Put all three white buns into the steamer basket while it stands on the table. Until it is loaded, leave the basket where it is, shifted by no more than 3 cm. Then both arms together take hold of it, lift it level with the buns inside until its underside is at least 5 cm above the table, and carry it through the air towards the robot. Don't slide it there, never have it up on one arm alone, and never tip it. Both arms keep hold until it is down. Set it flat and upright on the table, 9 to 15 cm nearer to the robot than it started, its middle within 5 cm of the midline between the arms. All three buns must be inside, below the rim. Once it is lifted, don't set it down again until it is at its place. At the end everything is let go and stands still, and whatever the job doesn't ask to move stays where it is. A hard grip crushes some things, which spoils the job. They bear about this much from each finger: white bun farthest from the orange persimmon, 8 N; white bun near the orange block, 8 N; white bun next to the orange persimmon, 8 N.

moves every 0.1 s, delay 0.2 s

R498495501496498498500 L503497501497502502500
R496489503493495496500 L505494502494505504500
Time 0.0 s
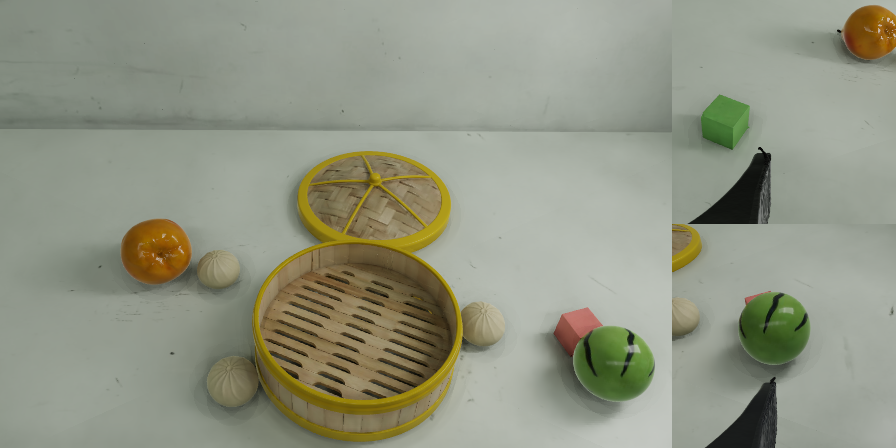C542 R586600293508536593600503490100 L430599290495538593599488510100

R493480507489491492490 L509489505490508506489
R490474511486488490490 L512485508488510507489
R490474516484486488494 L514484512487512509495
R490475519484485487500 L515485514486514510500
R490479523484484487489 L516487516486514509490
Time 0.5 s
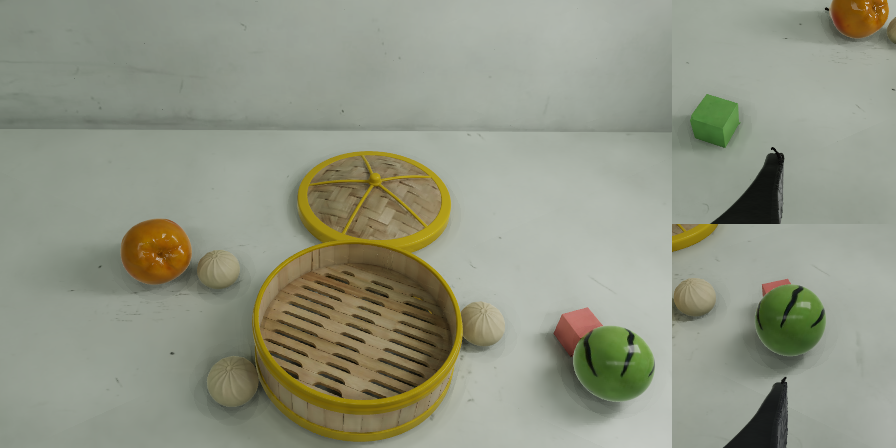C542 R582593295501550587600495502090 L433596292501550587600497501089

R488481525485483488489 L517489518486515509489
R486485529485482490494 L518492520486515508494
R485488531485482491500 L520494521486516508500
R483493534485482491489 L521496523487516507489
R481496535486481492490 L523498524487516507489
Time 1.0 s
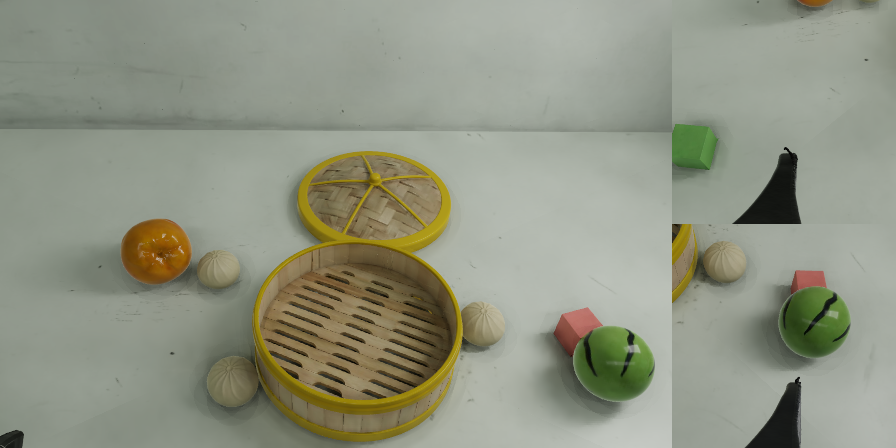C542 R578586306492568573595482527080 L439592300510567574597509479079

R480500537486481493495 L524501525487517506495
R480503538487480493500 L525504525487517506500
R478508537487480494500 L526507525488517506500
R477512536488480494500 L527509524488517505500
R483509525491485496500 L520507517492512503500
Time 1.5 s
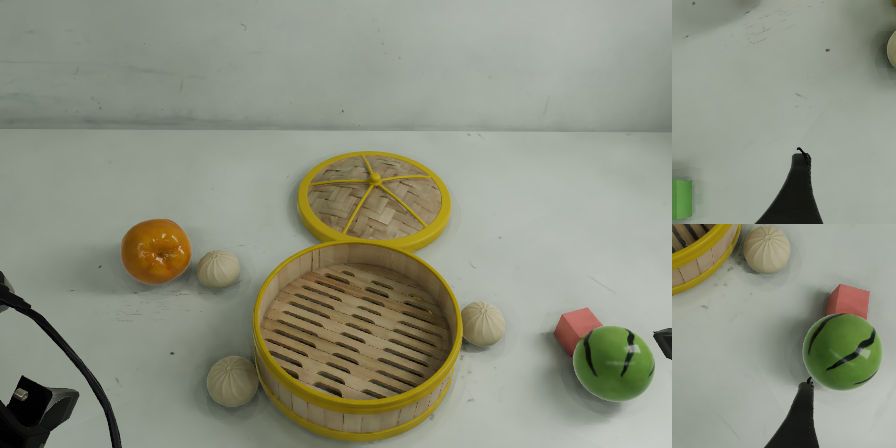C542 R570588321484583553582482554070 L448594310517581557589512456069

R483511524492485497500 L520509516492512503500
R481515526491484497500 L522511517492513503500
R482514522493486498500 L520510515492512503500
R481517522492486498500 L521513515492512503500
R479520523492484498500 L523516515491513502500
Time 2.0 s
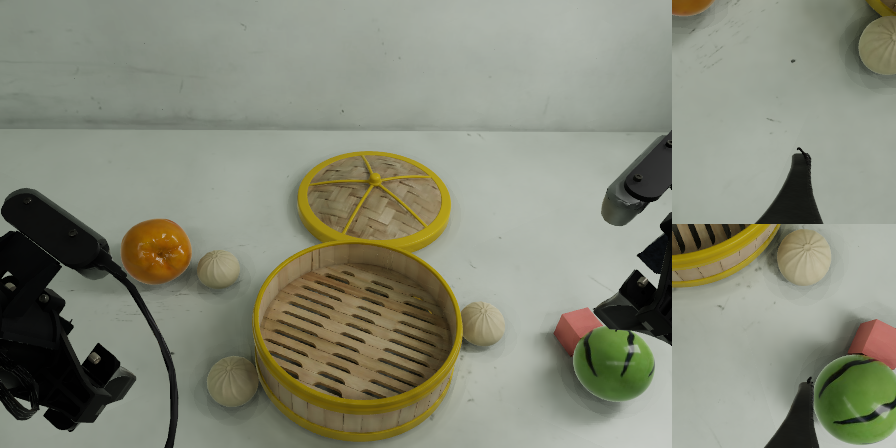C542 R563594333478590538568486572070 L456599317521588542579510439069

R481519521493485498500 L521515514492512502500
R480523519492485499500 L523517513492513502500
R480523518492485499500 L523518512493512502500
R481523517493486500500 L522517510493511501500
R486516511495490500500 L516512507495508500500
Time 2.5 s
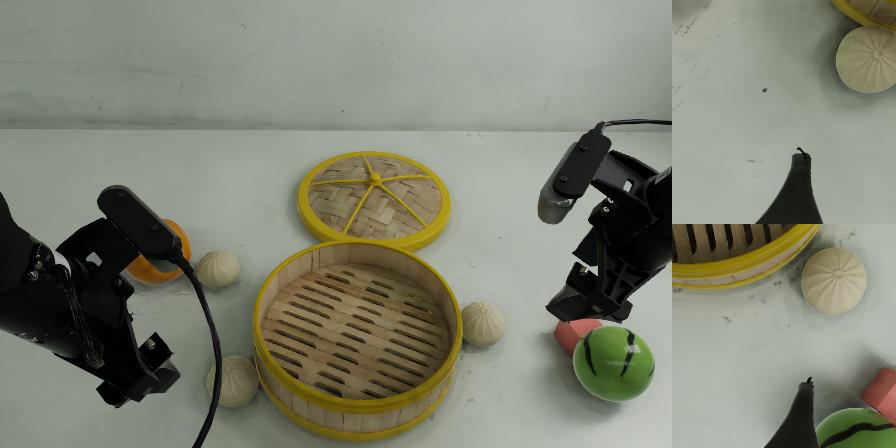C542 R556603341475594523553493585070 L463606323523593529567506426069

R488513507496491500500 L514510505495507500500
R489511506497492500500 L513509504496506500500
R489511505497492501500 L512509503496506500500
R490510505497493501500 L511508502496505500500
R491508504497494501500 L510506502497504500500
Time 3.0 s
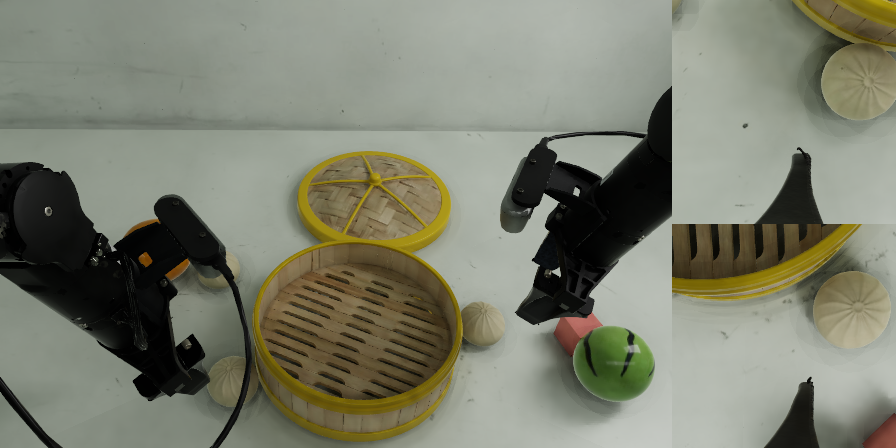C542 R552610345473595515543498590070 L468611326524595521560503420069

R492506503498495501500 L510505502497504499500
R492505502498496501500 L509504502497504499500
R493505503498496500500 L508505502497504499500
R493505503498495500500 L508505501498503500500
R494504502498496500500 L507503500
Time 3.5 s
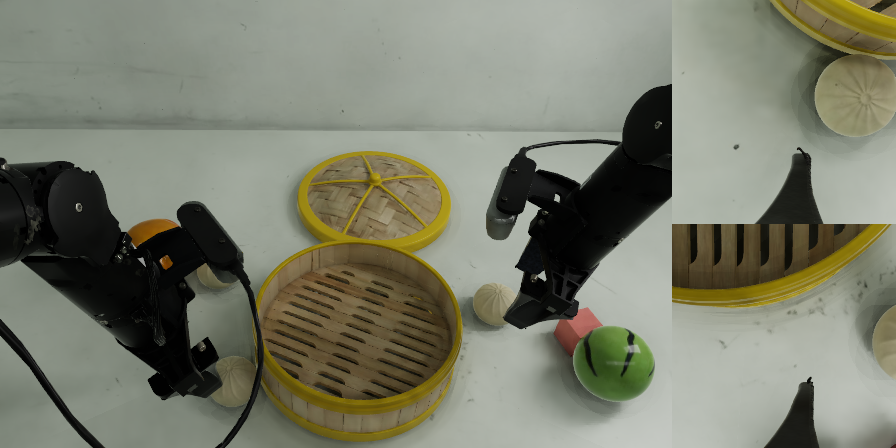C542 R550614347472595511538500592070 L470614327524596517556500417069

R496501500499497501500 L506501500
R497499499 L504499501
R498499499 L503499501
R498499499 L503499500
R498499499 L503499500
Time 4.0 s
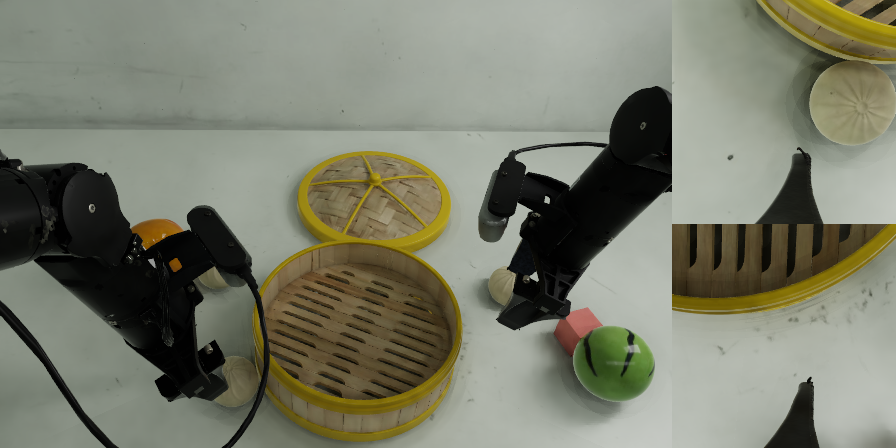C542 R549615347472595510536501593070 L471615327524596516555500416069

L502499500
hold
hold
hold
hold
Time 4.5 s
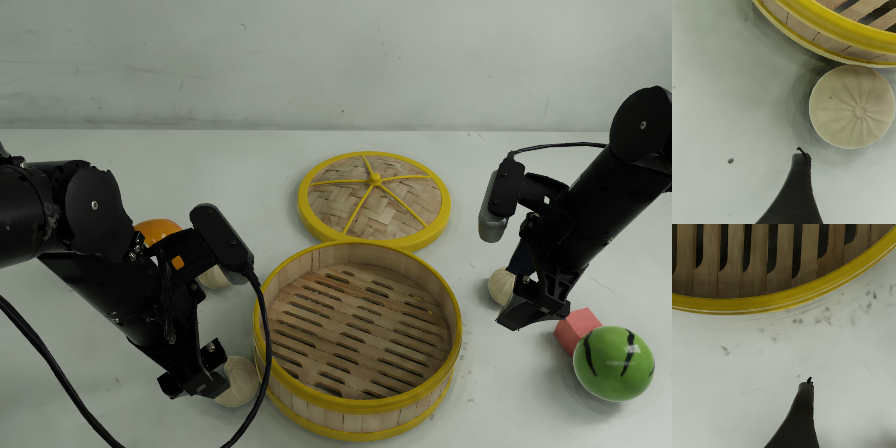C542 R548615347471595509535502594070 L472615327524596515554500416069

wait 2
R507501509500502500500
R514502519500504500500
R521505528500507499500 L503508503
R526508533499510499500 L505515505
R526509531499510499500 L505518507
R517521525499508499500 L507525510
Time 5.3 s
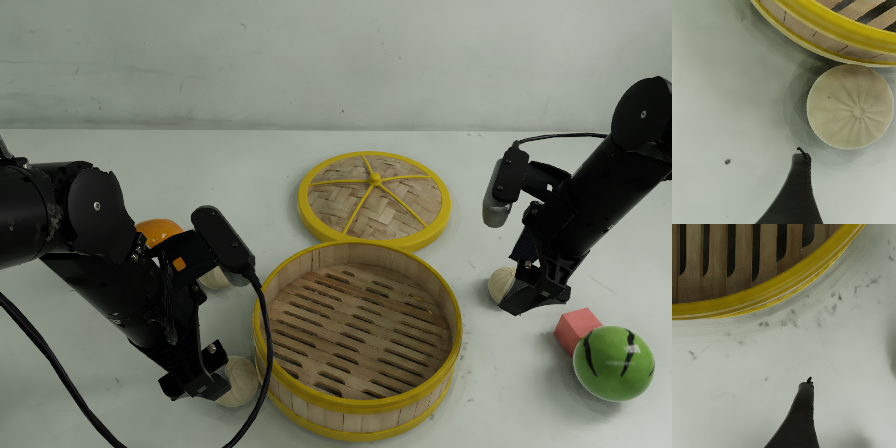C542 R552616355471595511539502592070 L472617327524596514554498416069

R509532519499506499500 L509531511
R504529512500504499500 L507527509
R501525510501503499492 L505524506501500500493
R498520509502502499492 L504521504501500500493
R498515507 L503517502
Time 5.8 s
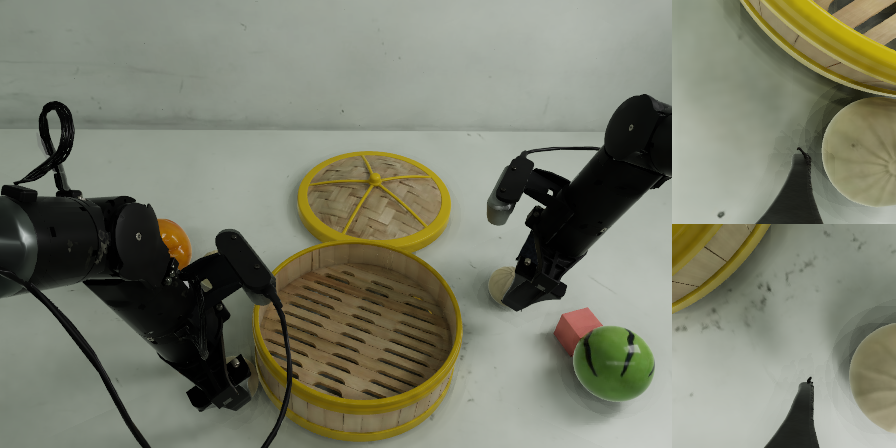C542 R556626361472596510545504589066 L475627331525596514554499416066

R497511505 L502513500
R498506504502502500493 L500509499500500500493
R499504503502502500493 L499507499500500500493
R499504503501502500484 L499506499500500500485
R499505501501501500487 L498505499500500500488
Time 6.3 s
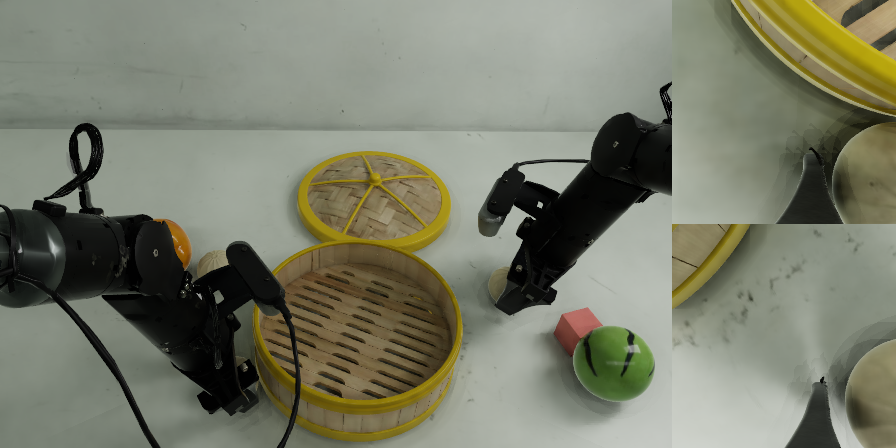C542 R555630363472596511546503589056 L477631332525596514554498416056

R500503500500501500494 L497503499500500501493
R500501500 L497501499
R501490499 L493492497
R500479499 L489483495
R496462499 L488467495
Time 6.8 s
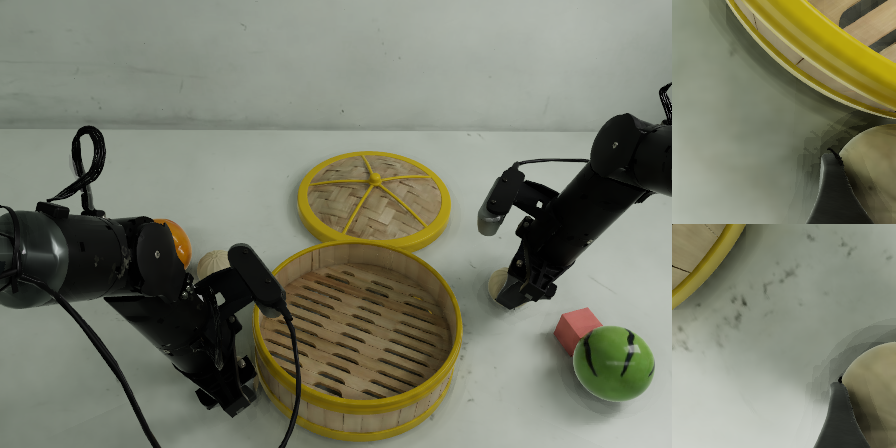C542 R555630363472595511546503589045 L477631331526596514554498416044

R493447498 L489454495
R485443495 L491449499
R478447491 L493447501
R484465492 L494465501
R492480495 L494481501
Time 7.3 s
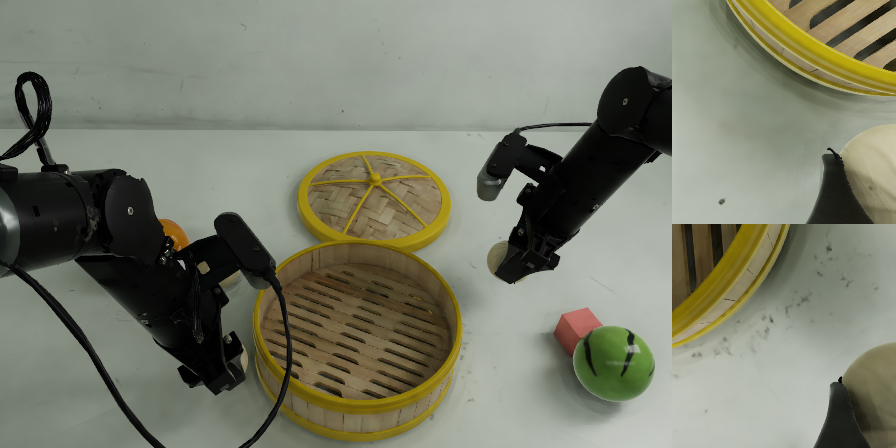C542 R550615362471595510546504589045 L476615330526596513553497415044

R501490499 L494493501
R504493501502502498500 L494496501
R504493502502502498500 L495496502
R504493502502502499500 L496496502
R504494501 L497497501
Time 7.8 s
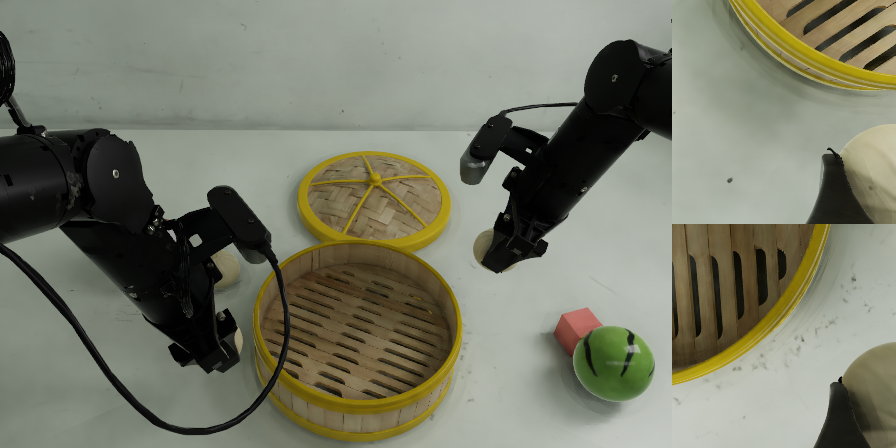C542 R547611360472596510546504589045 L475611330525596513553498415044

R502495501 L499499501
R501498500
hold
hold
hold
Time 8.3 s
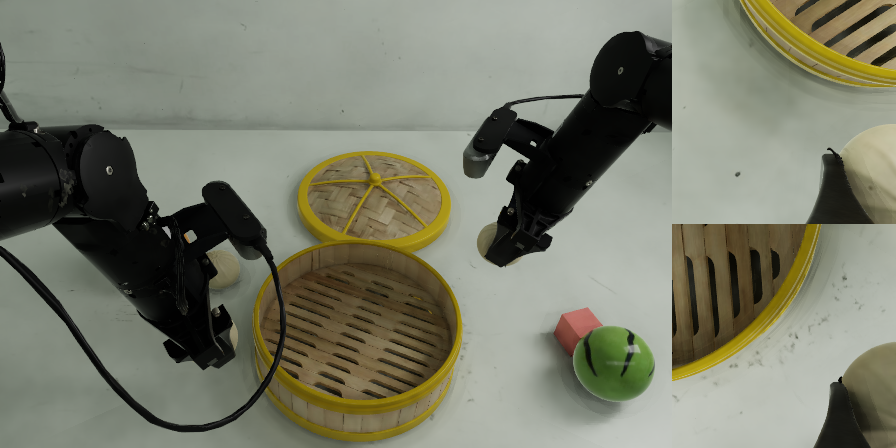C542 R547609361473595511546503589045 L474611330525596514554498416044

hold
L506500505501495500500
L513500511501491500500
L521499519501484499500
L528501524500480499500
L530502526500477500500
L531503526500476500500
L530504524500476500500
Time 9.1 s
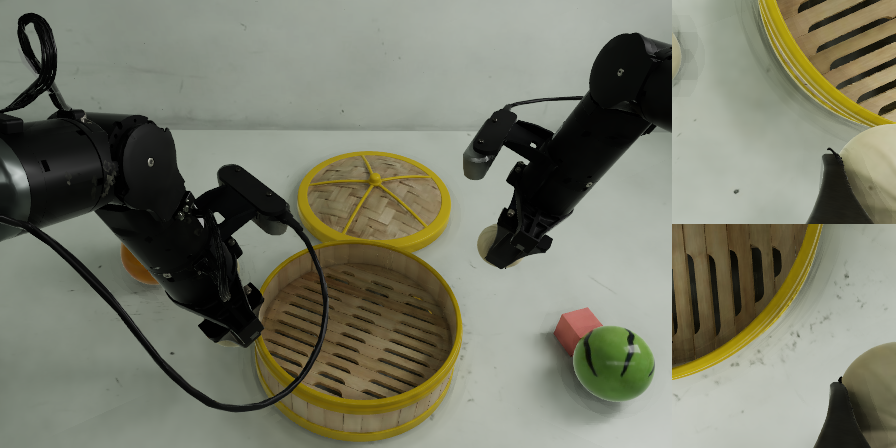C542 R547610360473596511546503589045 L481610337521596519571499429044

L529506523499476501500
L528511522499476501500
L526516521499476501500
L521525516499480501500
L516530512499483501500
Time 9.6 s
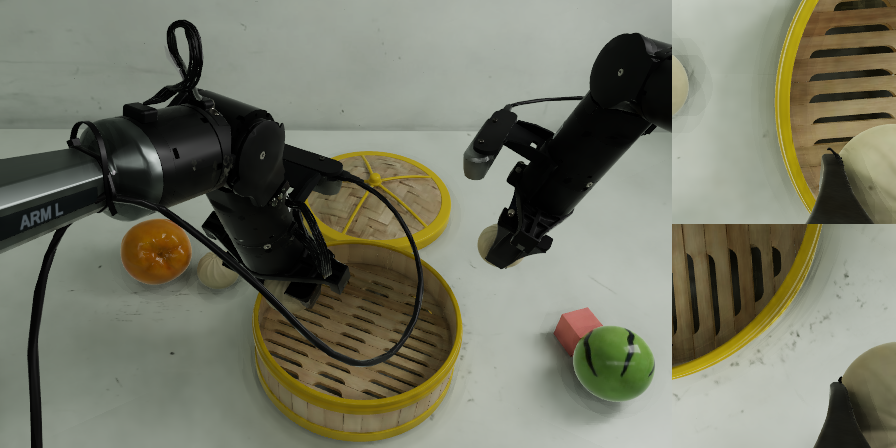C542 R547610360473596511546503588045 L493612347512596526590500457044

L510530506500490501500
L507527504501496500500
L505519503
L503515501
L502512499500501500518
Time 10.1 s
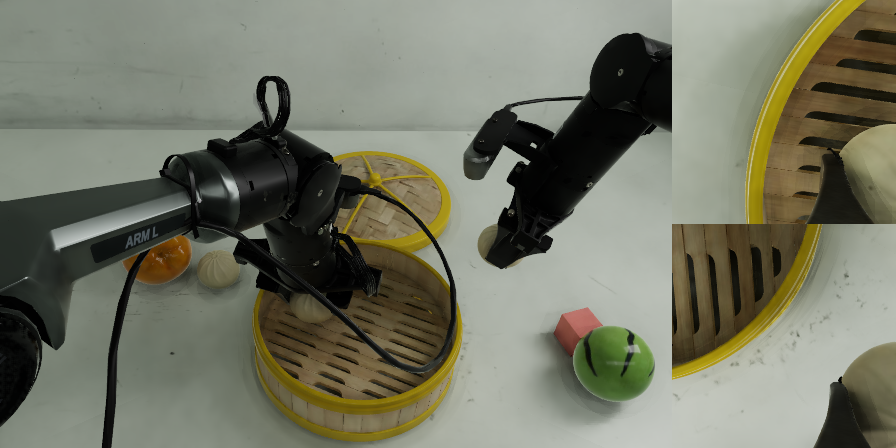C542 R547610360473596511546503588045 L497621351507596527596501471044

L501510499500501500518
L500496494499500501510
L498482490499499501500
L494475489499491499500
L492471492500484498500
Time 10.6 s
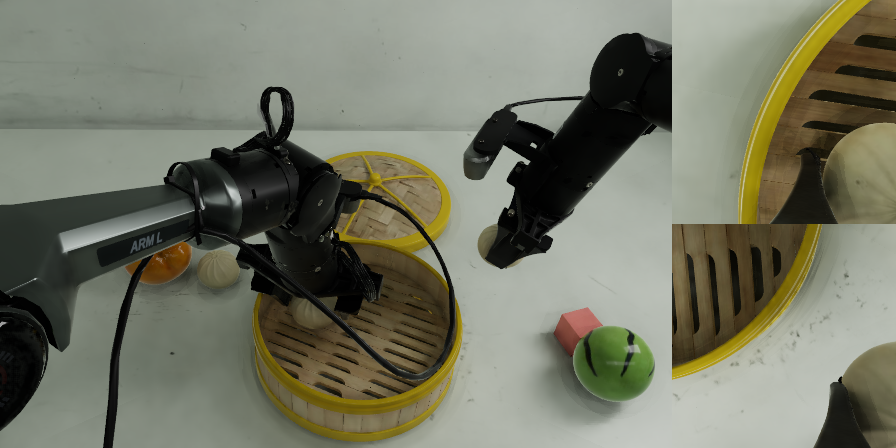C542 R547610360473596511546503588045 L497621350507596527596501472062

L489477498500479497500
L486483502500477497500
L484488506500477497500
L481491510500476497500
L479495512500476496506
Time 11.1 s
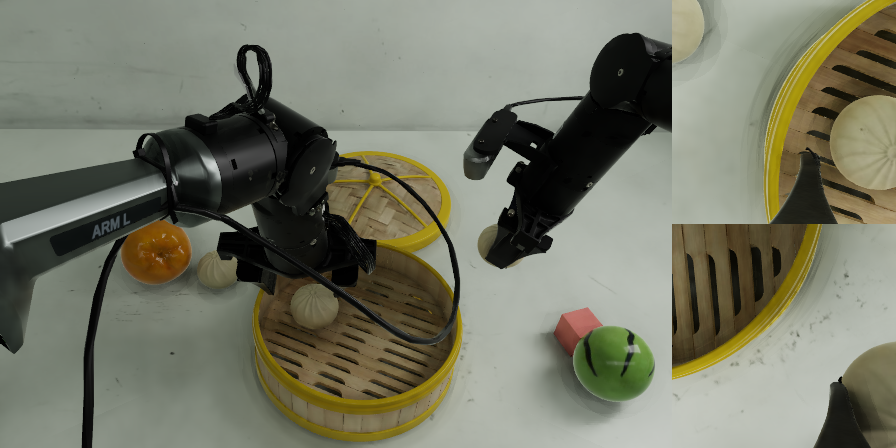C542 R547610360473596511546503588045 L493612349504596529600497498062

L478497514500476496506
L479500514500476497500
L479502514500476497500
R488500496501505499500 L479505513499476497500
R477500492502509498500 L479507512499476497500
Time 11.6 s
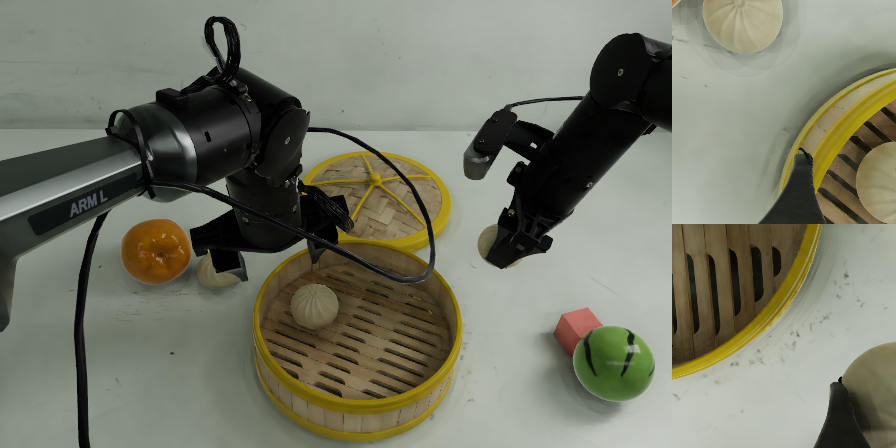C542 R547610360473596511547503588045 L485609355499595531594491532067

R465499489503514497500 L480507511499477498500
R457499487504517497500 L482507510499479498500
R461499488503516497500 L485507508499483499500
R463500488503517497500 L485507508499484499500
R463500488504518497500 L484507508499484499500
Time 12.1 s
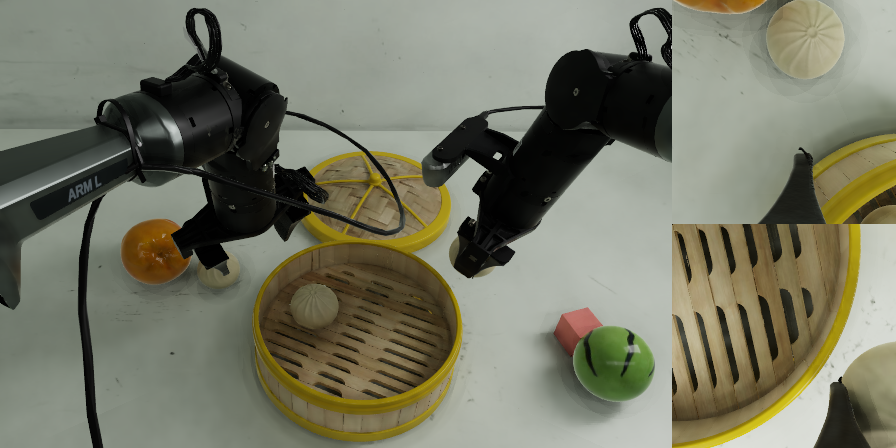C542 R536610356479596518562498579045 L478610359494595530579487559067

R466500489504517498500 L485507507499485499500
R468507490504516498500 L482509508498486499500
R473513492503516498500 L480510509498487499500
R477517494503515497500 L480511508498489499500
R483518496502511497500 L484510506499492500500
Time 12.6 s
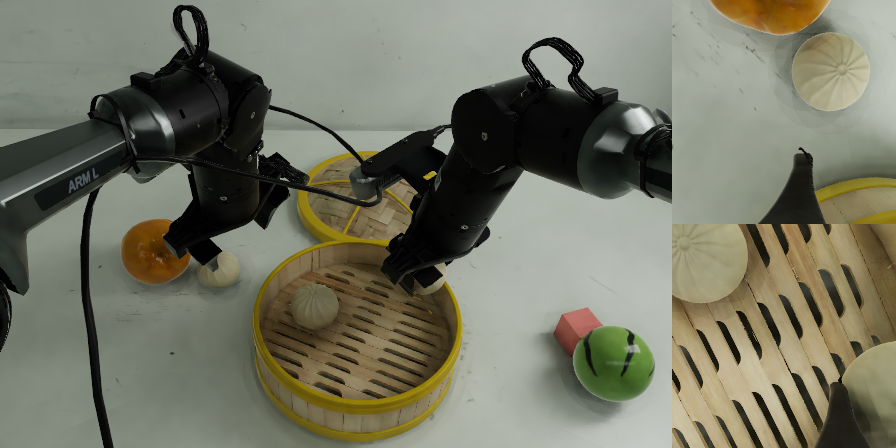C542 R523611351489596526578492562045 L472611363491595529565484574067

R490521497501506498500 L492508502499496500500
R496521499500503498500 L497506500
R497520500 L500506499
R498519501 L500506498
R498517500 L500506498
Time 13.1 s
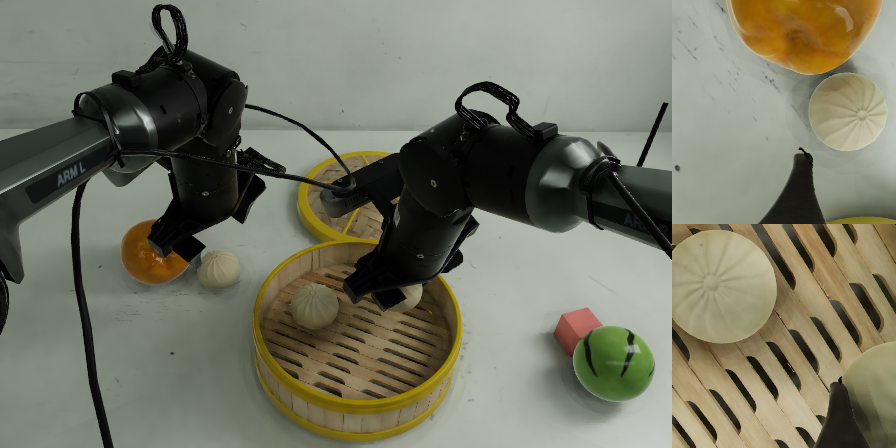C542 R519616349494595529584489554045 L468612365489595528559484579067

R498516500500500499500 L500505499
R498516500 L500504499
R498516500 L500503499
R498514499
R498511499
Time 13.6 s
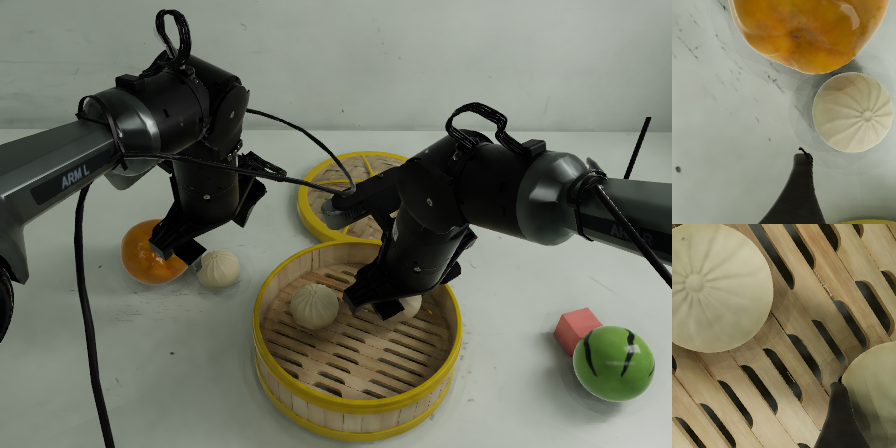C542 R519620350494595530584489553045 L468613365489596527559485579067

R497508499
R497507500
R497507499
R497507499
R498505500
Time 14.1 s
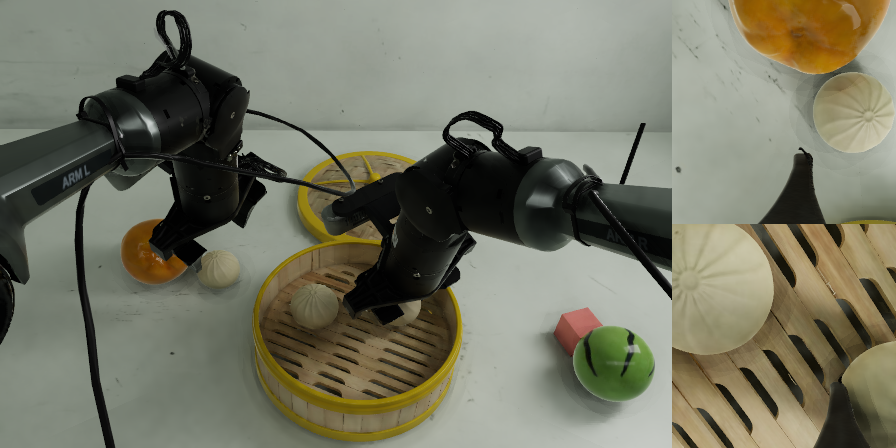C542 R519621349494595530584489553045 L468613365489596527559485579067

R499503500
hold
hold
hold
R500499500500501500518 L499510503
R500498500500501500518 L499521506
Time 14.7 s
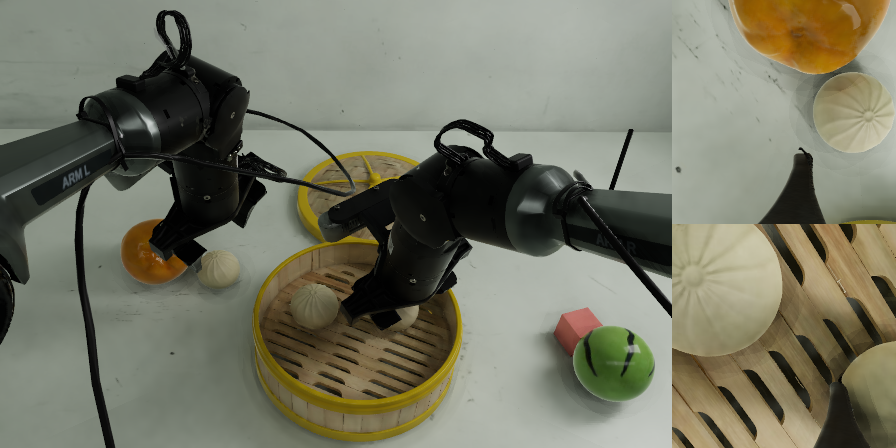C542 R519623349495595529584488553045 L468613365489596527559485579067

R500491498500501500509 L498534509
R501484495 L496542513
R501484495 L496532511
R503477493500502500488 L496524510501499500494
R504472492499504501488 L495518509501499500493
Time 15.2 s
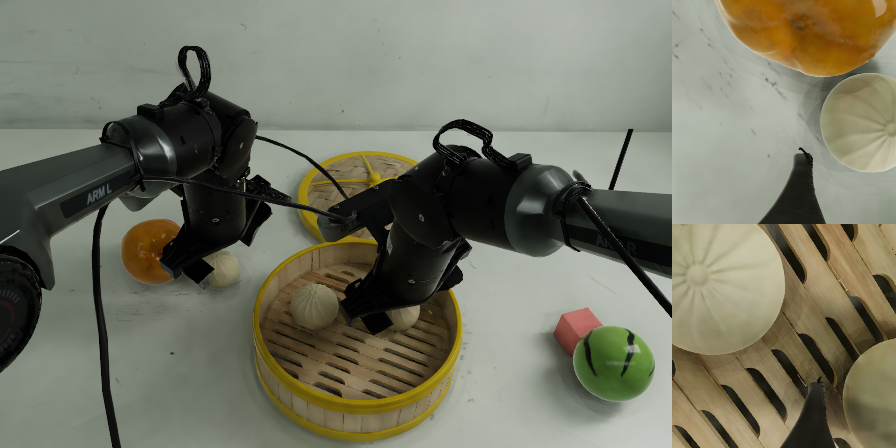C542 R519621348495595529584488553062 L468625367489596525561486578067

R509468490499508502494 L496514508
R513466489498511502500 L496510507
R520474489497514503500 L497505507502499499494
R527483490497515503500 L497503506502499499494
R532490492496515503488 L498503505502499499485
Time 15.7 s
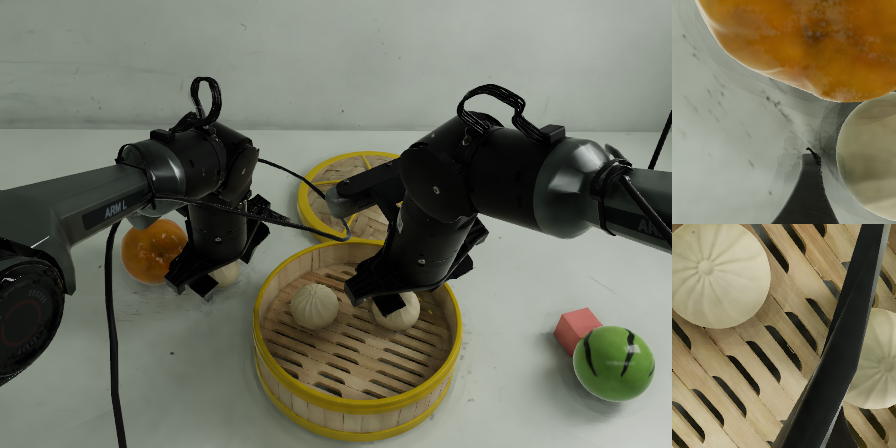C542 R521611346496596529589490545051 L467631368488596525560487579058

R535496491495516503488 L498503505501499499488
R535498491495516503493 L498501503501499500494
R534498490495516503500 L498499502
R533498491496516503500 L498488502
R533497491496516503500 L497477502
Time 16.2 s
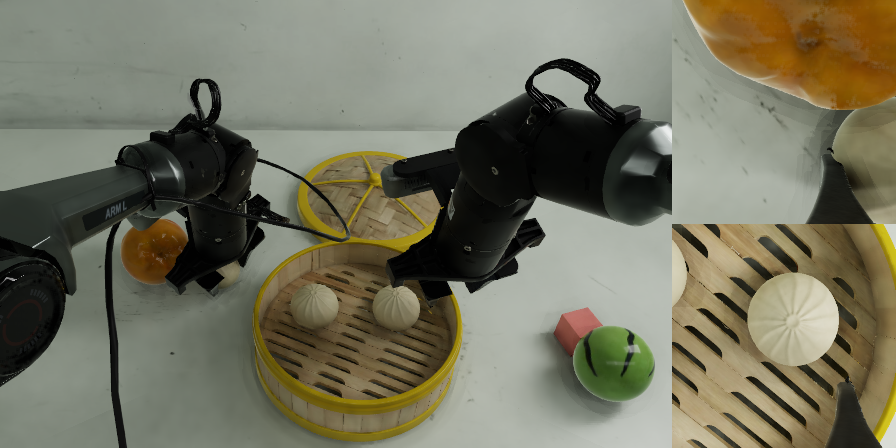C542 R533609344499596527596493527039 L467631369489596526560486579044

R531497492496514503500 L499465500
R526497492496511503500 L502457499
R522498492497509503500 L504456499
R515498492497507502500 L506465499
R513498493497506502500 L508473496
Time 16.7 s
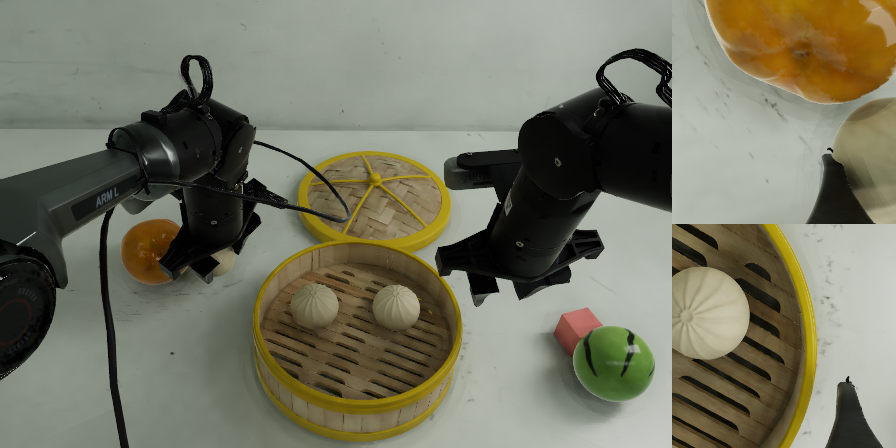C542 R545609343501597525599496511039 L467622368487596525559487580044

R512498494498505502500 L509478494
R513498493498504502500 L510480494
R512498493498504502500 L509481495
R509498495498503502500 L508483496502499498500
R507497495499503502500 L507484497502499498500
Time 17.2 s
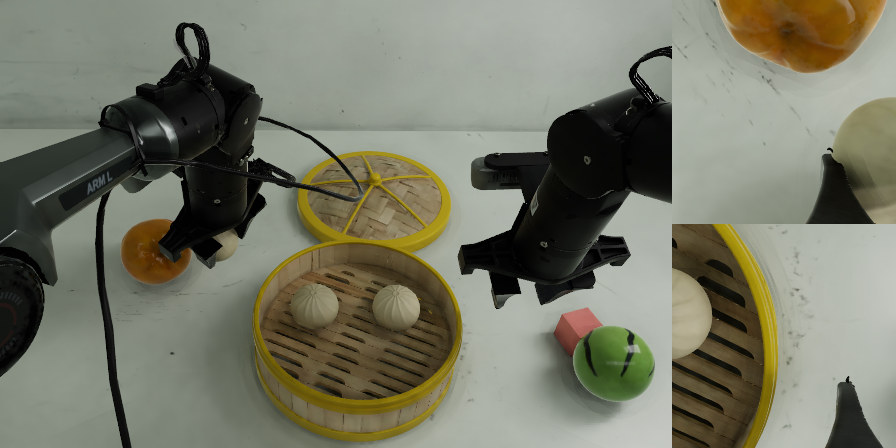C542 R549609342501597523600497505039 L469615366487596525560488579044

R507497495499503501500 L506484497502499498500
R507497495499503501500 L506484497
R507497496499502502500 L506485498502499498500
R506498496 L504488499502499498500
R504498496 L503489501502499498500
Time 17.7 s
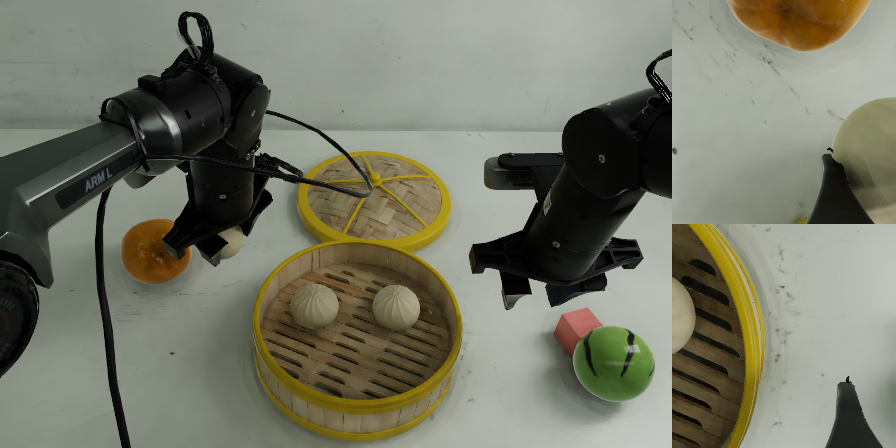C542 R551609342502597523600498503039 L471613364487596525560487579044

R502498496 L502490502502499498500
R501497497 L502491501
R501497497 L502491502502499498500
R501498498 L502492502
R501499498 L502495501
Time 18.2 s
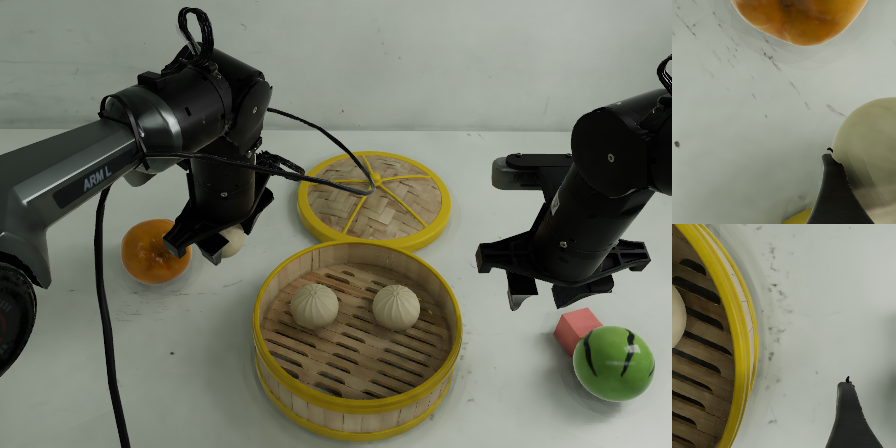C542 R552609341501597522600499501039 L472611364487596526560487579044

L501498500
hold
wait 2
L509501492500505499500
L519501484500510499500
L528502475499516498500
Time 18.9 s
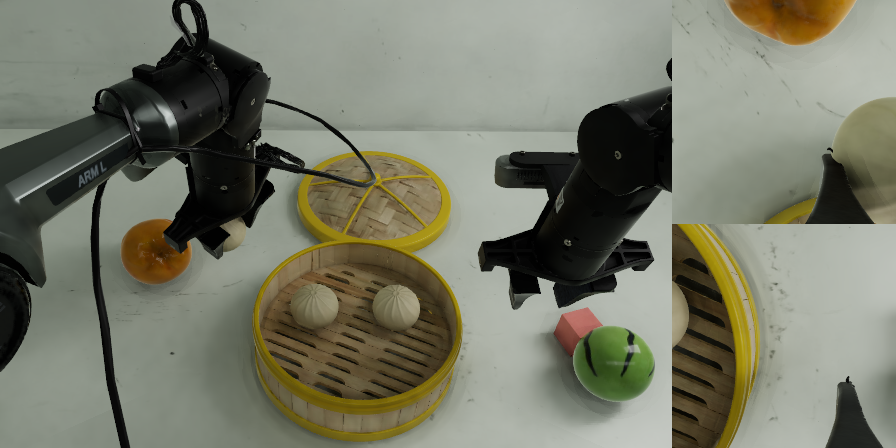C542 R552608341500597522600500501039 L472610363489596526559485579044

L535504473499520497500
L530505477499517497500
L530505477499518497500
L531504475499519497500
L527504478499517498500
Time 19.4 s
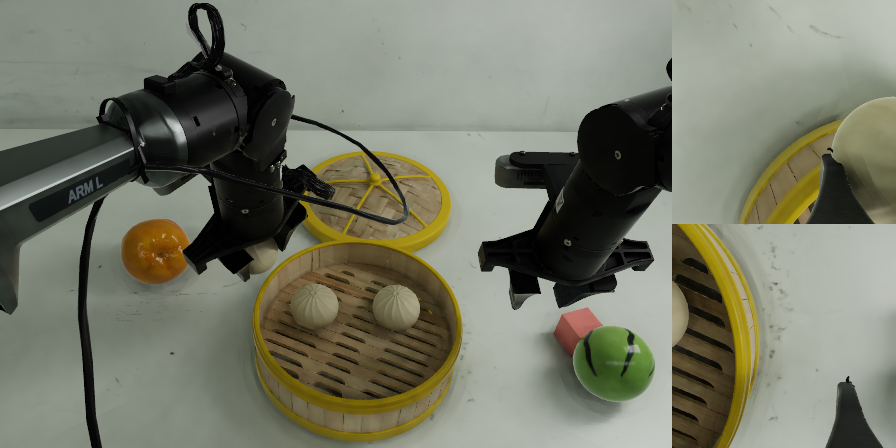C542 R552608341500598522600500501039 L484609353498597526574484566044

L529504476499518497500
L531505475499519497500
L528504478500517497500
L530507476500518497500
L531510475500519497500
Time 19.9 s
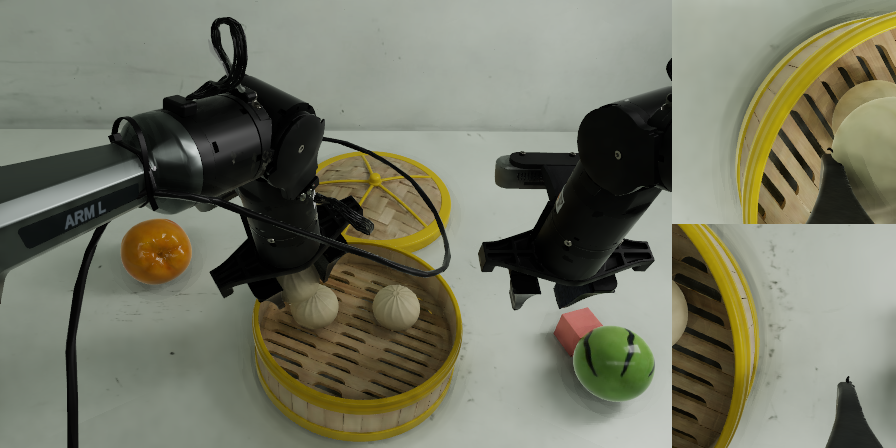C542 R552608341500598522600500501039 L495609343508597523587482547044

L526510478499517498500
L524520480499514498500
L521529482500511498500
L515526488500508499500
L509526493500505499500
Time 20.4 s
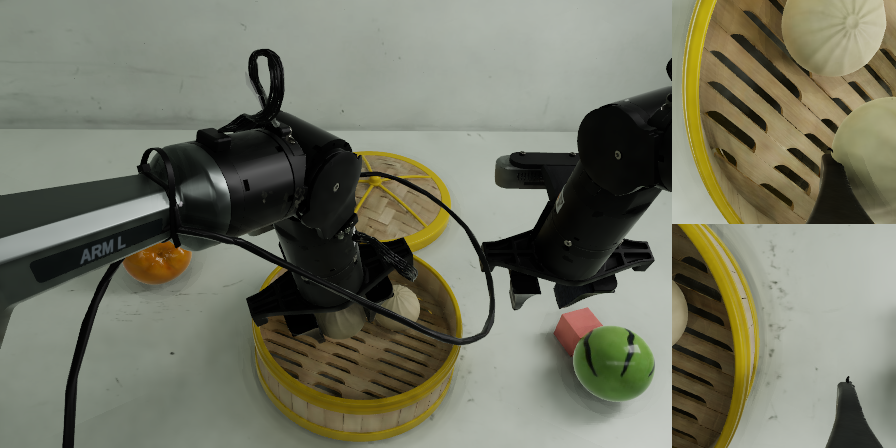C542 R552608341500598522600500501039 L505614335516597520593479529044

L505526497
L502524498
L501520498
L501515498499501501517
L501513499500501501517
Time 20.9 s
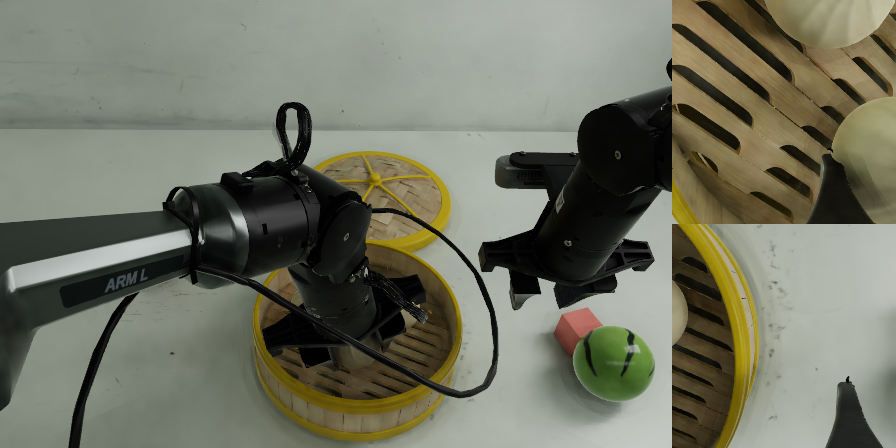C542 R552608341500598522600500501039 L508620333518596520594477526044

L498499496500501501509
L495486493
R493500500 L483478495500505505489
R486500500 L473473498501508509489
R484500500 L471477502501509511494
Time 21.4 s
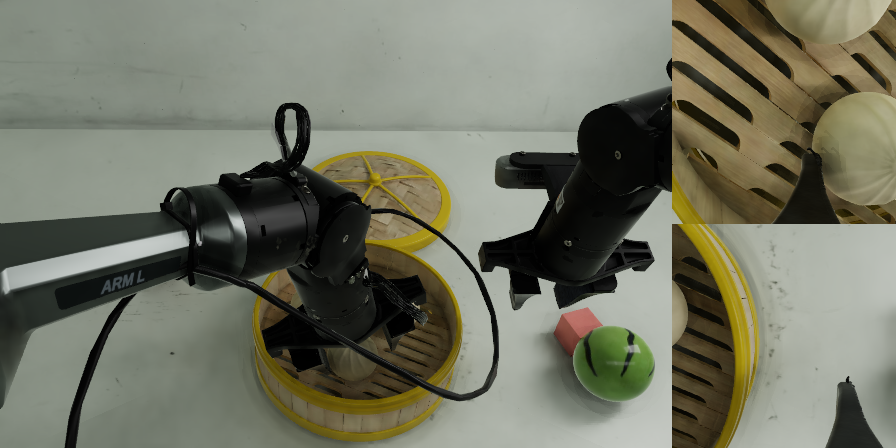C542 R552608341500598522600500501039 L507616332518596520594477525056

R478500501 L465485511502511512487
R476501502 L462493516503511513488
R477502503 L462499517503511513494
R483502503 L471501513502508510500
R485502503 L476501512502506507500
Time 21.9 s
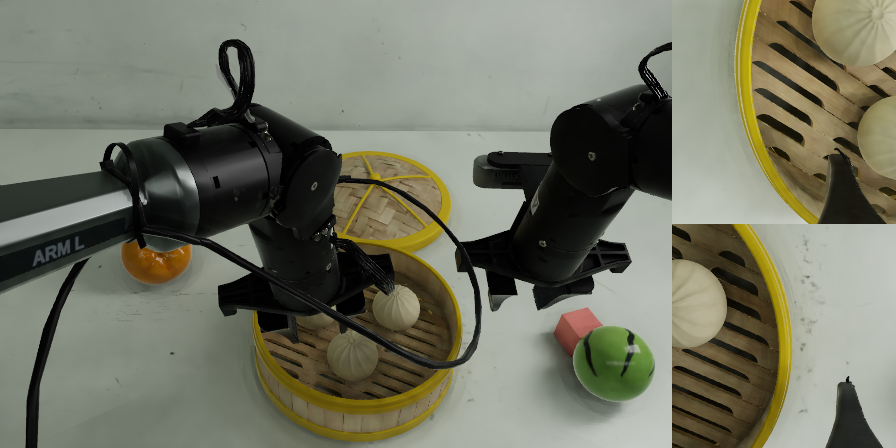C542 R545608340499598522600501501039 L495610334507598520599490512039

R485502503 L479501511501505506500
R485502503 L481501510501505505500
R487502503 L483501508501505505500
R489502504 L485501508501504505500
R490502504 L486501507501503504500
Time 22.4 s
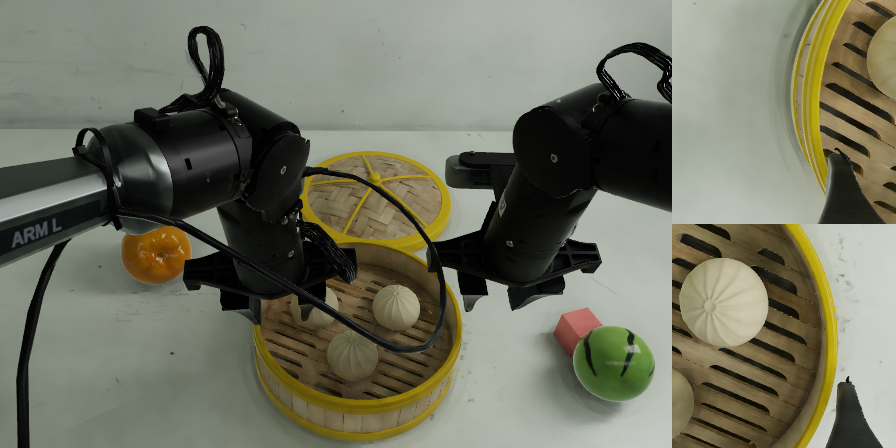C542 R539608340499598522600501501039 L488609338502598520600496505038

R491502503 L487502506501503504500
R491502503 L487502506501503504500
R491502503 L487502506501503504500
R493503503 L489502505501502503500
R495502503 L492503503500502503500
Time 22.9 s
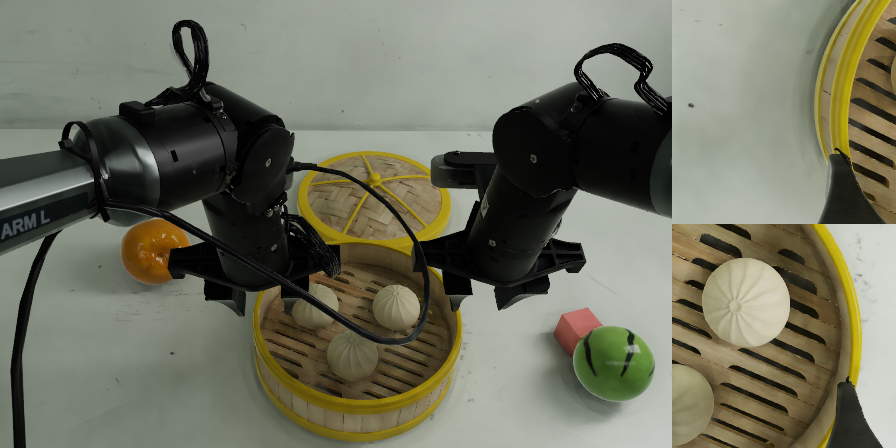C542 R536608340499598522600501501039 L484609340500598521600499503038

R497502503 L494503502
R497502504 L495503502
R497502504 L495503502
R498502504 L496503502
R498502502 L497503502
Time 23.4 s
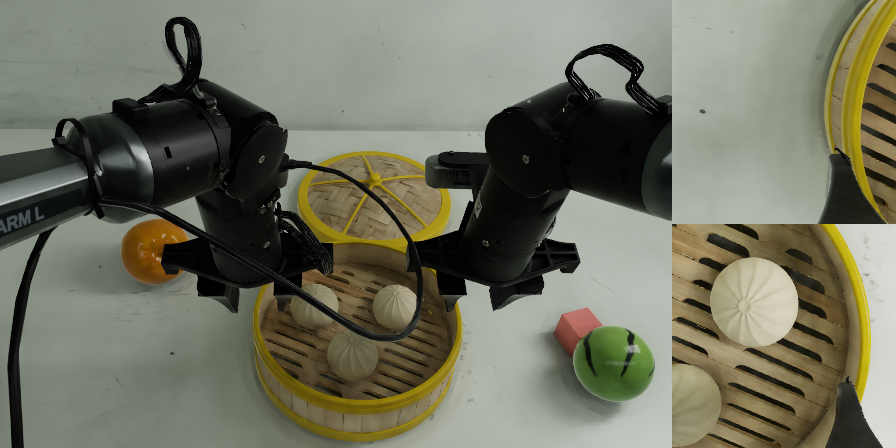C542 R536608340499598522600500501039 L483609340499598522600500502038

R499501501 L498503501
L499503500
L499503500
L500502500
hold
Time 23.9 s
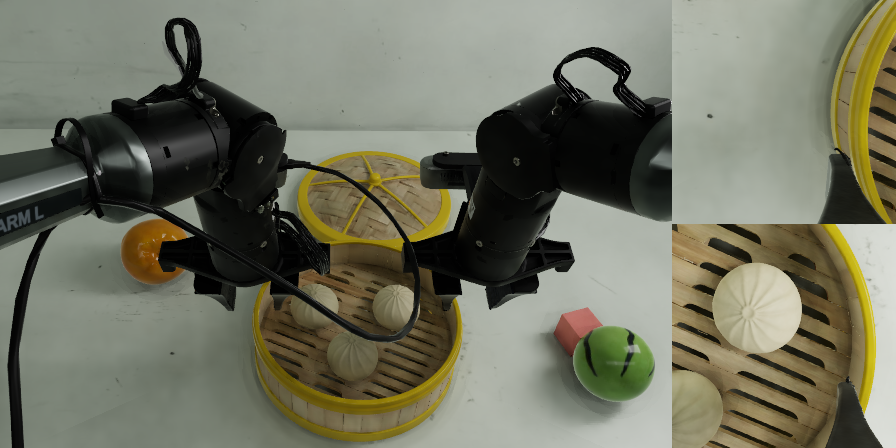C542 R535608341500598522600499501039 L482609341498598522600502501038

hold
hold
hold
R500511503 L498510503
R499519506 L497518506
R499519506 L497518506
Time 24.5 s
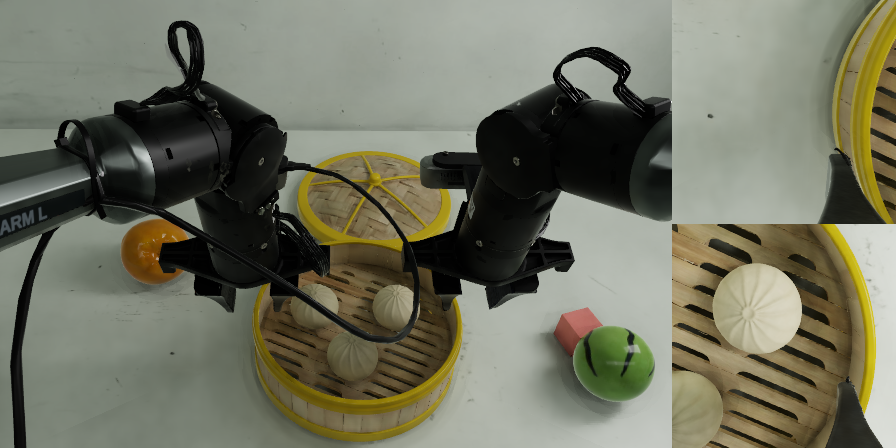C542 R535609341500598522600499501039 L482610341498598521600502501038

R500520506500500500494 L498520505500500499494
R501519505500500500494 L499519504500500499494
R501518504500501500492 L500518503501500499492
R501516503501501500495 L500516502500500500495
R502514503 L501514502
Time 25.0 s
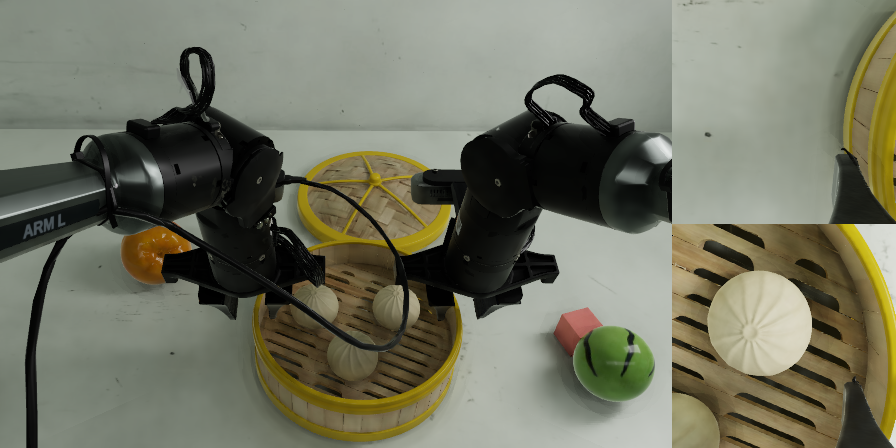C542 R534616343501598521600499502031 L481617343498598522600502501030

R502512503 L500513502
R501512503 L500512502
R502512503 L500511502
R502511503 L500510501
R502508502500500501494 L500508500501500499494
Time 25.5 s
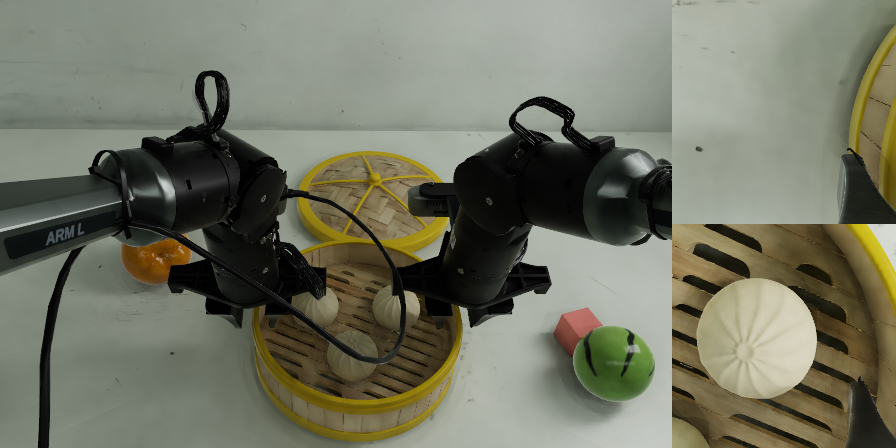C542 R534620343501598522600498501029 L481621344498598521600502501028

R503505501500500501494 L500506500501500499494
R503504501500500501488 L499504500500500499488
R502504500500500501488 L499502500500499500488
R502503500500500501489 L500502499500500500490
R501503500500500500492 L500502499500500500492
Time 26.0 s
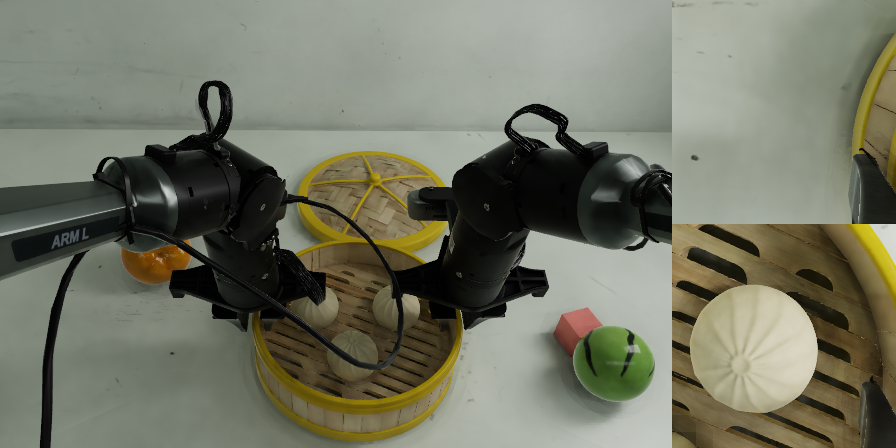C542 R534621344501598522600499501014 L481622344498598522600502501013

R500501500500500500494 L500502499500500500494
R500501500500500500495 L499502499500500500495
R500501500500500500495 L500502499500500500495
R500501500500500500495 L499502499500500500495
R500501500500500500504 L500502499500500500504
L500502499
L500502499
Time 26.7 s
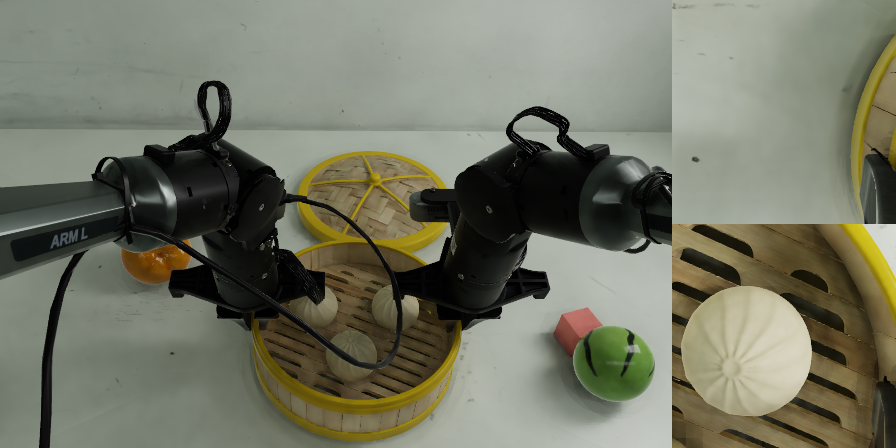C542 R534622344501598522600499501008 L481622345499597522600501501009

hold
L499502499
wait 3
R500488499 L499489499
R501476499 L499477499
R501458493 L499459492
R501441487 L500442488
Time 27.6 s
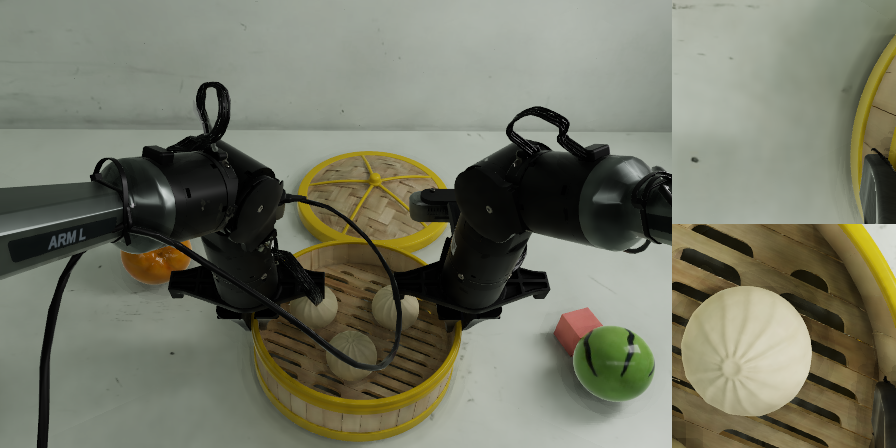C542 R534621344501598522600499501008 L481622344499597522600501501009

R502446475 L501446476
R502459466 L502460467
R502475461 L501475462
R503484459 L501484460
R503487458 L501487460
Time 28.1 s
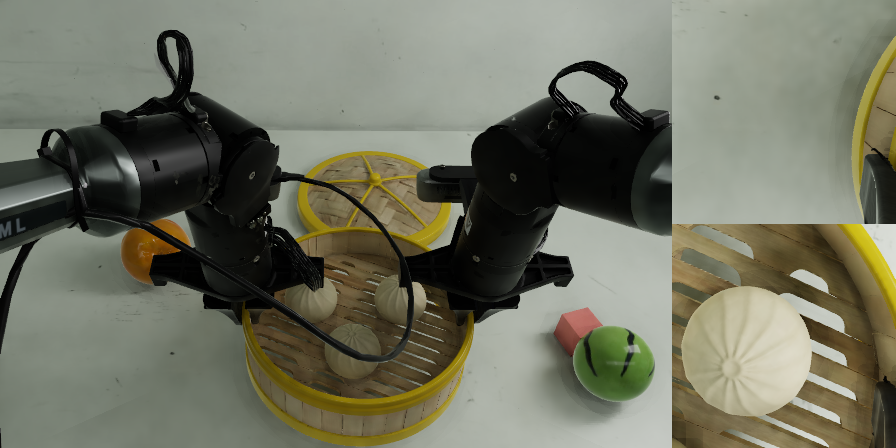C542 R534609333501598520600499501008 L481609333498598520600502501008

R503488461 L501488462
R502500467503500500500 L501500468503500499500
R502510474503500500500 L501510475503500499500
R502515480503500500500 L501515481503500499500
R502507489504500500500 L501507491503500499500
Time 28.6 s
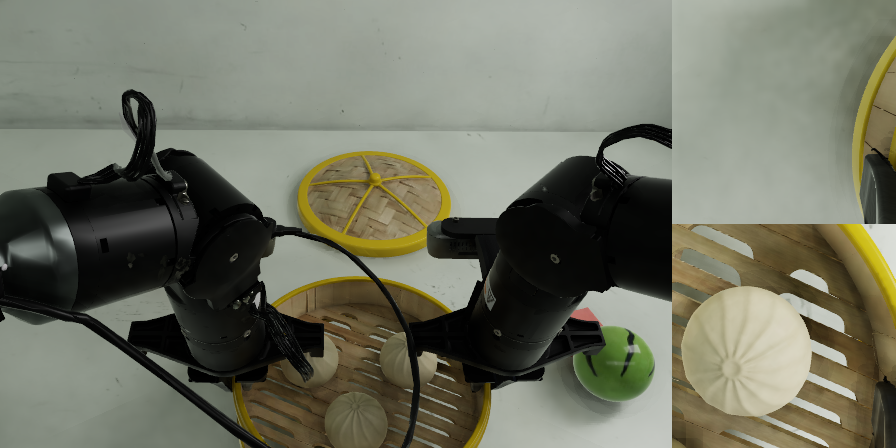C542 R535611316501598519600499501008 L481612317497598519600502501008

R502505498504501500500 L501505499503500499500
R502505503504501500500 L501504503503500499500
R502507504503500500500 L501506504503500499500
R502508504 L501507504
R502507504 L501506504
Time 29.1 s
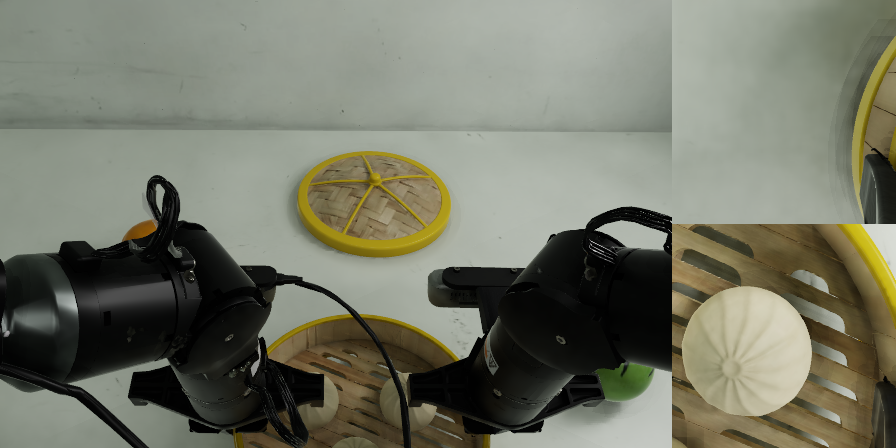C542 R535618313500598521600500501008 L481618313498598521600502501008

R503505504 L501504504
R503503504 L501503504
R503503504 L501502504
R503504504 L501503504
R503504503 L502503504
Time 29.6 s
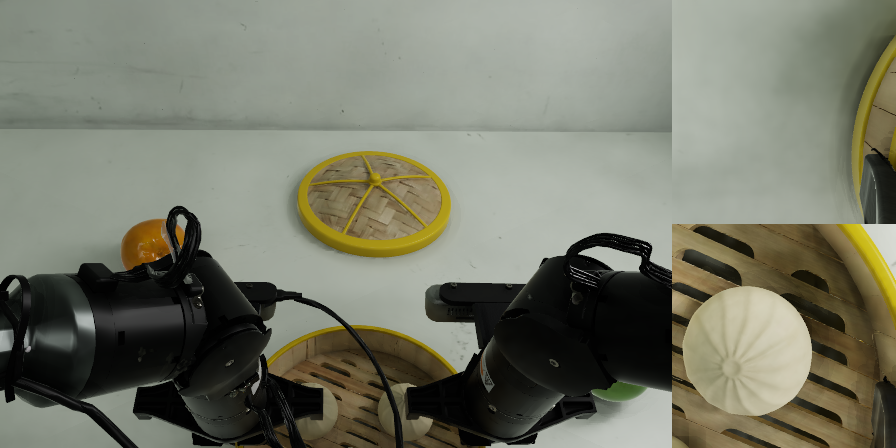C542 R534621313500598521600500501008 L481622313498598522600502501009

R503503503 L502503503
R503503503 L502502503
R503503503 L501502503
R503503503 L502502503
R503503503 L502502503
R503503503 L502502503
R503503503 L502502503
R503503503 L501502503
R503503503501500498530 L502502503501501500530
R503503503501500498530 L502502503501501500530
R502501502500500499520 L501501503501500500519
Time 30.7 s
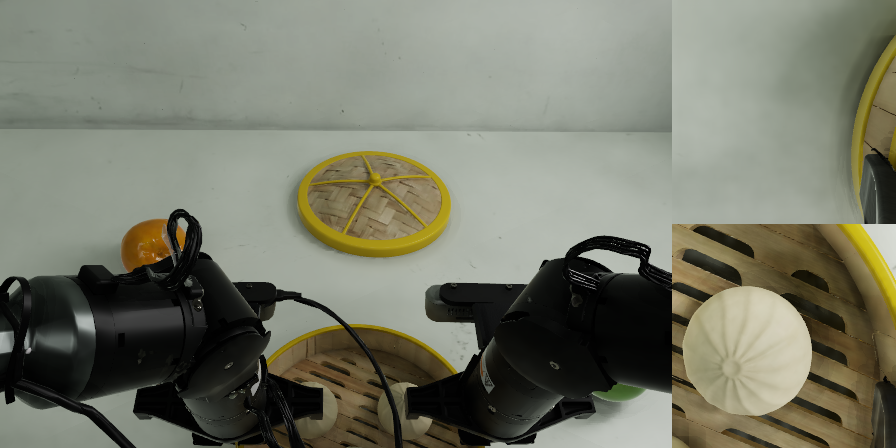C542 R535622313500598522600500501018 L481623314498598522600502501018

R501498501 L501498502
R500498500 L501497501
R499498500 L501497501
R499498500 L501498501
R499486497 L501486498
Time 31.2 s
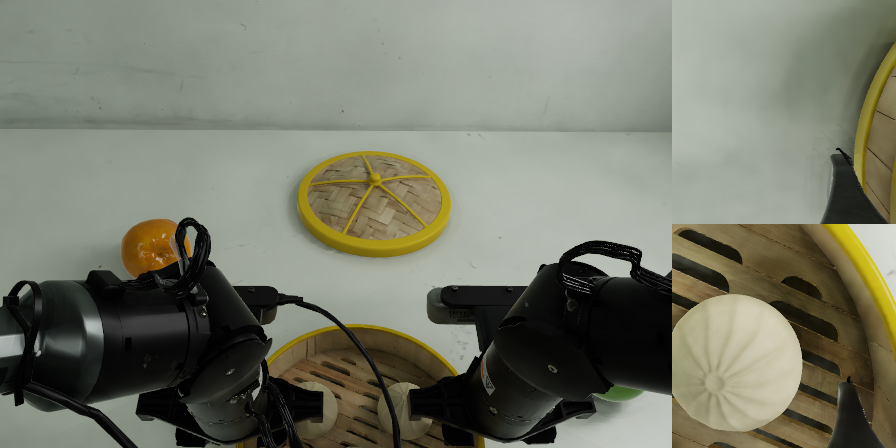C542 R536623314501598522600499501038 L481624314498597522600502501037

R499474494 L501474495
R504456489 L496456491
R508444486 L492444487
R514448486 L486449486
R518458488 L483458486
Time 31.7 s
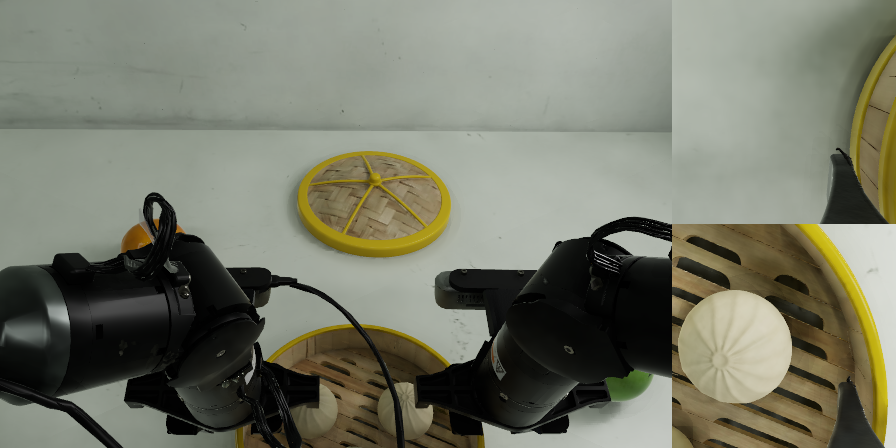C542 R538610312501597523600499500038 L479611313497597525600502502037

R513475491 L487476490
R507487495 L494488494
R501493498 L500494497
R499495499 L502496498
R499495499 L502496498
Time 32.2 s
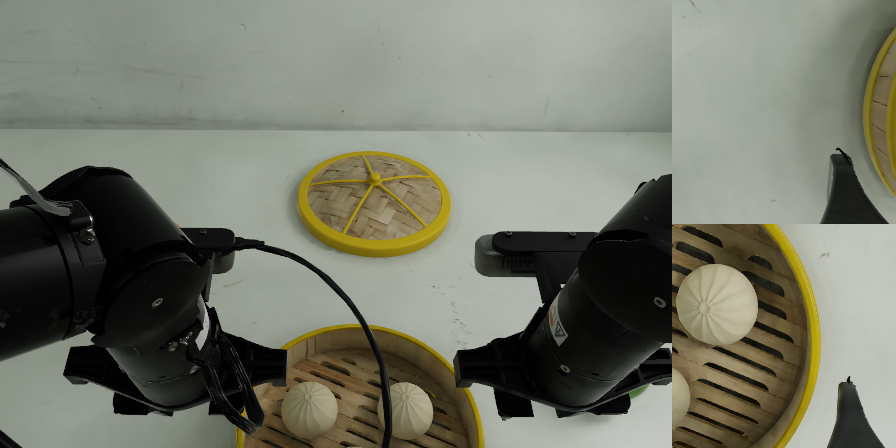C542 R542603309502598522600498501038 L475603310497597524600503501037

R499495500 L502496498
R499495500 L502496499
R500497500 L501497499
hold
hold
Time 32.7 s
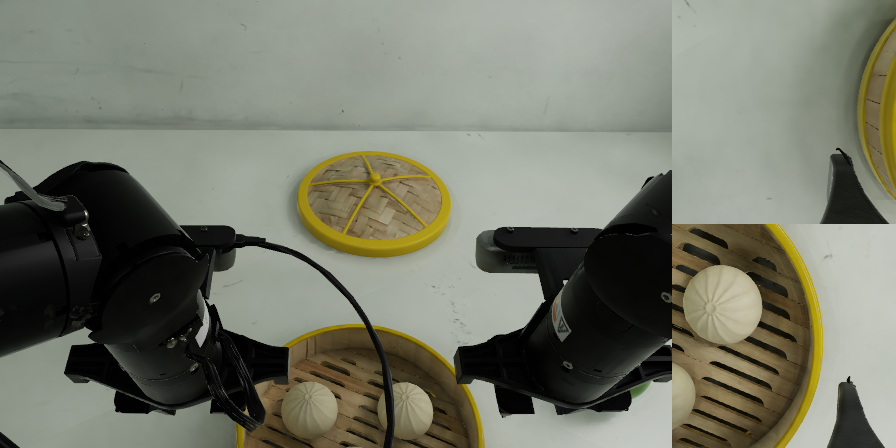C542 R541602310500597522600499501038 L476602310498597524600502501037

hold
hold
hold
hold
hold
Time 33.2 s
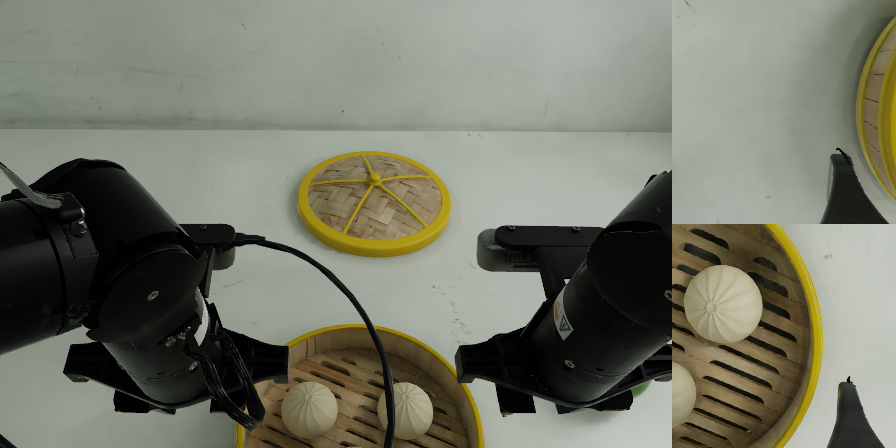C542 R541602310500598522600499501038 L476602310498597524600502501037

hold
hold
hold
hold
hold
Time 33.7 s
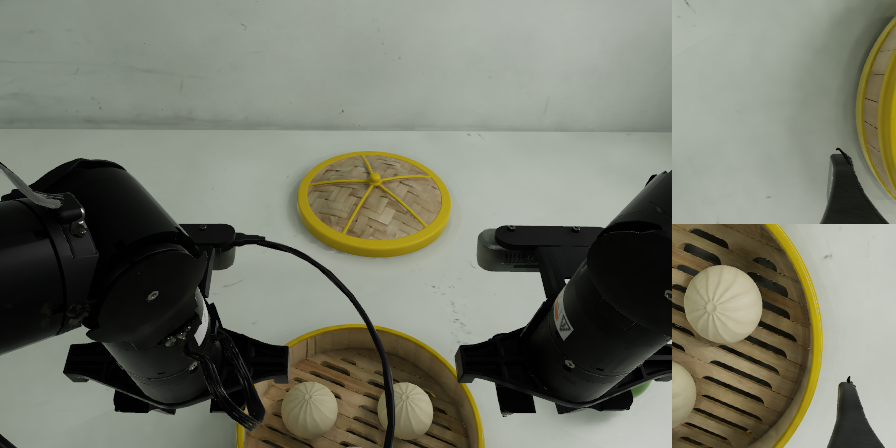C542 R541602310500598522600499501038 L476602310498597524600502501037

hold
hold
hold
hold
hold
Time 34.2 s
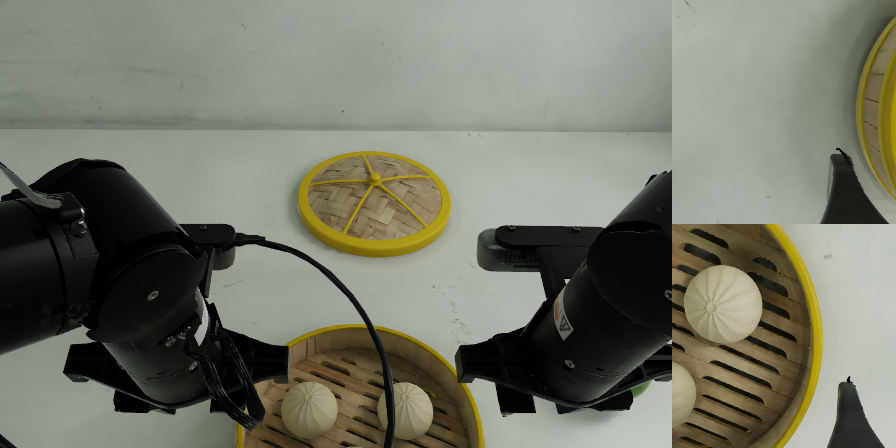C542 R541602310500598522600499501038 L476602310498597524600502501037

done
